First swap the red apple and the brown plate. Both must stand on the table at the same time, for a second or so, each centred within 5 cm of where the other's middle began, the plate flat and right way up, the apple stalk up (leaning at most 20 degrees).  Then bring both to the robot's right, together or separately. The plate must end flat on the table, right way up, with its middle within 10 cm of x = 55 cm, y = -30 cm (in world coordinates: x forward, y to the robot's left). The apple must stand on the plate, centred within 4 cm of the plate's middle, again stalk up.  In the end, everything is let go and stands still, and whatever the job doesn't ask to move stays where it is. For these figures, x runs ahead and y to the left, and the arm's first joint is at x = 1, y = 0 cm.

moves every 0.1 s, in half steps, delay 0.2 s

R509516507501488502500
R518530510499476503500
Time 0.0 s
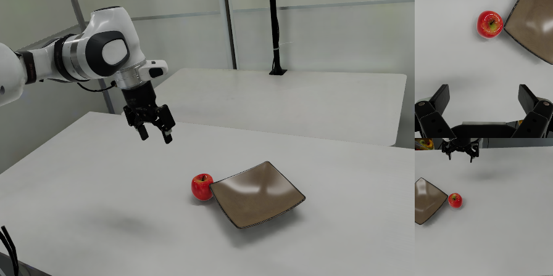C532 R445627456509599494582489443089e383552355

R527548519500464504500
R537562522501456506500
R540568525504452507500
R540570525504450507500
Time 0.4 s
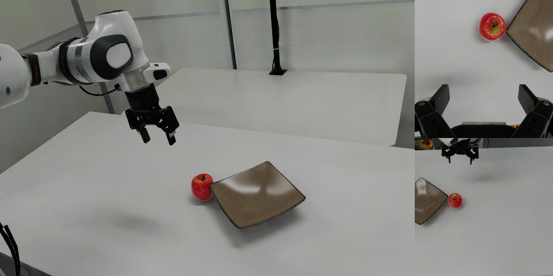C532 R447630458509599494588489453089e384553356

R539568526505448509500
R536566525505448509500
R536564525505448509500
R537562527504448507500
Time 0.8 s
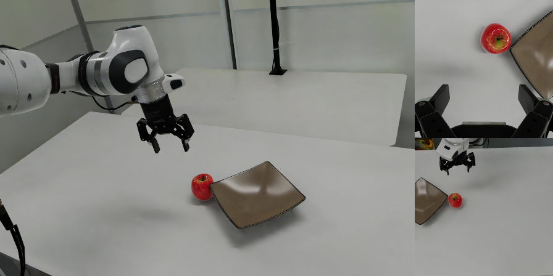C532 R452639461508600495596491473089e387554361

R538562529504448507500
R539560530505450509500
R530540527504464507500
R531536528504466507500
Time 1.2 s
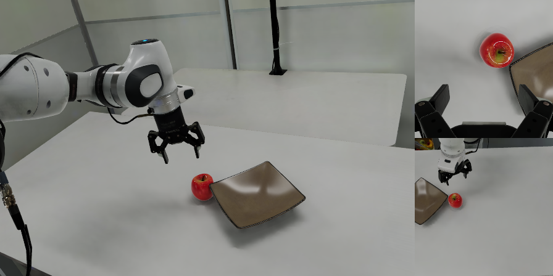C532 R458651463505600497600495501089e392557366

R526532529506468506500
R526530529506468506500
R521522524505476504500
R519520524505482504500
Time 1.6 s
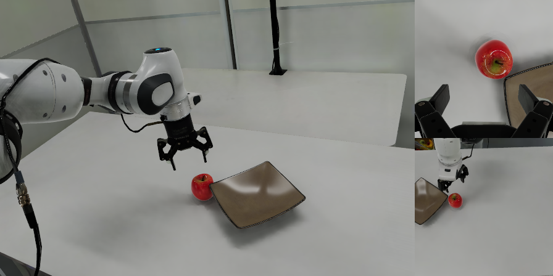C532 R461657465503600498598498518089e395560370

R514516524505486504500
R514516524505488504500
R513514522507488503500
R515514521507490503500
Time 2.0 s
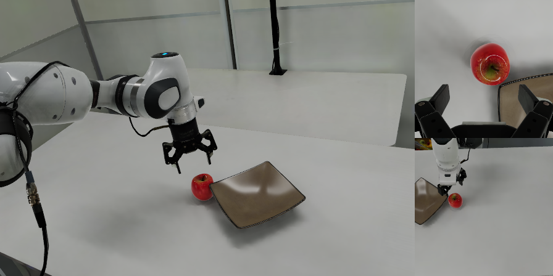C532 R464661466502600497597499526089e397562372

R515514521507490503500
R512514521505490504500
R510508520505492504500
R506504518507494503500
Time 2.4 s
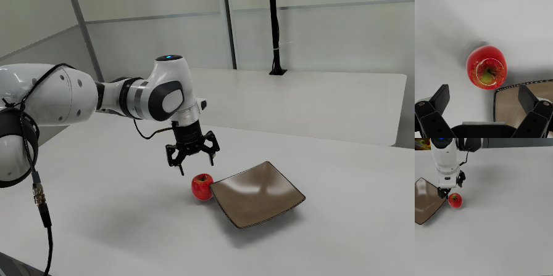C532 R465663467502600498596499529089e398563374

R505500516507496503500
R504498514507496503500
R504498514507498503500
R503498512507498503500
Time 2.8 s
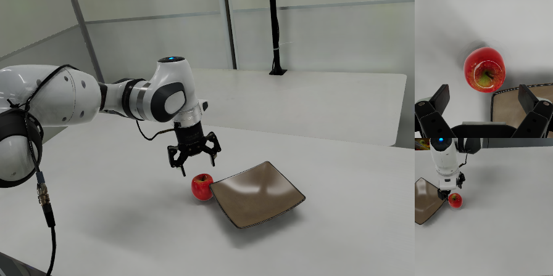C532 R466664468501600498595499531089e399564375

R503498510
R504500507
R500500504
hold
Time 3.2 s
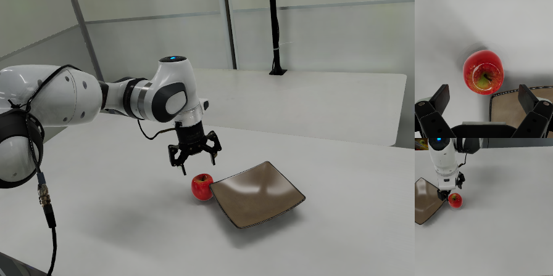C532 R466664469500600500595500532089e400564375

hold
hold
hold
hold
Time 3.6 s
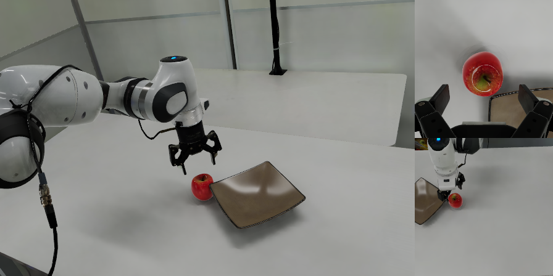C532 R466664470500600501595500532089e400565375

R502516499
R502532499
R501554497
R500568496
R496556493
R495552491
R495544491
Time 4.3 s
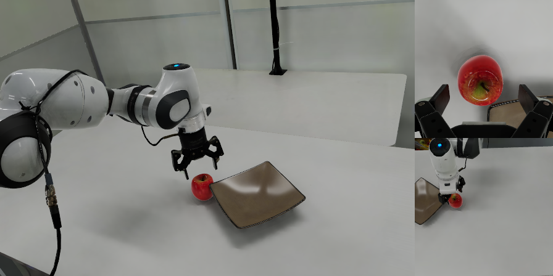C532 R467671471500600501595500532089e401566377

R494540490
R494530490
R494528490
R494524490
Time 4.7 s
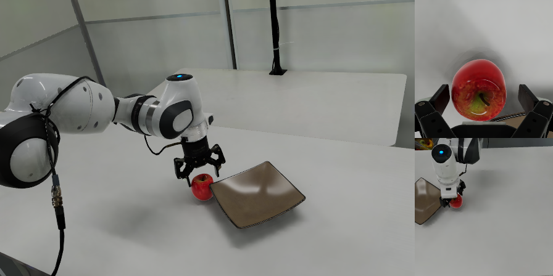C532 R467678471500600501595500532089e403568379

R494522490
R494522490
R494522490
R494522490
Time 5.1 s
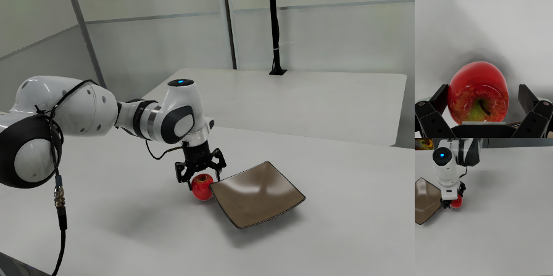C532 R467681471500600501595500532089e403569380

R494520490
R494514490
R494508490
R492504491
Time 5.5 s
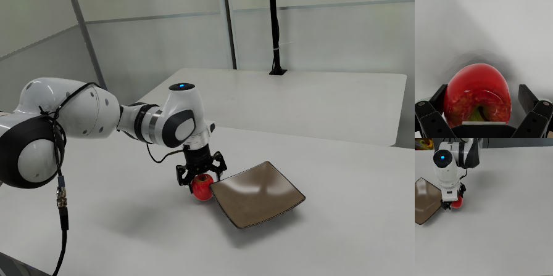C532 R467684471500600501595500532089e404570380

R492502491
R492500491
R493498492
R495494491
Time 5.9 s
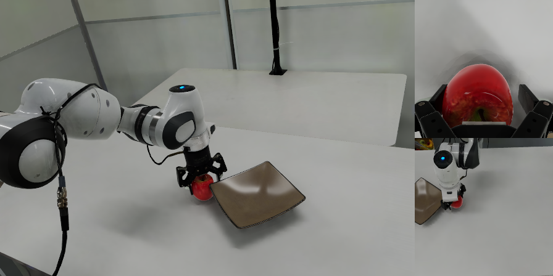C532 R467685471500600501595500532089e404570380

R496492493
R497492495
R498496497
hold
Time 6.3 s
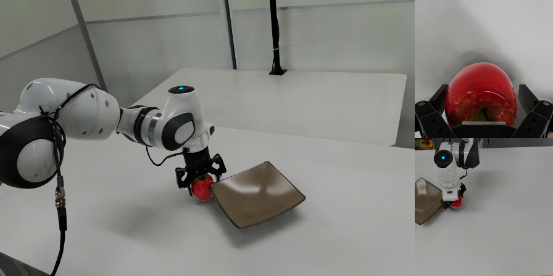C532 R466685470500600501595500532089e404570380

hold
hold
hold
hold
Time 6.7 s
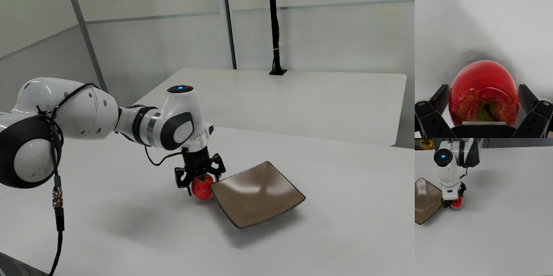C532 R466684469500600501595500532089e403569379

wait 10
R502500503499500498460
R502498503499500498460
R501498502499500498460
R503498501499500498460
R503500501497500499460
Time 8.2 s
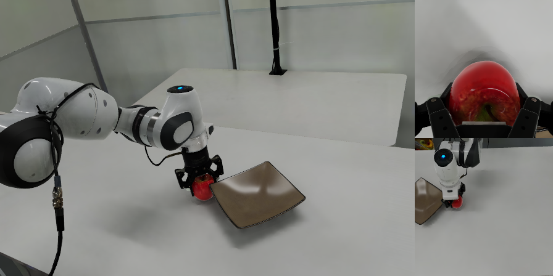C532 R466684469500600501595500532071e403569379

R503500501497500499460
R499480505500500500460
R493458509
R488432514
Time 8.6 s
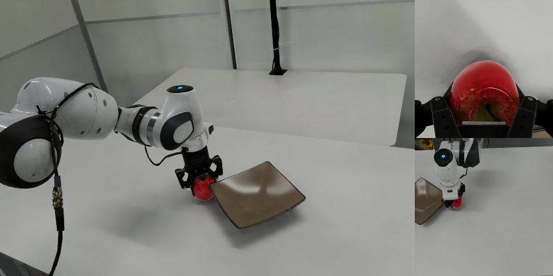C532 R466684469500600501595500532068e403569379

R480412514
R476398507
R472392500
R472406472496516500490
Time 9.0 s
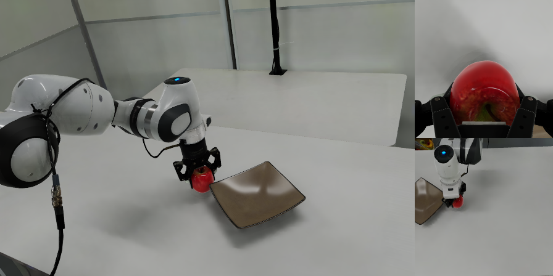C532 R465677473501600502594499534068e402568378

R471420447496528500490
R474450420494540501490
R475474396495544503490
R476492382495548503490
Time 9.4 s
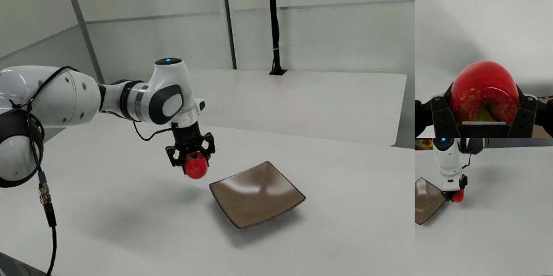C532 R463664472501600503596498528068e399564374

R476500377497548502490
R476500382498550501490
R474500385502550499490
R475500387502550499490
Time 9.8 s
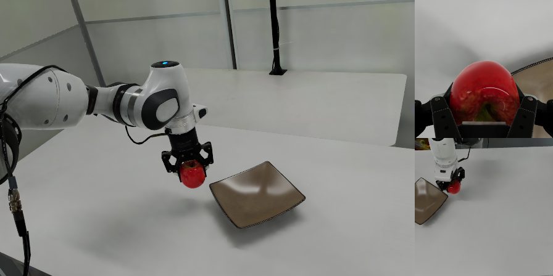C532 R462664458500600500600500508068e395558367

R475500387502550499490
R475500387502548499490
R478500388502548499490
R479502389502548496490
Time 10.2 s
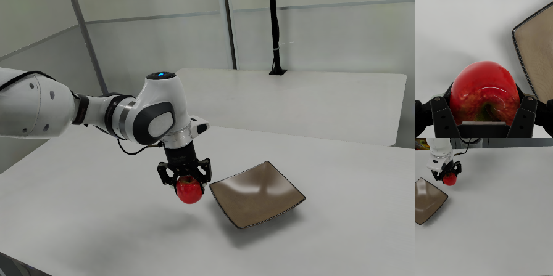C532 R460665444499600499599500486068e390554358

R479502389502550496490
R478510392501550497490
R479516394501548497490
R483534405501548497490
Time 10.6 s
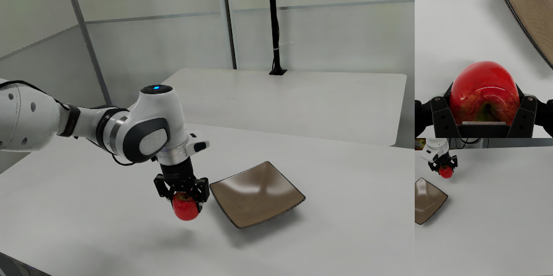C532 R458667430499600499594501465068e385551350

R484544419500546496490
R488538440500536496490
R489538458500524496490
R493534472501514497490
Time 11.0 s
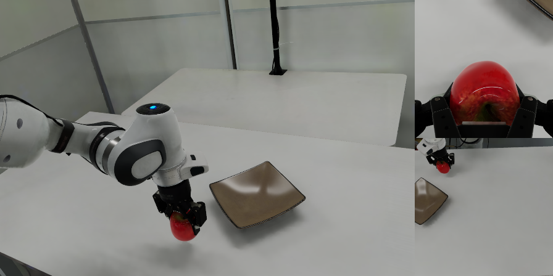C532 R457672418499600499584501446068e382550344

R496532477501510497490
R498530480501508497490
R500526484499508498490
R502522487499508498490
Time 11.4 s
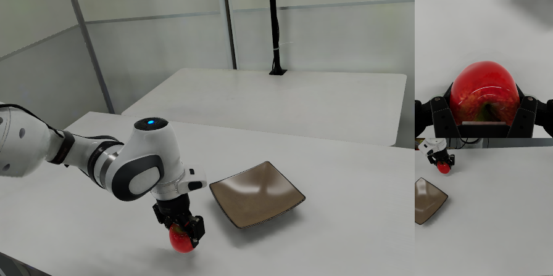C532 R455678414499600500581500442068e382550344

R504520491499508498490
R504520491499508498490
R504522491499508498490
R504520491499508498490
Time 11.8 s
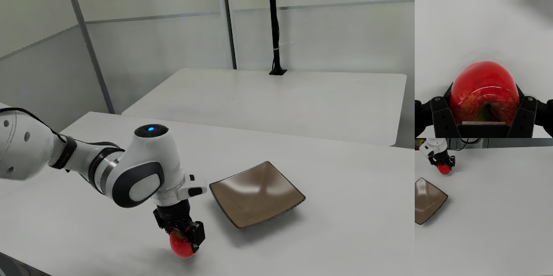C532 R455681414500600500581500442068e383550345

R504514491499506498490
R505508492499506498490
R505504492499506498490
R505500492501506497490
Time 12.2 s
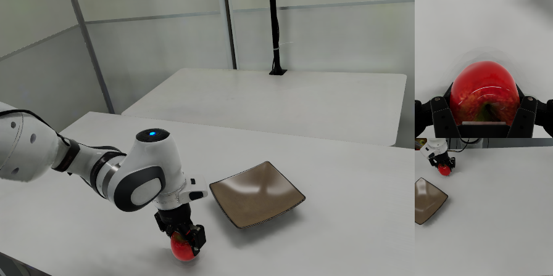C532 R455684414500600500581500441068e384551346

R505500492501506497490
R504500491499506498490
R501500490500506500490
R500500493
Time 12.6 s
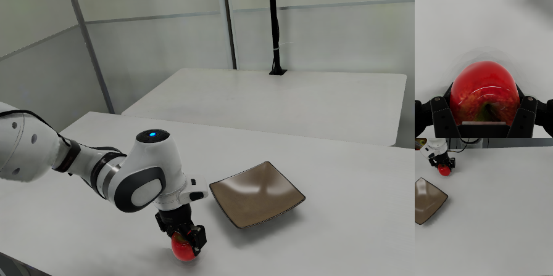C532 R455684414500600500581500441068e385551346

R498498497
hold
R496498500
R496498500
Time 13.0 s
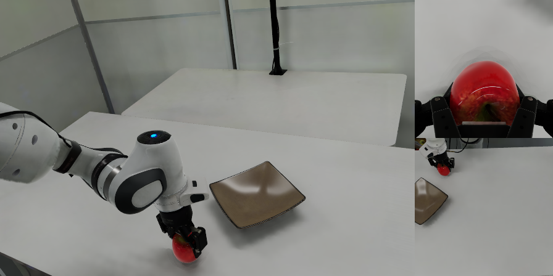C532 R456684413500600500579500439068e385551346

R496498500
R497498499
hold
hold
hold
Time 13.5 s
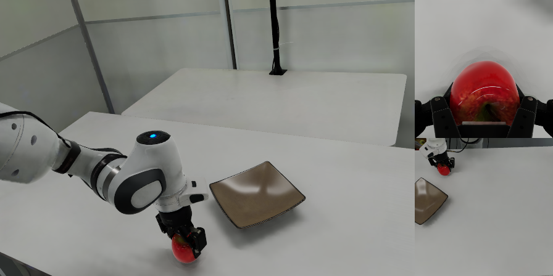C532 R456684413500600500579500439068e384551346

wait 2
R503498501500500500521
R503496501500500500521
R503476501500500500521
R503456501500500500516
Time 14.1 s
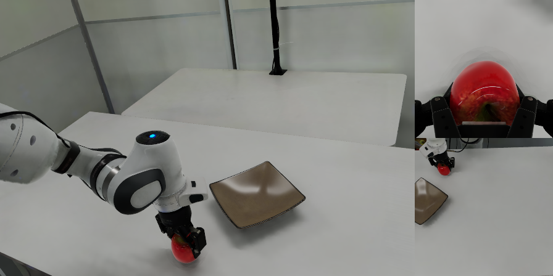C532 R456684412500600500579500439070e384550345

R500432500
R499414498
R502404499501504506500
R506400499506506510500
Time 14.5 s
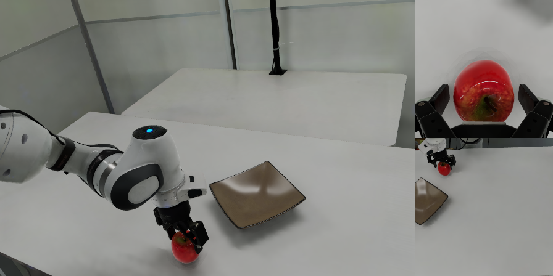C532 R456680413501600501579500439089e382550344

R522408501515512517500
R534416506520514523500
R552438509525514527500
R568456513528512528500
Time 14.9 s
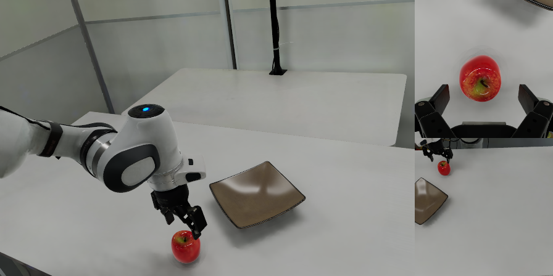C532 R458665412499600506576504435089e378549337

R580476518528512528500
R591492520528510528500
R598502523525510527500
R600508524527510526500
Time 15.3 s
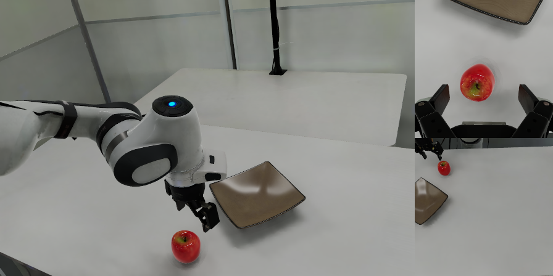C532 R467657412490597521567522429089e380549336

R602508528527508526500
R604506527529508525500
R605506528529508525500
R608504529530508524500
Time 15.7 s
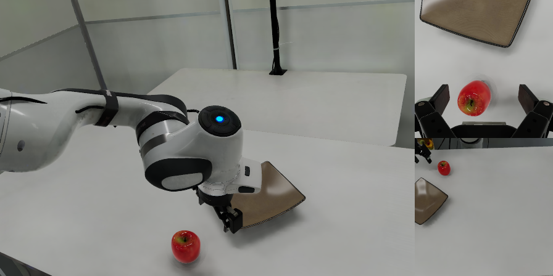C532 R480657412482592535557538428089e390551343

R608506529530508524500
R608506529532508523500
R608514529532508523500
R608520529534508522500
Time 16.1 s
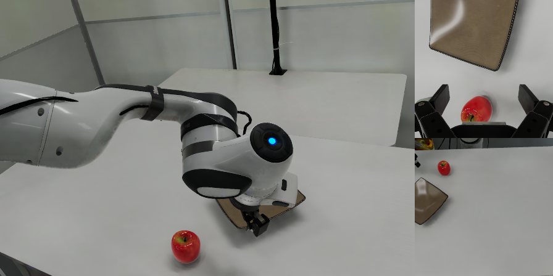C532 R493656413476584549545554429089e401556351

R581520526525504515500
R571530525524502514500
R560532527523502512500
R556530527525502511500
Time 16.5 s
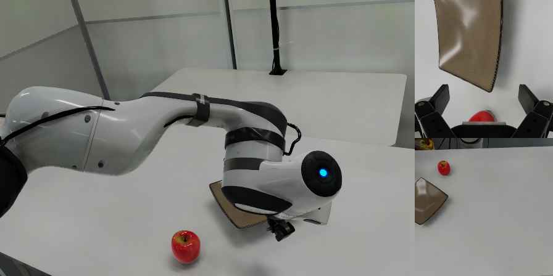C532 R506658414473575560534566433089e414563356

R545524525521500508500
R538524524520498507500
R529522525519498505500
R526522524519496505500
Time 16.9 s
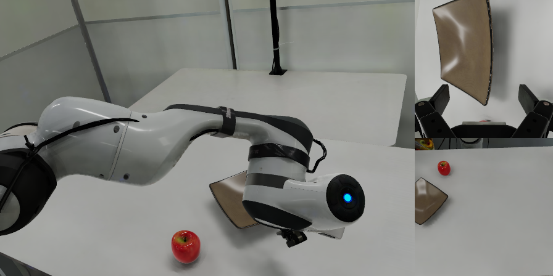C532 R512662415472570566527572436089e421569358

R522520522517496506500
R522518522516496504500
R521518520518496503500
R519518521518498503500
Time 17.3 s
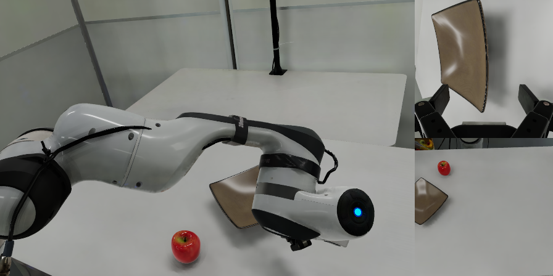C532 R514665415472567568524574437089e424571358

R518514519517496501500
R514510520514496501500
R512504521514494501500
R510502520514494501500
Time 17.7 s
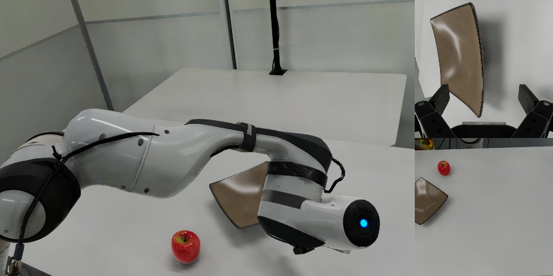C532 R516667416472565570522576439089e426574358

R510500520514494501500
R508500518513494499500
R508504514509496499500
R507504508506498499500
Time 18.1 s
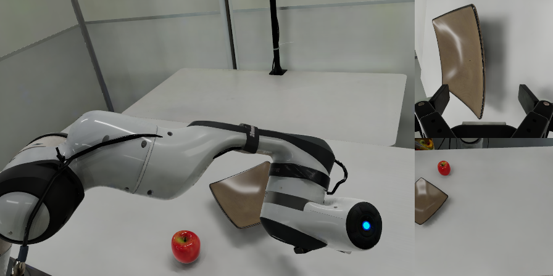C532 R516667417471563572522578441089e428575358

R503502505
hold
hold
hold
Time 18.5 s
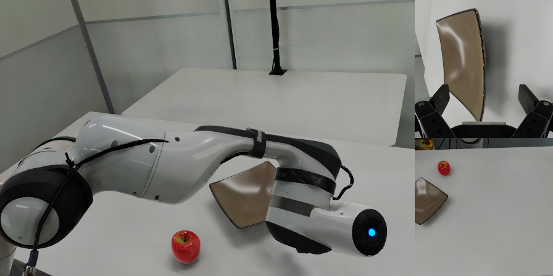C532 R517668418470561574523580444089e430577358

hold
hold
hold
hold
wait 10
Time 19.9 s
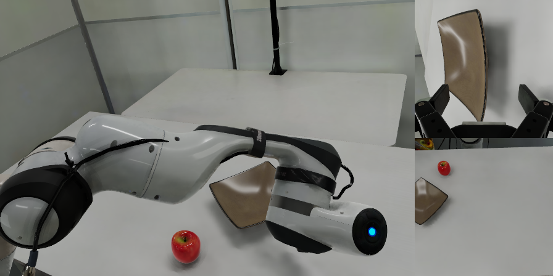C532 R518668418470560574523580444089e430577358

hold
hold
hold
hold
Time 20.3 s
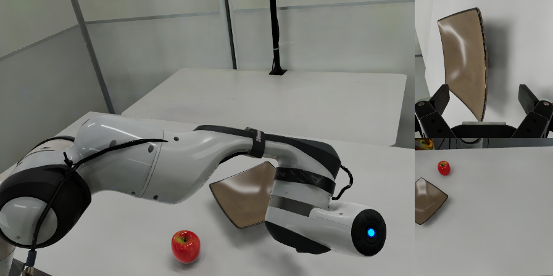C532 R517668418470560574523580444089e429576358

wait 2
R499514514500500500461
R494524529500500500461
R488536542500500500461
R487542549500500500476
R489540548500500500491
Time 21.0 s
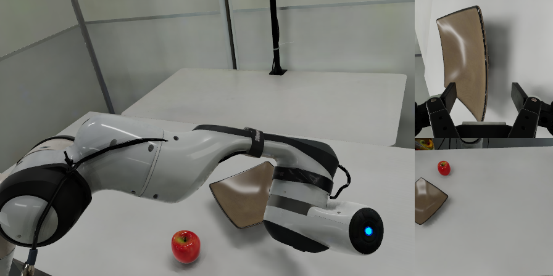C532 R516669420470561573523580444066e429576359

R497532534
R500526528
R504522523
R504522523
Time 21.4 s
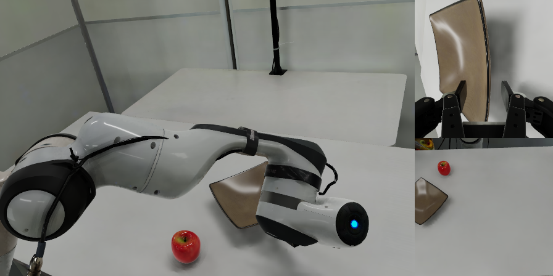C532 R513674426469562572524579443049e428577361

R504522523
R504522523
R504522523
R504522523
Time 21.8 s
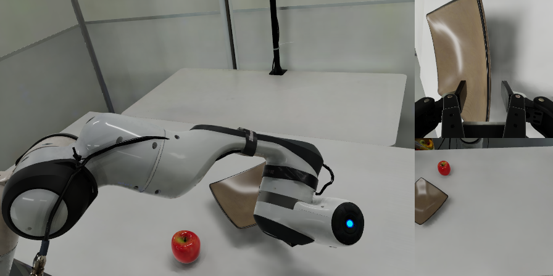C532 R512675427469562572523579443049e428577362

R505518520
R507514517
R509512511
R511510510
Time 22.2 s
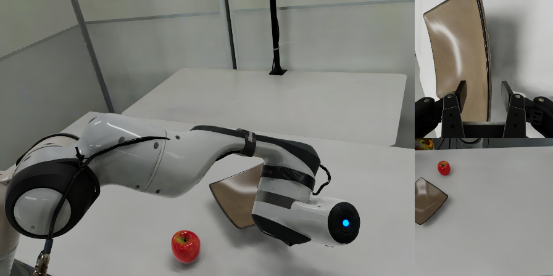C532 R511677430469562572523579443049e428578363

R510510508
R510510508
R509508507
R508506505
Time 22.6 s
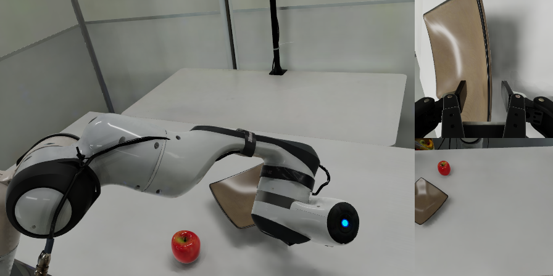C532 R511678430469562572523579443049e428578363

R508502502
R507498500
R507496500
R505496501
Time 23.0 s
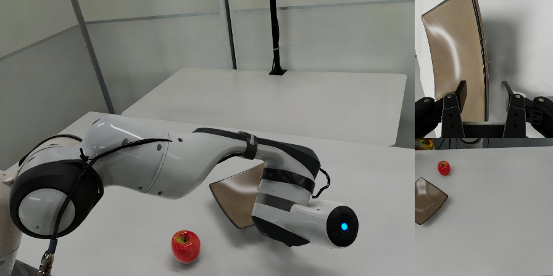C532 R511679431469561573523579443049e429579364

hold
hold
hold
hold
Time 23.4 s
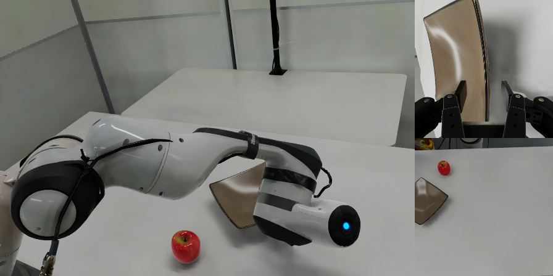C532 R512678431470561573524579444049e429579363

hold
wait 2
R497498499501500502460
R497496499501500502460
R497496499501500502460
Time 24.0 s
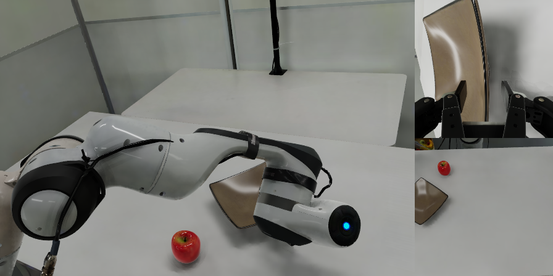C532 R513679431470561573524579444049e430579364

R497496499501500502465
R497496499501500502480
R497496499501500502491
R497498499500500500491
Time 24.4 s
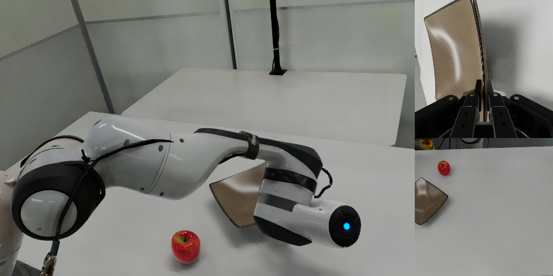C532 R512678431470561574523579444009e430579363

R499500498498500501491
hold
R497478499
R498458501500500500491
R485436506
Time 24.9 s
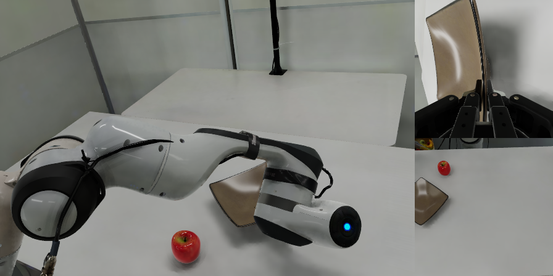C532 R512678431470560574523580445008e430579363

R474420511501500502492
R449418523
R425418535505502504493
R406436542505502504493
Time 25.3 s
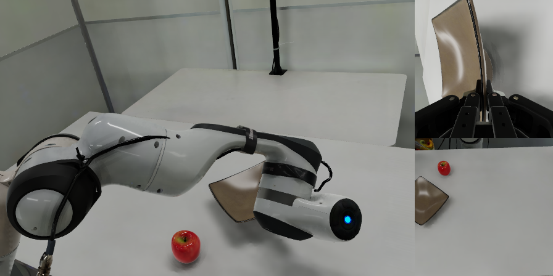C532 R512674432469560574524580445007e428577363

R397452542505502504493
R397464542504506502493
R400470543505506501493
R403468544505508501493
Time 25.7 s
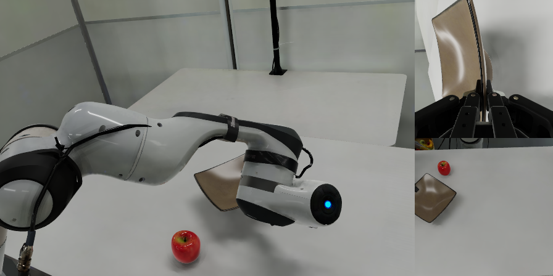C532 R502668438466558574524581447007e422572363

R404466543508508502493
R404466543509508499493
R406468542509508499493
R411484539511508498493
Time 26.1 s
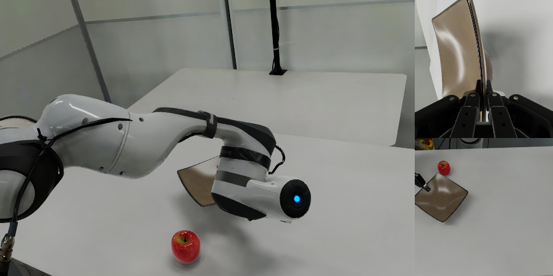C532 R490669444465558574523582447007e416567363

R420494534510506497493
R441496521510506497493
R460504512507506496493
R476504507507506496493
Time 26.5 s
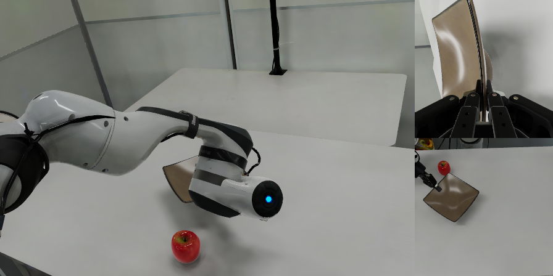C532 R476670451465555575520583448007e411564363

R485504506507506496493
R488504507507506496493
R492502510507504496493
R494502510506504494493
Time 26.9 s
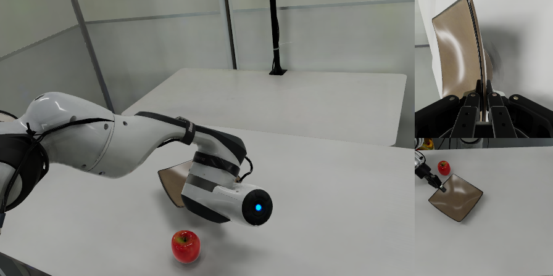C532 R472674452465555576520584449007e410564363

R499502510506504494493
R501500509504504495493
R501500509504504495493
R501500509504504495493
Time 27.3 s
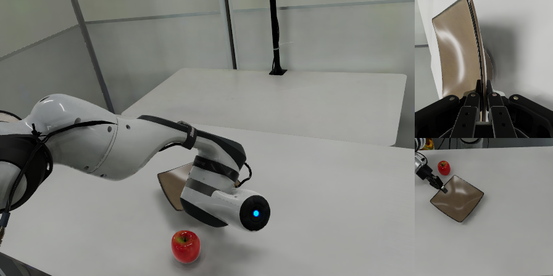C532 R471678452465554576520584449007e411564364

R502498508504504495493
R501498506504504495493
R501498506502504496493
R501498506502504496493
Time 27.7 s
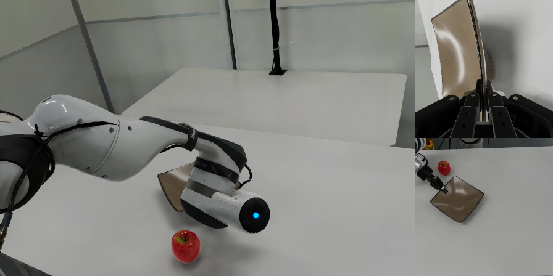C532 R471678453465554577520584450007e411565364

R500498504
R500496504
R500496504
R499496503
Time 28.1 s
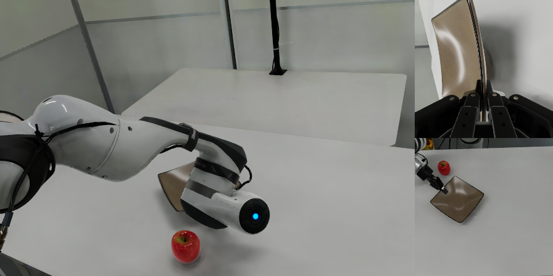C532 R471678453466554577520584450007e411565364

R498496501
R499496498
R498496497
R498496497
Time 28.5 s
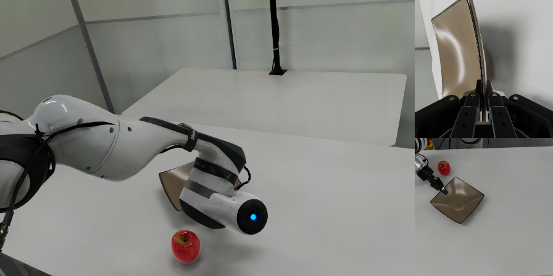C532 R471678454467553578520585451007e411565365

R498496497
R498496497
R500496496
R501496497
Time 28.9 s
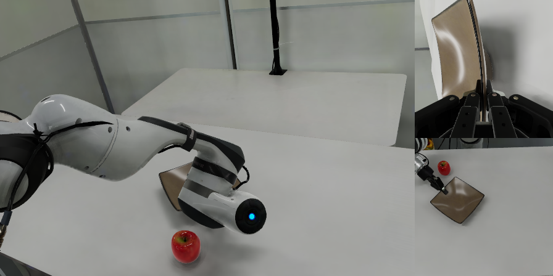C532 R471678454468554578521584450007e410564365

R501496497
hold
R502498499500500500540
R503498498500500500540
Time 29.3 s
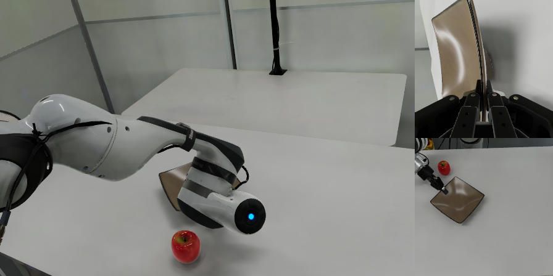C532 R471678454468554578521584450007e410564364

R510486482500500500540
R516480465498500501540
R516470449495496499540
R514462438489492497540
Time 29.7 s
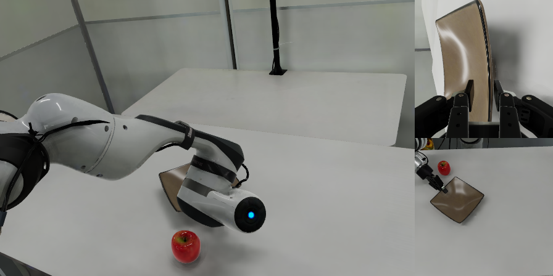C532 R472676453469554578521584451030e409563364

R507452449476486491534
R499444463466482485522
R489440474458480481510
R490440480455480475500
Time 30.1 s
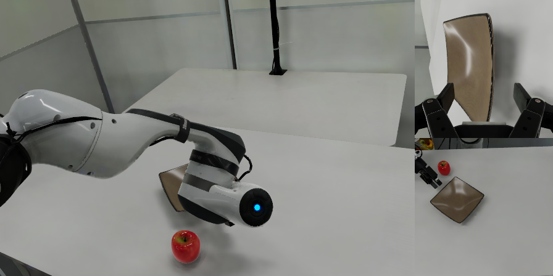C532 R476668446469558575528581449083e406560359

R484458470453482472500
R482476457454482469500
R475498443454482469500
R470514434454484469500
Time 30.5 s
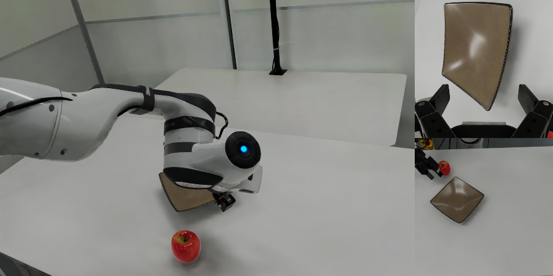C532 R472657442469575559545566440088e397555353

R465528430454484469500
R462532432456484468500
R461536435457482467500
R462536436457482467500
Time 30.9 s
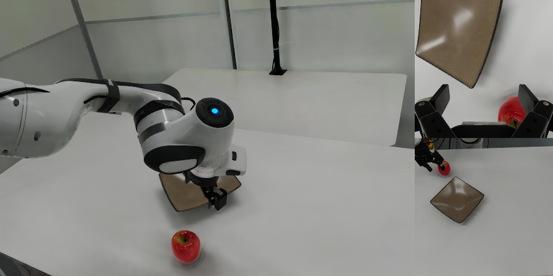C532 R467656432476589538561544434088e389552347

R467536440460484468500
R472532449466486469500
R479528457472488472500
R489520474482494481500
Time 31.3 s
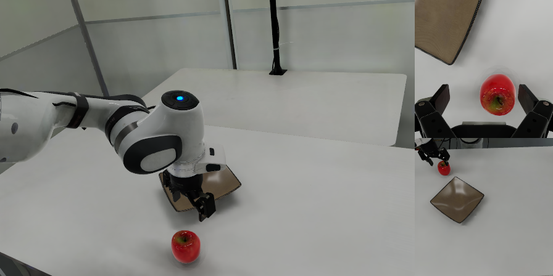C532 R462660423485597519572524435088e384550343

R495518480486496485500
R499516482488498488500
R500518484488500488500
R502518487490500487500
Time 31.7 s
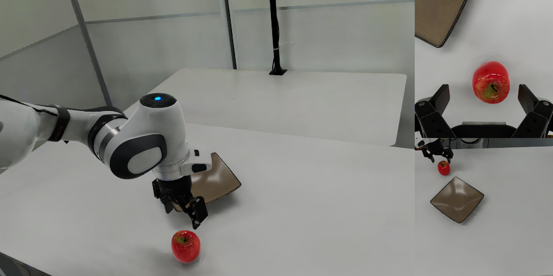C532 R457662417493600507578510438088e379549339

R501516490490500487500
R501516490491500489500
R501514490491500489500
R505512492494500490500
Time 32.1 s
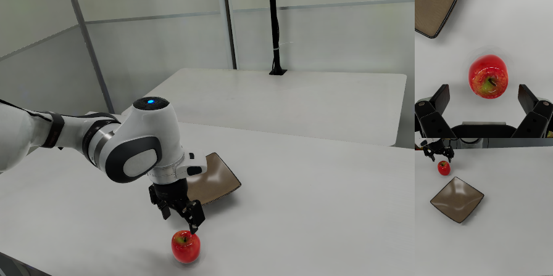C532 R456664414495600503579506439088e378549338

R510508497494502490500
R512506500495502491500
R514506504496502493500
R514506504496502493500
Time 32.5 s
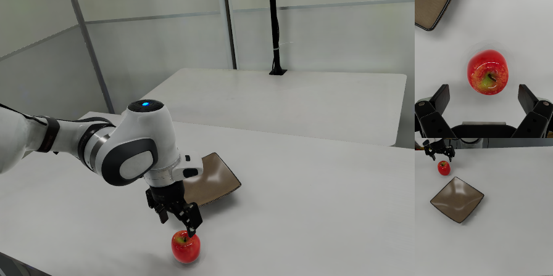C532 R454665413497600501580503440088e377549337

R514508504496502493500
R512508505497502495500
R509508504
R508506502
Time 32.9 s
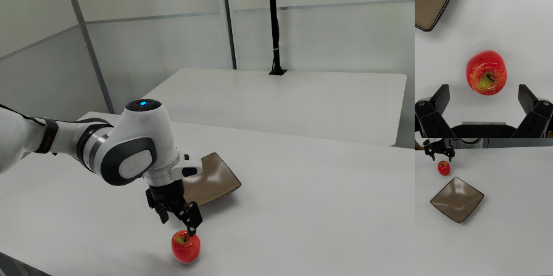C532 R455665413499600500580501440088e377549337

R507506500
R505504501
R504500502
R502498503
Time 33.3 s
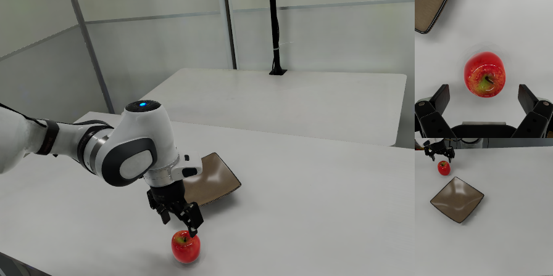C532 R456666413500600500579500439088e377549338

R502496503
R502496503
R502496503
hold
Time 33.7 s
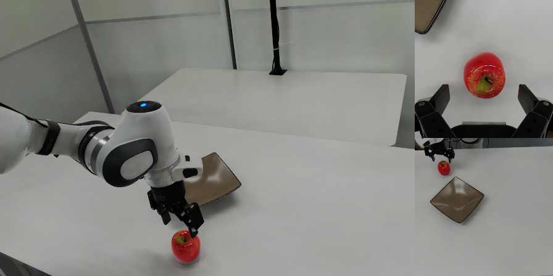C532 R456666413500600500579500439088e377549338

hold
hold
hold
hold
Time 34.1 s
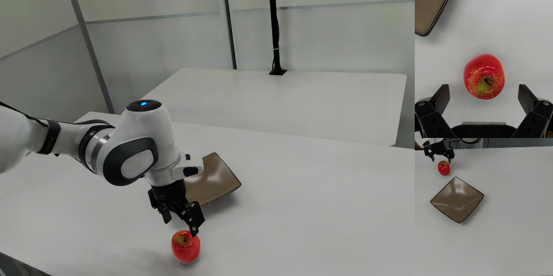C532 R456666413500600500579500439088e378549338

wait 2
R499520498
R500542500
R500562500
R501570502
R498568501
R497550499
R497540499
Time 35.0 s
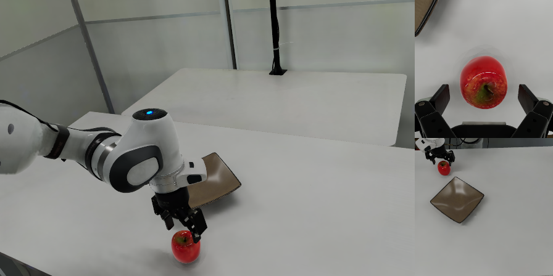C532 R456673413499600498579499439088e380550342

R496532500
R496530500
R496528500
R496528500
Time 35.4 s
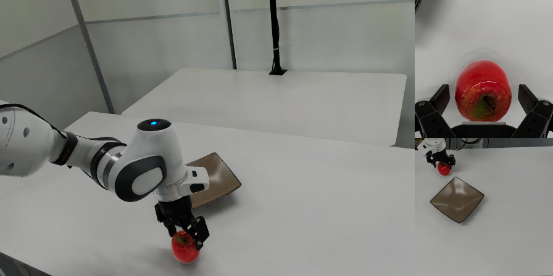C532 R457679413499600498580499439088e383550345

R496526500
R496526500
R496522500
R494516501
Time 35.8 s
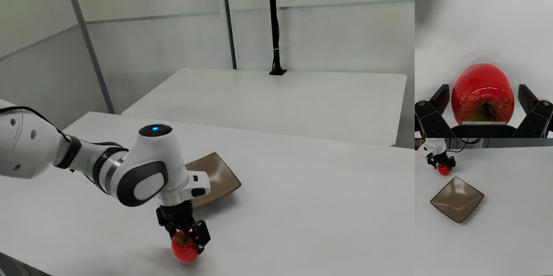C532 R457682413499600497580499439088e385551346

R494510501
R493506500
R493504500
R493504500
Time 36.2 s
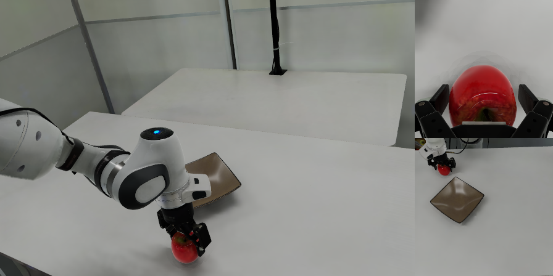C532 R457684413499600497580499439088e386551348

R493504500
R493500500
R496496500
R497494499
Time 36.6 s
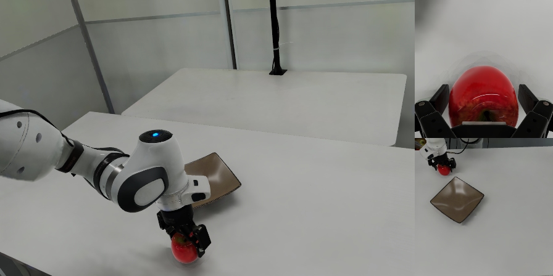C532 R457685413500600499579499439088e386551347

R499494498
R499496498
hold
hold
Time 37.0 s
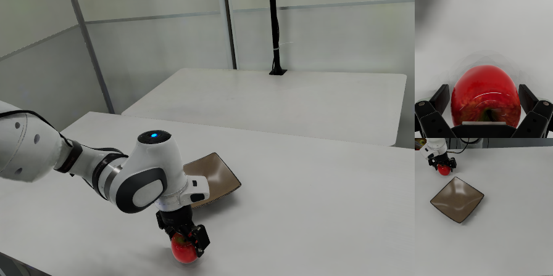C532 R456685413500600500579500439088e385551347

hold
hold
hold
R500500500500500500460
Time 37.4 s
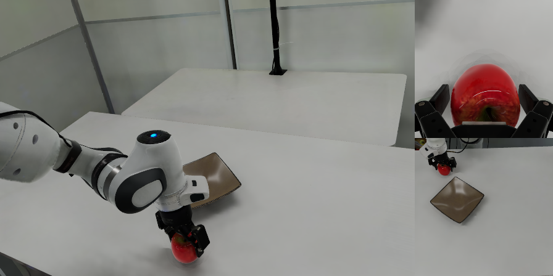C532 R456684413500600500580500439088e385551347

R500498500500500500460
R500498500500500500460
R500498500500500500460
R500500500500500500460
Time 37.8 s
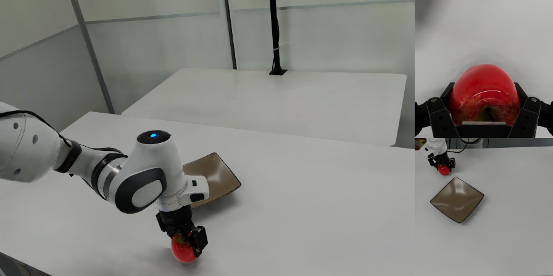C532 R456684413500600500580500439071e385551347

R500500500500500500460
R504478502500500500460
R508456505
R525438515500496500490
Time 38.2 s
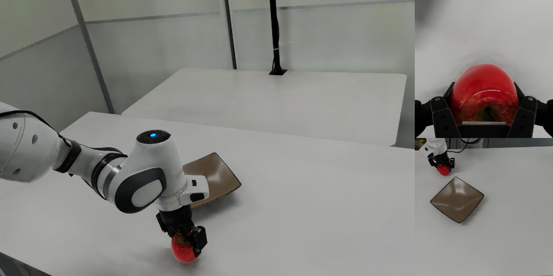C532 R456684413500600500580500439068e384551346

R540426525498492501490
R559438537497482502490
R571458546497474502490
R583482553495468503490
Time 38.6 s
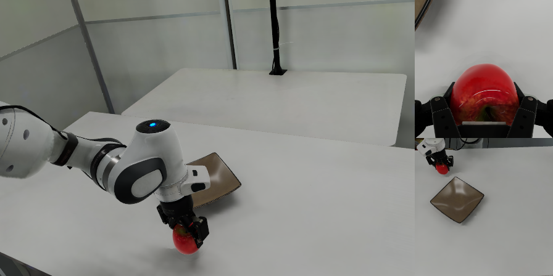C532 R459677416501600502581500442069e384550345

R589500559495466503490
R592510562493466504490
R593514563493464504490
R596514564493464504490
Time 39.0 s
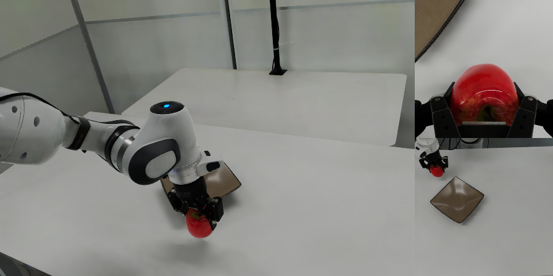C532 R469671422502600503589499455069e388552349

R596512564493464504490
R598510563493466504490
R599510562493466504490
R598512563495466503490
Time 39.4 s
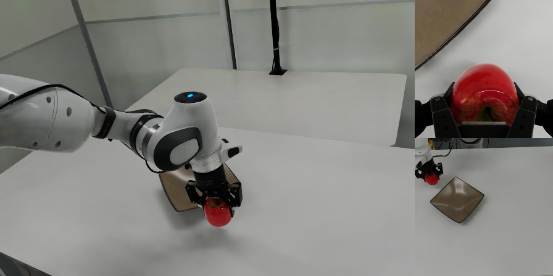C532 R481672430502600502596498473069e396556358

R598512563496464505490
R593520563496464505490
R587526560496468505490
R569528550496476505490
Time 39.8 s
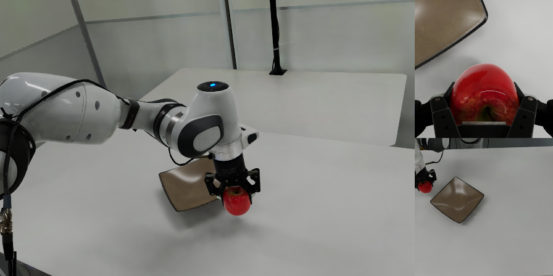C532 R493671438503600502600497491069e404562366

R554538540497484507490
R542544531497492507490
R534544526499496505490
R528542523
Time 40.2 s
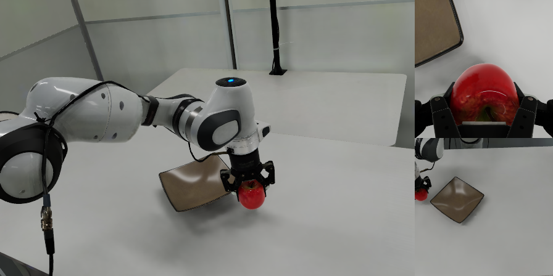C532 R502674443503600501600497503069e411569372

R521534520
R516530516
R514528512
R511528510
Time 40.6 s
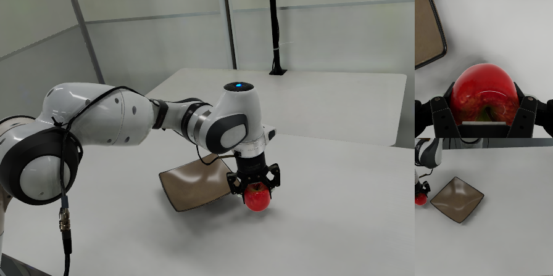C532 R505678445502600500600498505069e415573375

R511530510
R511532510
R511526510
R512520512
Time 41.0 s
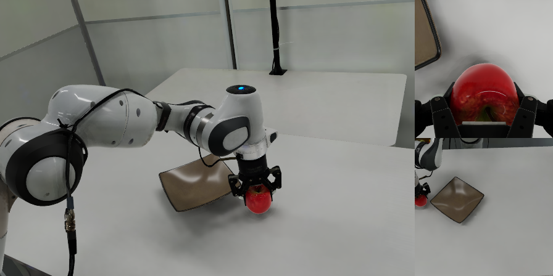C532 R506681446502600500600498505069e416574376

R512516512
R510514513
R509514511
R509514511
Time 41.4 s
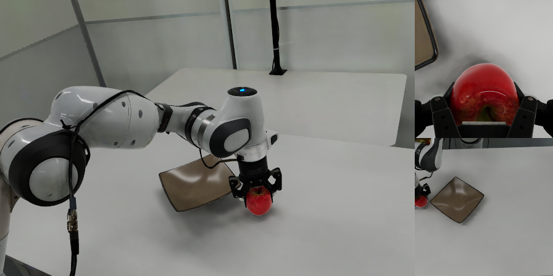C532 R506682446501600499600499505069e416575377

R510512508
R509510507
R505506504
hold
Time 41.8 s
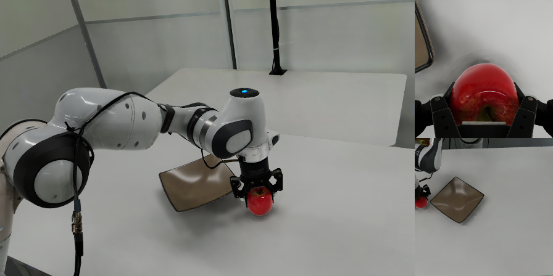C532 R507684447500600500600500505069e418576377

hold
hold
R496500498
R496500498
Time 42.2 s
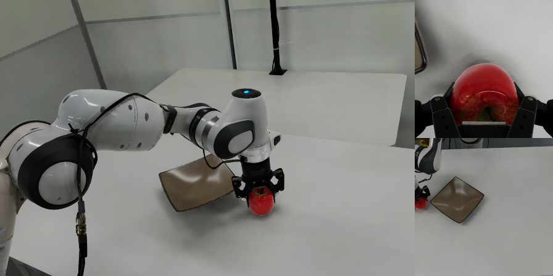C532 R508684447500600501600499505069e418577377

R496500498
R496500498
R496500498
R496500498
R496500498
R496500498
R496500498
R496500498
R496500498
R498500497
R498500497
R499498498500500500520
R500496500500500500521
R500472500500500500520
R500450500500500500516
R502422499
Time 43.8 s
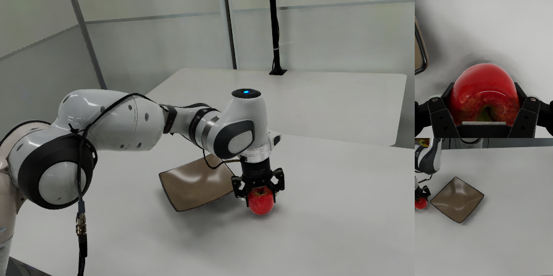C532 R507684447500600501600500505079e418577377

R503400501
R502402499503508505500
R498412497506514510500
R493428497513526518500
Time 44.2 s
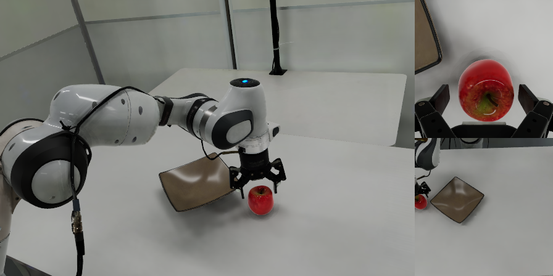C532 R507677448500600501600500505089e417575376

R491438496517536525500
R483446494519540528500
R478450494520542530500
R466456494520544530500
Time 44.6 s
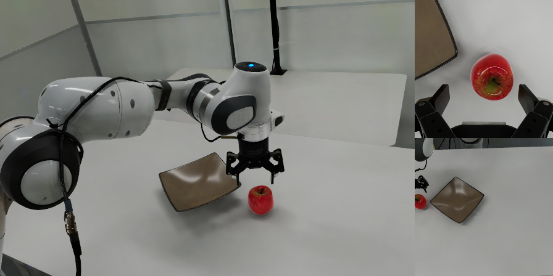C532 R505666447493600505600507495089e416573373

R459460494521544532500
R451468492521544532500
R445474486521544532500
R440482482521544532500
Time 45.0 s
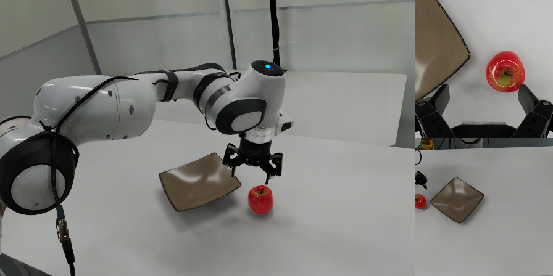C532 R501660446479596519593526474089e417571369

R439484480521544532500
R438490478520544530500
R441492479520546530500
R445498482519548528500
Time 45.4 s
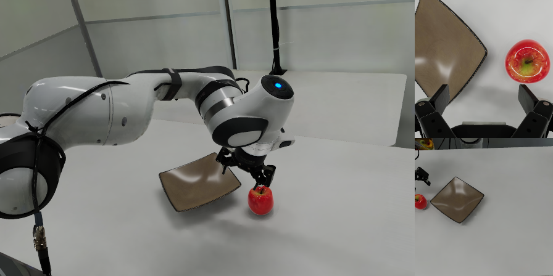C532 R493659445468589534580544459089e415567364

R448504482521548527500
R452512482520548525500
R455516483518548527500
R462520483517546525500
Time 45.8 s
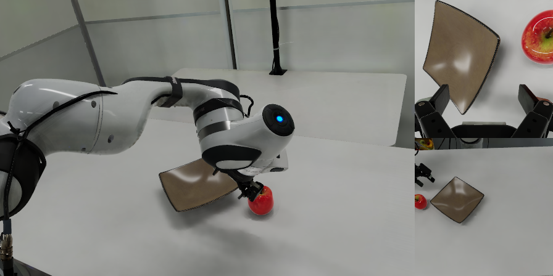C532 R485660444463578550561561449089e411563359

R470518485515542521500
R477516485513538518500
R486512488510530513500
R491508489507524508500
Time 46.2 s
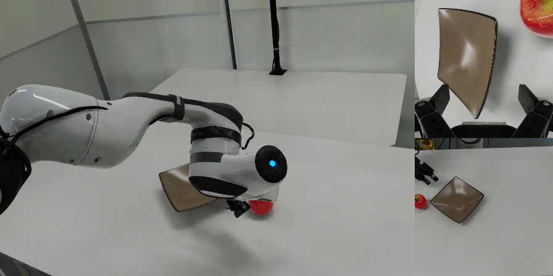C532 R479664442463568564540573445089e408560356

R497506490506520506500
R499506494505518504500
R500506493507518503500
R503506493505516501500
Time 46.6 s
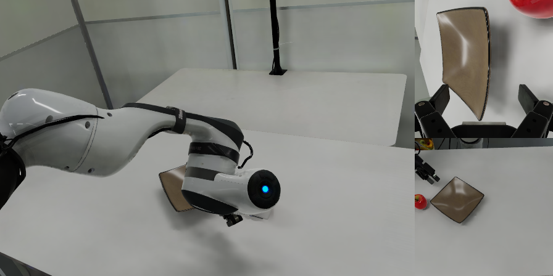C532 R476667441465563569529578444089e407559355

R505502492503512498500
R508496493502508496500
R510492494501506495500
R513490495501506495500
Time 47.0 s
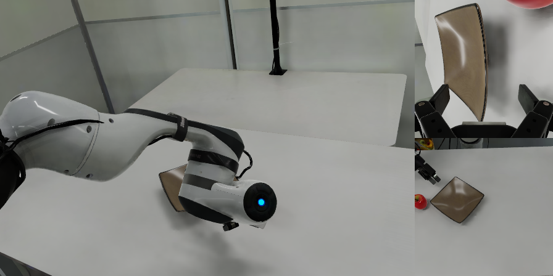C532 R475669441466560572523580444089e407559355

R513492495501506495500
R511492496501506495500
R509494495501504495500
R504494495
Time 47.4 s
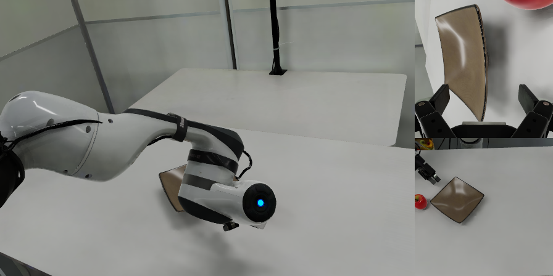C532 R475669441467560573522580444089e407559355

R501498497
hold
hold
hold
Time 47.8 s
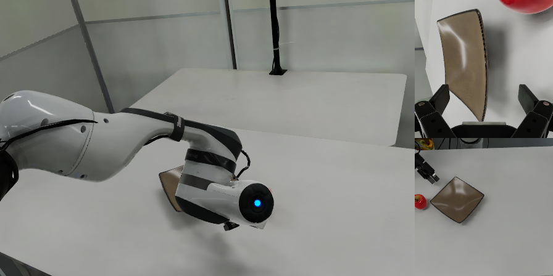C532 R476668440469561573523579444089e406558354

hold
hold
hold
R498512515500500500461
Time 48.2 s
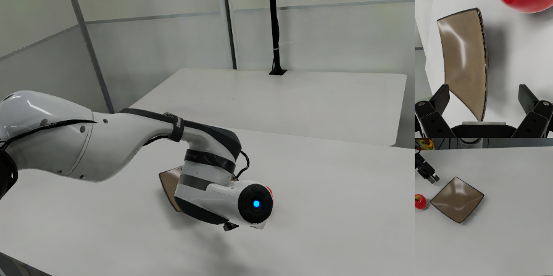C532 R476668440469561573523580444089e406558354

R490522529500500500461
R485536541500500500461
R484544547498500501476
R484544544498498501492
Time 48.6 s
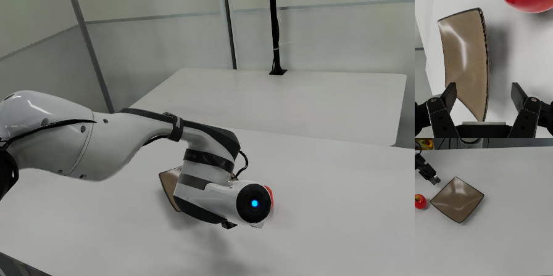C532 R475668442470560574523580444066e406559354

R490536534
R496528528
R501524525
R502520527
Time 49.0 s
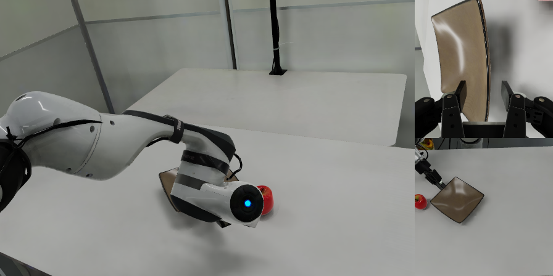C532 R472673447469561573523580444049e407560357

R502520527
R503520528
R505520527
R505520527
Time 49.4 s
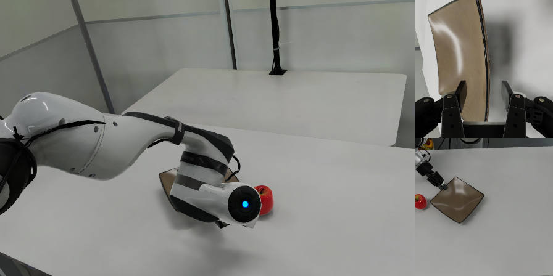C532 R470675449469561573523580444049e408561358

R507516524
R510512520
R510510517
R511508514
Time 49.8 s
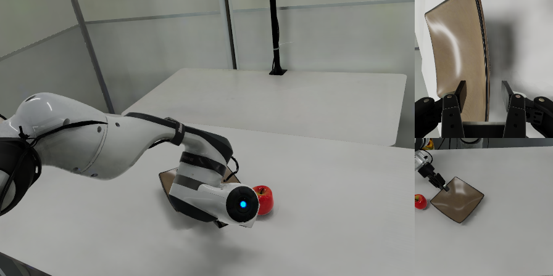C532 R469677451469561573523580444049e409561359

R510508513
R507506508
R505504504
hold
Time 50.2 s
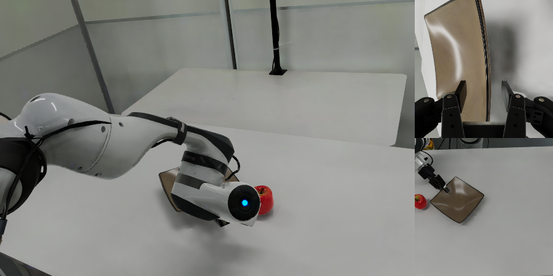C532 R470678453469561573524580444049e410562360

hold
R500496496
R498496497
R496496498
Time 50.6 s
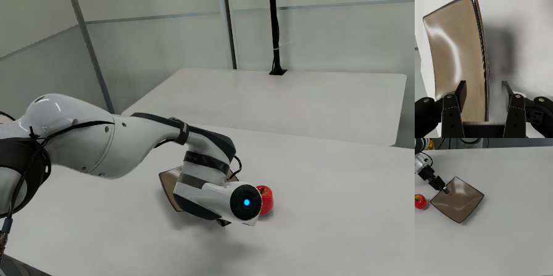C532 R471679454469561573524579444049e410563361

R496496498
R495496499
R496496498
R496496498
R496496498
R496496498
R496496498
R496496498
R496498498
R496498498
R495500499
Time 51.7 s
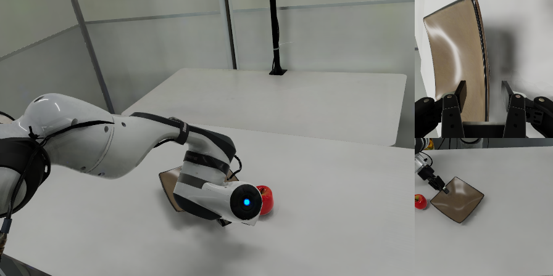C532 R471679454469561573524579444049e410563361

R495500499
R496500498
hold
hold
hold
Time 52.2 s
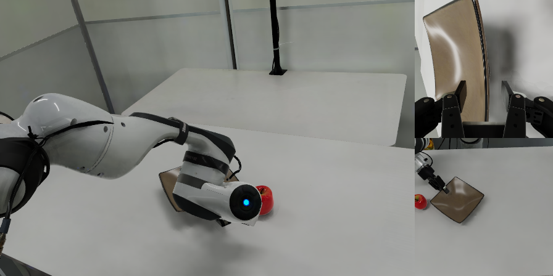C532 R471679453469561573524579444049e410563361

hold
R500498500500502500460
R500496500500502500460
R500498500500500500460
R500498500500500500465
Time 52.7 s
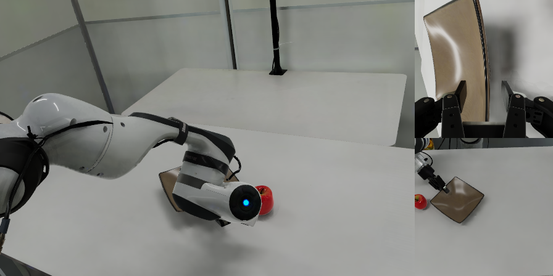C532 R471678453469561573523580444042e410563361

R500500500500500500480
R501500502500500500491
R501500502500500500491
R501502502500500500491
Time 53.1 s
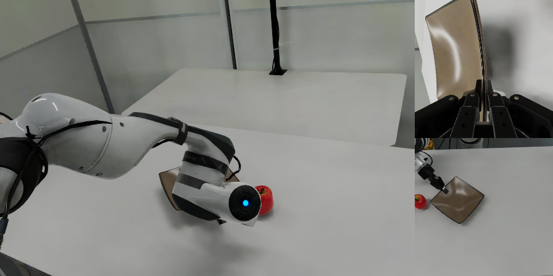C532 R471678453469560574523580444009e410562361

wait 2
R500480500
R500458500
R500432500
R501412497
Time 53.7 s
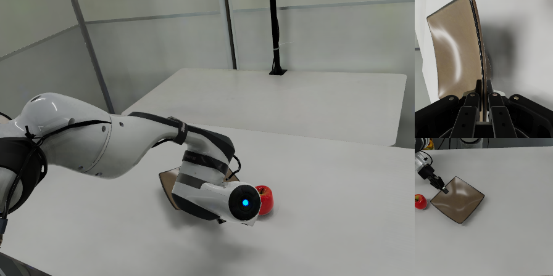C532 R470677453469560574523580445008e409562360

R501394497
R498380497
R496372498
R493372497
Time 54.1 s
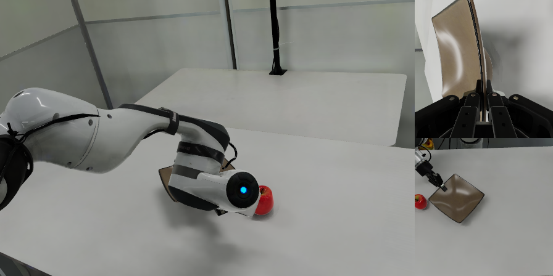C532 R471669453470561573523579443007e406559358

R500378488
R509384480504498502493
R525406460
R539424444
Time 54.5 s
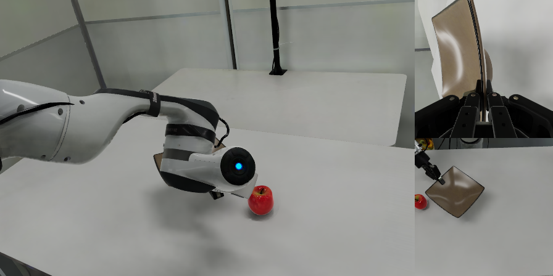C532 R471654453470561573523579444007e399556353

R552446432
R558460426504498502493
R559468428
R560474429505496501493
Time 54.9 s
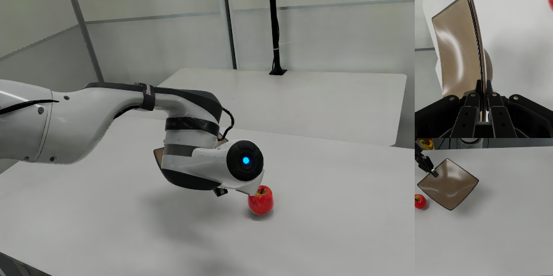C532 R475646444470560574522580444007e397554350

R561478431506496499493
R564480432506494499493
R566482431506494499493
R568482430506492499493
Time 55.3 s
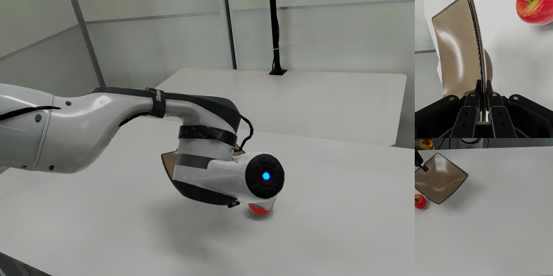C532 R483645432470559575520581444007e399554348

R568482430506492499493
R569484429506492499493
R568484427505492497493
R568484427505492497493
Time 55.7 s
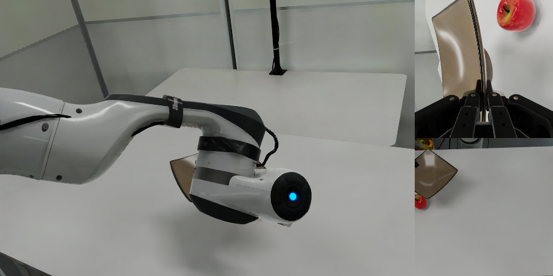C532 R490645420470558576519581445007e404556346

R567484428505492497493
R567484428506492499493
R566486426506492499493
R567486425505492497493
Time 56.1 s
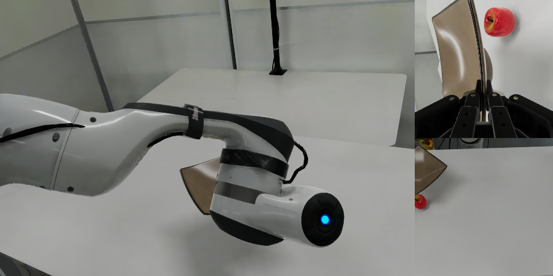C532 R498644408470557576519582446007e409558345

R566488424505492497493
R566488424505492497493
R566488424506492499493
R565490422504492500493
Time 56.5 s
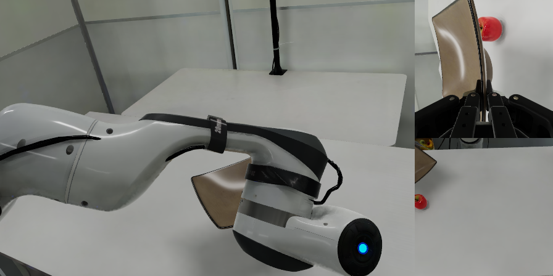C532 R506644397470556577518583447007e416562343

R563506426504492500493
R560520429503490498493
R548546448503490498493
R537564464503490498493
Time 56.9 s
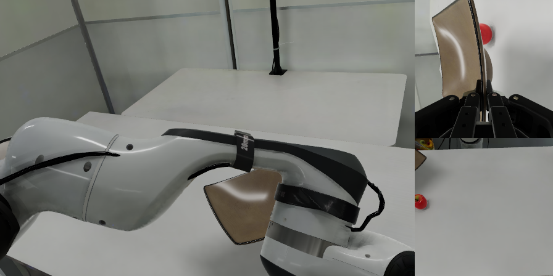C532 R514645385470555578518584448007e423567341

R522578482504490500493
R514582492506492499493
R512582497505492497493
R516574500504496495493
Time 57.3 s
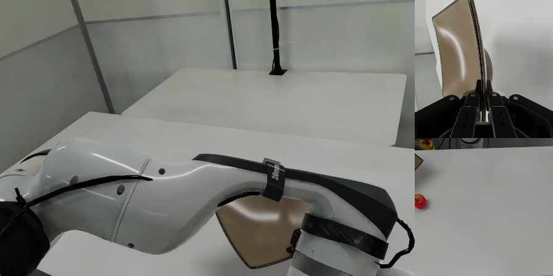C532 R518654380469555578518584448007e430573340

R517552501506496494493
R519540505506498494493
R518530508506498494493
R520524509506498494493
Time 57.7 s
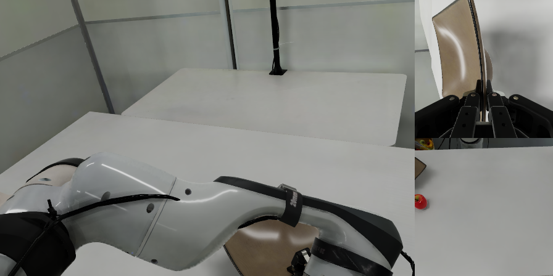C532 R517668379467555577518584448007e435578340

R520520509508498493493
R520516509508500493493
R520512509508500493493
R520510509509500495493
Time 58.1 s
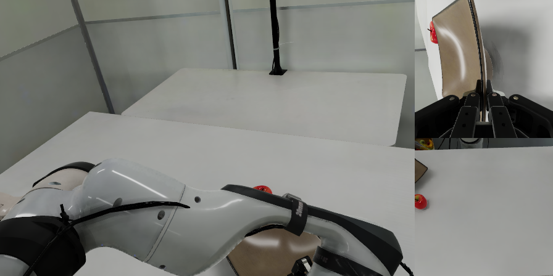C532 R517674378466555576518583448007e436580341

R517508509509500495493
R518510508509500495493
R518506508508500493493
R518502508506500494493
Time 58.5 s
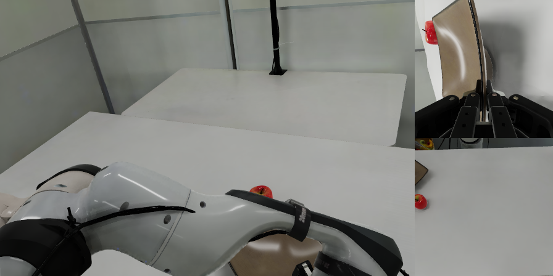C532 R517677378466555576518583448007e437581341

R518500508506500494493
R518500508507500496493
R518500508507500496493
R518500508506500494493
R516500507504500495493
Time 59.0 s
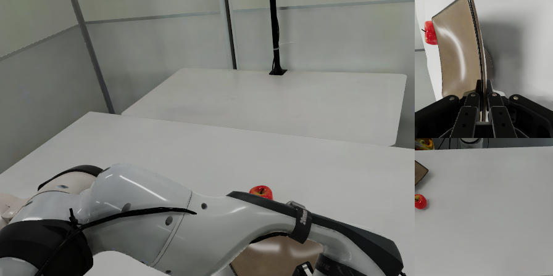C532 R517678379467555577519584448007e438582341

R511498503
R507498500
R504496500
hold
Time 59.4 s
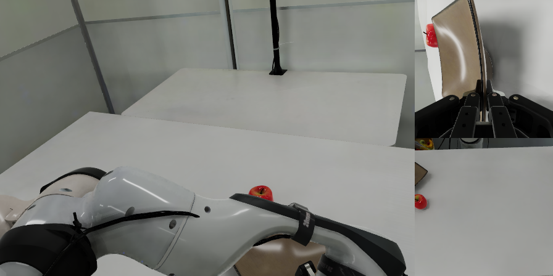C532 R519678380468554578520584450007e439583340

hold
hold
R496498500
R499498498500500500540
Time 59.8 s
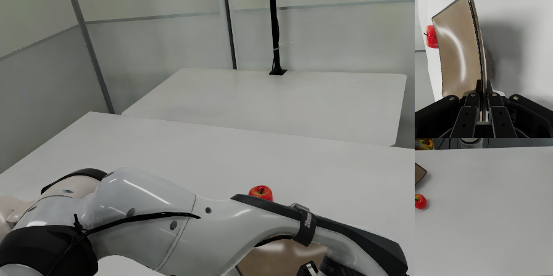C532 R520678379468554578521584450007e439583340

R502498496500500500540
R508486479500500500540
R512480461498498501540
R511466444496496500540
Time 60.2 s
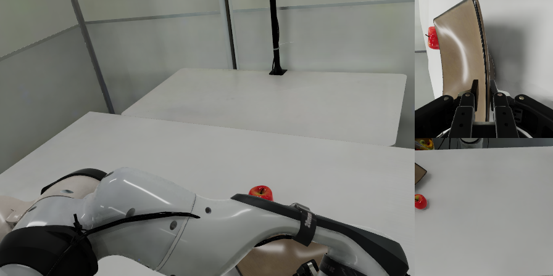C532 R521677380469553579521585451024e439583340

R513458436492494498540
R506448448483488494534
R497440460475482489522
R485440495469478486510
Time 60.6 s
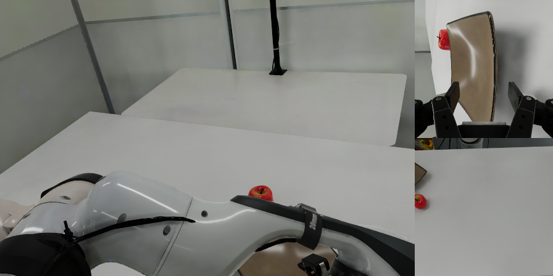C532 R525669374470553580524585453073e439583337

R477444520466476485500
R469466546465476484500
R468488561465478484500
R470510567464482482500
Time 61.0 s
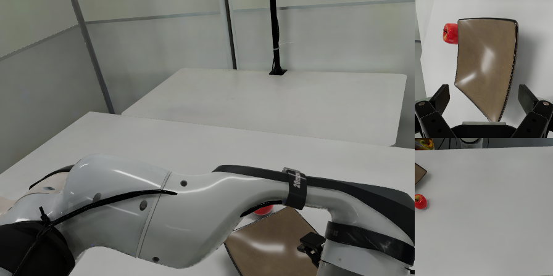C532 R525657375468562572537578450088e435579339

R468524568464484482500
R465528567464484479500
R464528565464484479500
R464524565466484478500
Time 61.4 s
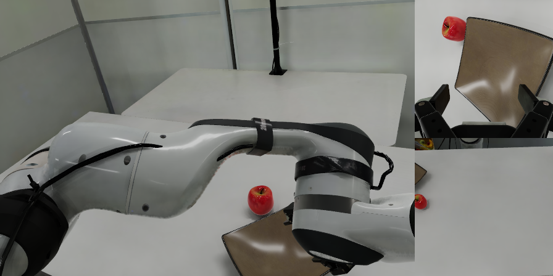C532 R523654386467572561549569447088e431574345

R466522564466484478500
R466522564468484477500
R468524563468484477500
R469526562468484477500
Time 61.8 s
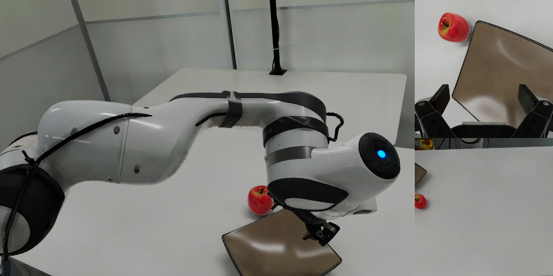C532 R519655402470583547564554445088e425571353

R471526564468484477500
R473528565469484474500
R475528564469484474500
R477530563469484474500
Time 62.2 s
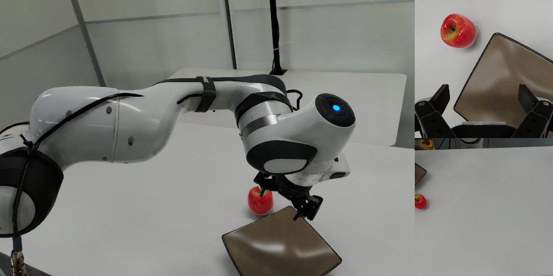C532 R516656415475591534574541447088e420569359

R478530562470484473500
R481530562470482473500
R484532563470482473500
R493530539476488479500
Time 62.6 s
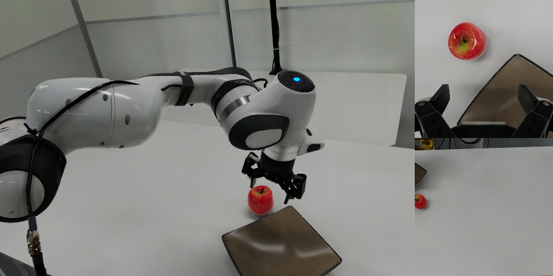C532 R512658428482596521583526451088e417569365

R498532536479490480500
R507532531479492480500
R508530533481492479500
R509526527483494482500
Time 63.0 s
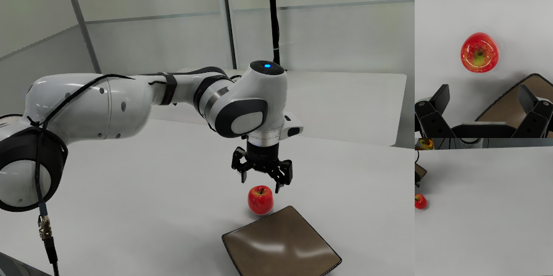C532 R508660437489599511589515456088e414569369

R511524526486494485500
R514522520487496487500
R515522517487498487500
R515520517488498488500
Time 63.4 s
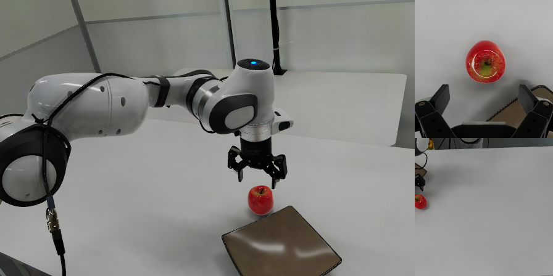C532 R506662442493600507591509459088e413570372

R513520518488498488500
R515520517488498488500
R514520515488498488500
R514518512490498487500
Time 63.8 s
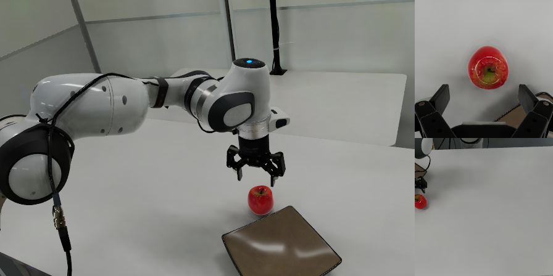C532 R506663445495600504592506461088e414571374

R514516508491500489500
R515514502492500491500
R516514500492500491500
R515514498492500491500
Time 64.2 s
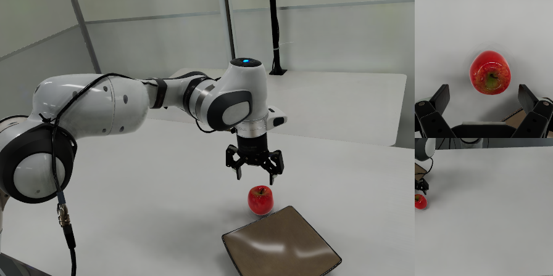C532 R506664447496600503592505462088e414572375

R515514498492500491500
R512512500493502492500
R507508500495502496500
R506504499
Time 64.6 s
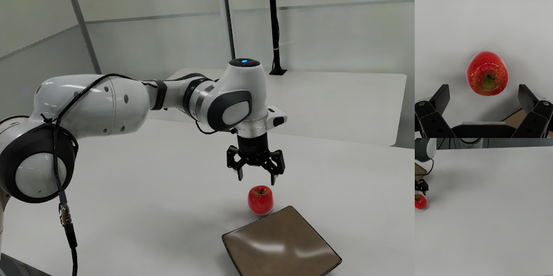C532 R507665447499600501593502462088e414573376

R505500497
R504498495
hold
hold
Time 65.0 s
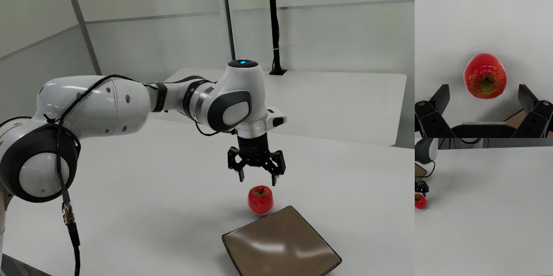C532 R508666448500600500592500462088e414574377

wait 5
R499522498
R500542500
R500562500
R498570501
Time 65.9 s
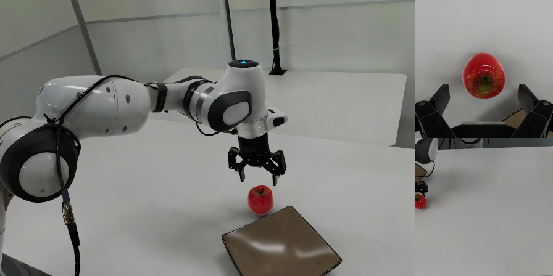C532 R508667447500600499592499461088e414574377

R496566500
R494548501
R492536502
R492528502
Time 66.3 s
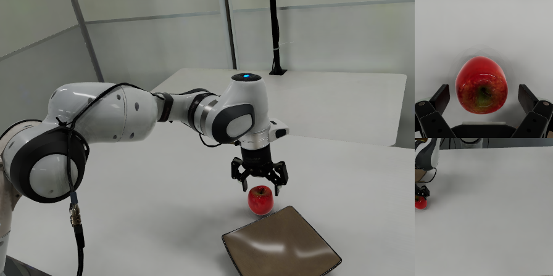C532 R509676447500600498592499461088e416577379

R490526503
R490526503
R490526503
R490526503
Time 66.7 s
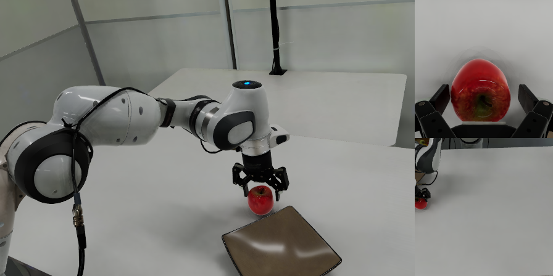C532 R509680447501600497592498461088e416578380

R489524504
R489520504
R490514506505498501500
R490510506505498501500
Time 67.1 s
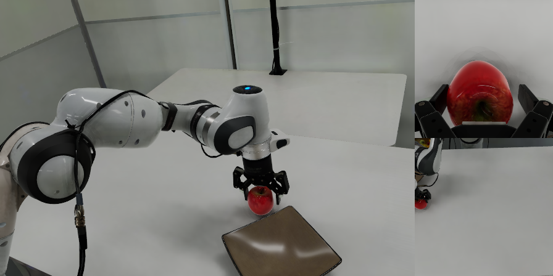C532 R509683446501600497592498461088e417579380

R490506506505498501500
R489506504505500501500
R489506504505500501500
R488504503
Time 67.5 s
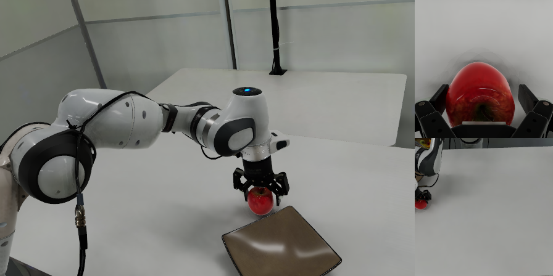C532 R509684447501600497592498461088e417579381

R489500502
R493496500
R496492498
R498492497
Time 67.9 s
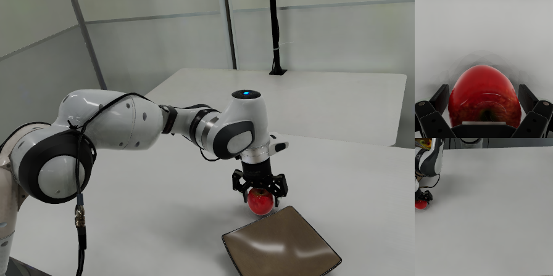C532 R508686447501600499592498461088e417579381

R498494497
hold
hold
hold
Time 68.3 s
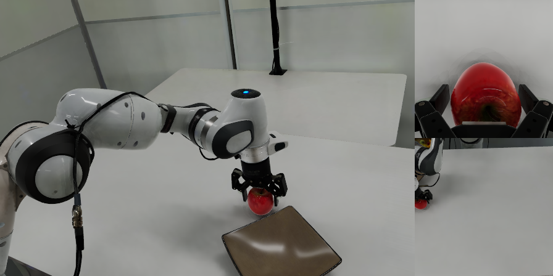C532 R508684447501600500592499461088e416578380

hold
hold
hold
hold
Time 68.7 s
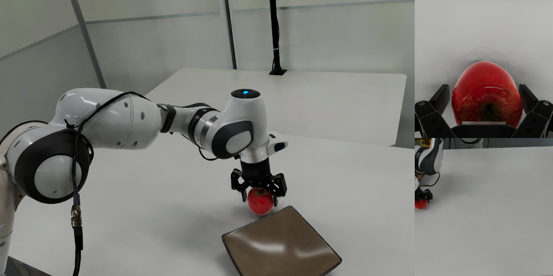C532 R507684447501600500592499461088e416577380

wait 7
R503500501500500500460
R503498501500500500460
R503500501500500500460
R503500501500500500460
R503500501500498500460
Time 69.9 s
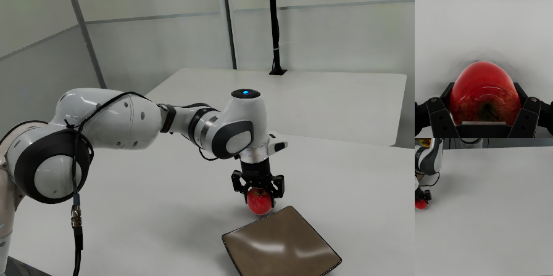C532 R507684447501600500592499461072e416577379

R503500501500498500460
R502478499500500500460
R500456500
R501428497
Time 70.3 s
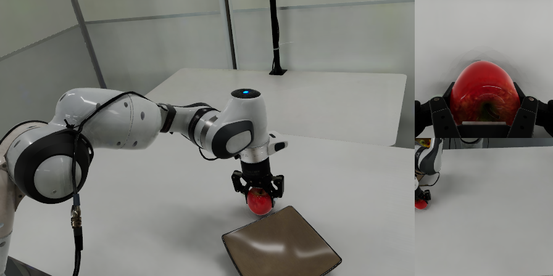C532 R508684447501600500592499462070e416577379

R496406493
R494394478
R493394465
R496406442
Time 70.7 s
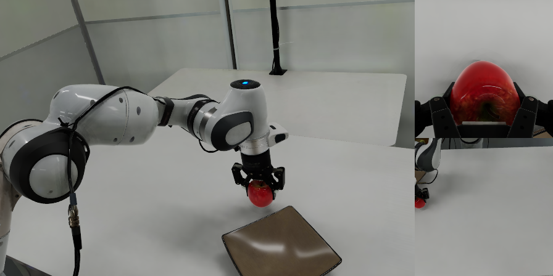C532 R509676448502600502592499462070e415576378

R497420425494500501490
R498442406494500501490
R495462394492500502490
R492478384492498502490
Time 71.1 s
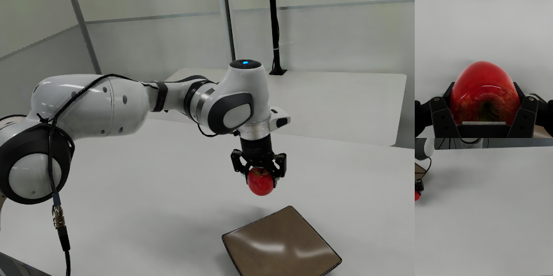C532 R510663443501600503592500461070e413571373

R489488383492498502490
R488492382494498501490
R487494384493498500490
R491496387
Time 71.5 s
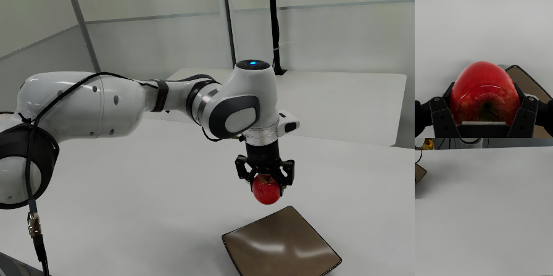C532 R512660429500600502592501461070e412566368

R493496390
R492508393
R494518396
R493540406
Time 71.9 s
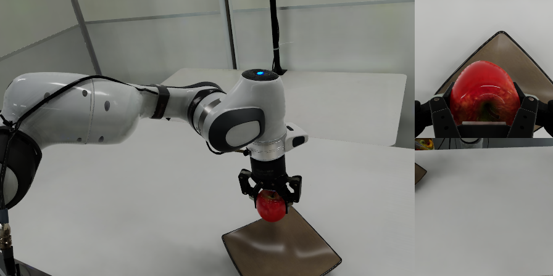C532 R513660414499600501592501461070e410563362

R492550423
R491542445
R489540462
R492536475
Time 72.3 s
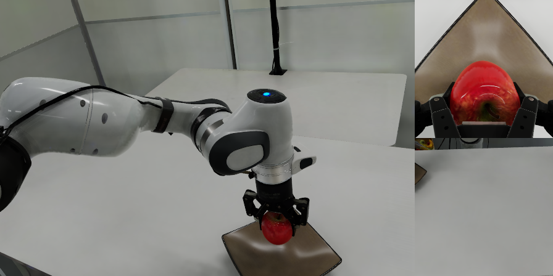C532 R514665403499600501592501461070e409561359

R493534481
R496532481
R498528485
R499524487
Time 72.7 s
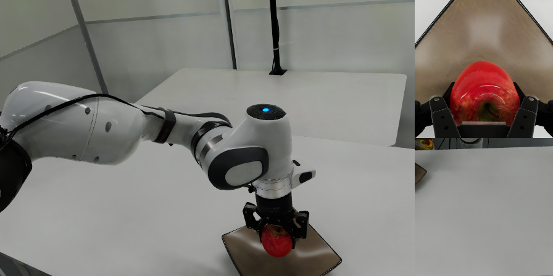C532 R513672399500600500592500462070e409561359

R499522491
R500520493
R500520493
R500520496
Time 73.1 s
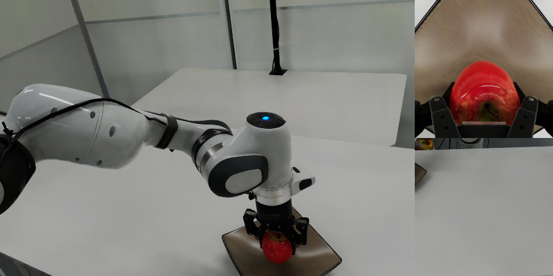C532 R513676398500600500593500462070e410562359

R500514496
R500508496
R500504496
hold
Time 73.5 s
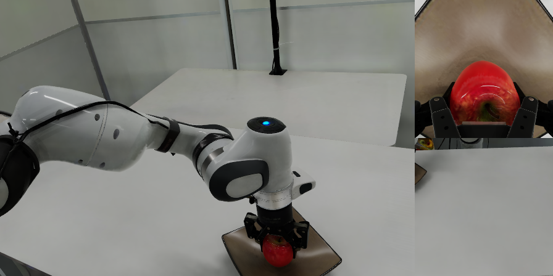C532 R513678398500600499593500462070e411563360

hold
hold
hold
hold
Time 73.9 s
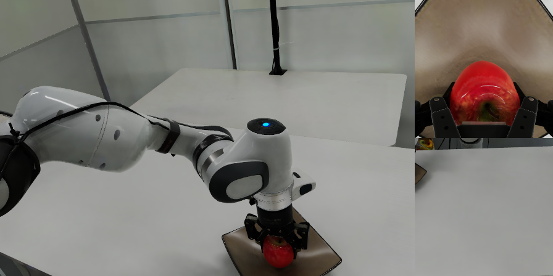C532 R513679398500600499593499462070e411563360

hold
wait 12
R501498502500500500520
R502496499500500500520
R502474499500500500520
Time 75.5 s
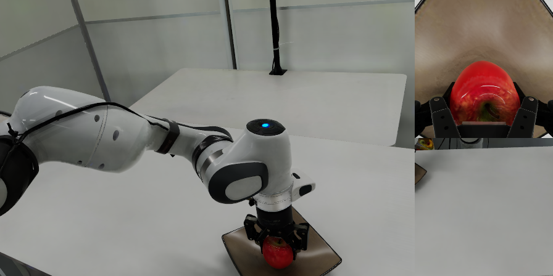C532 R513679397500600499593499462070e410562359

R501454497500500500516
R501430497
R498414497
R497404495
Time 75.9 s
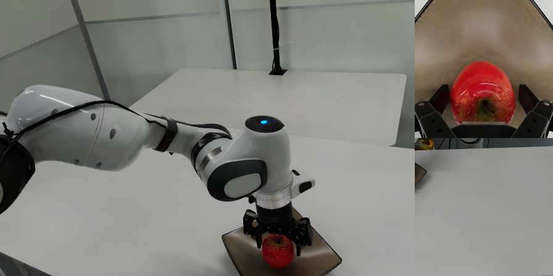C532 R513676398502600501593499462089e409561359

R499402494
R501404490493500504500
R503408489492500502500
R503438489492502502500
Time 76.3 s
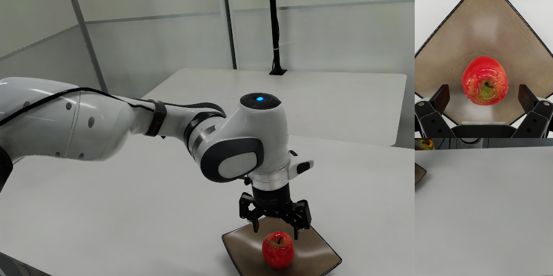C532 R513662398502600503593500462089e405558355

R503466489492502502500
R503488489490502503500
R505498488490502503500
R506500490489502502500
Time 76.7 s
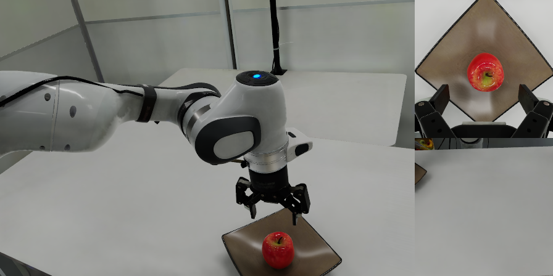C532 R512653398502600504593500463089e403557353

R507500489489502502500
R508500493492504502500
R508500498494504501500
R509502499
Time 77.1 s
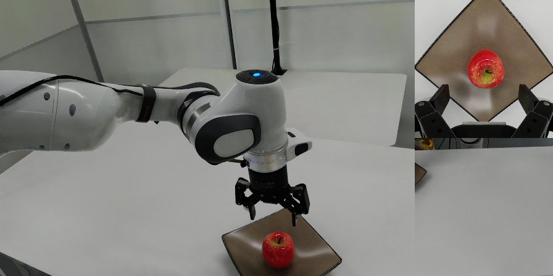C532 R512652397501600502593500464089e403557353

R507502500
hold
hold
hold
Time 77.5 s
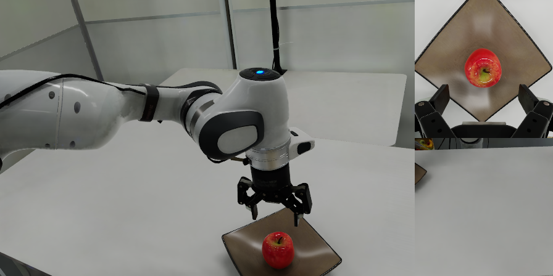C532 R513652397501600499593499462089e404558354

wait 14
R496502500
R496502500
R497502499
R497502499
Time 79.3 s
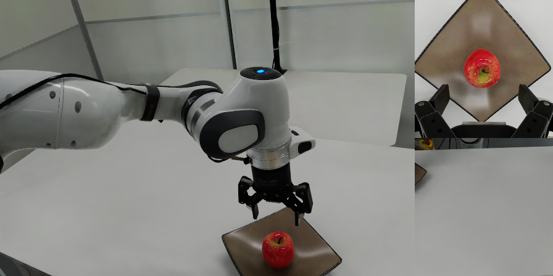C532 R513652397501600499593499462089e404558354

hold
hold
hold
hold
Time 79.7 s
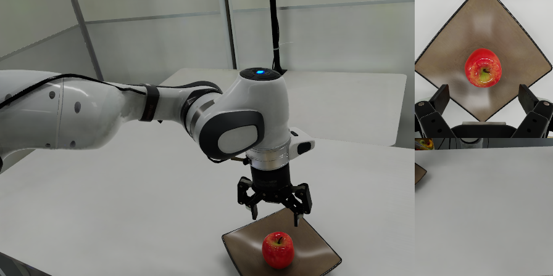C532 R513652397500600499593499462089e404558354

done
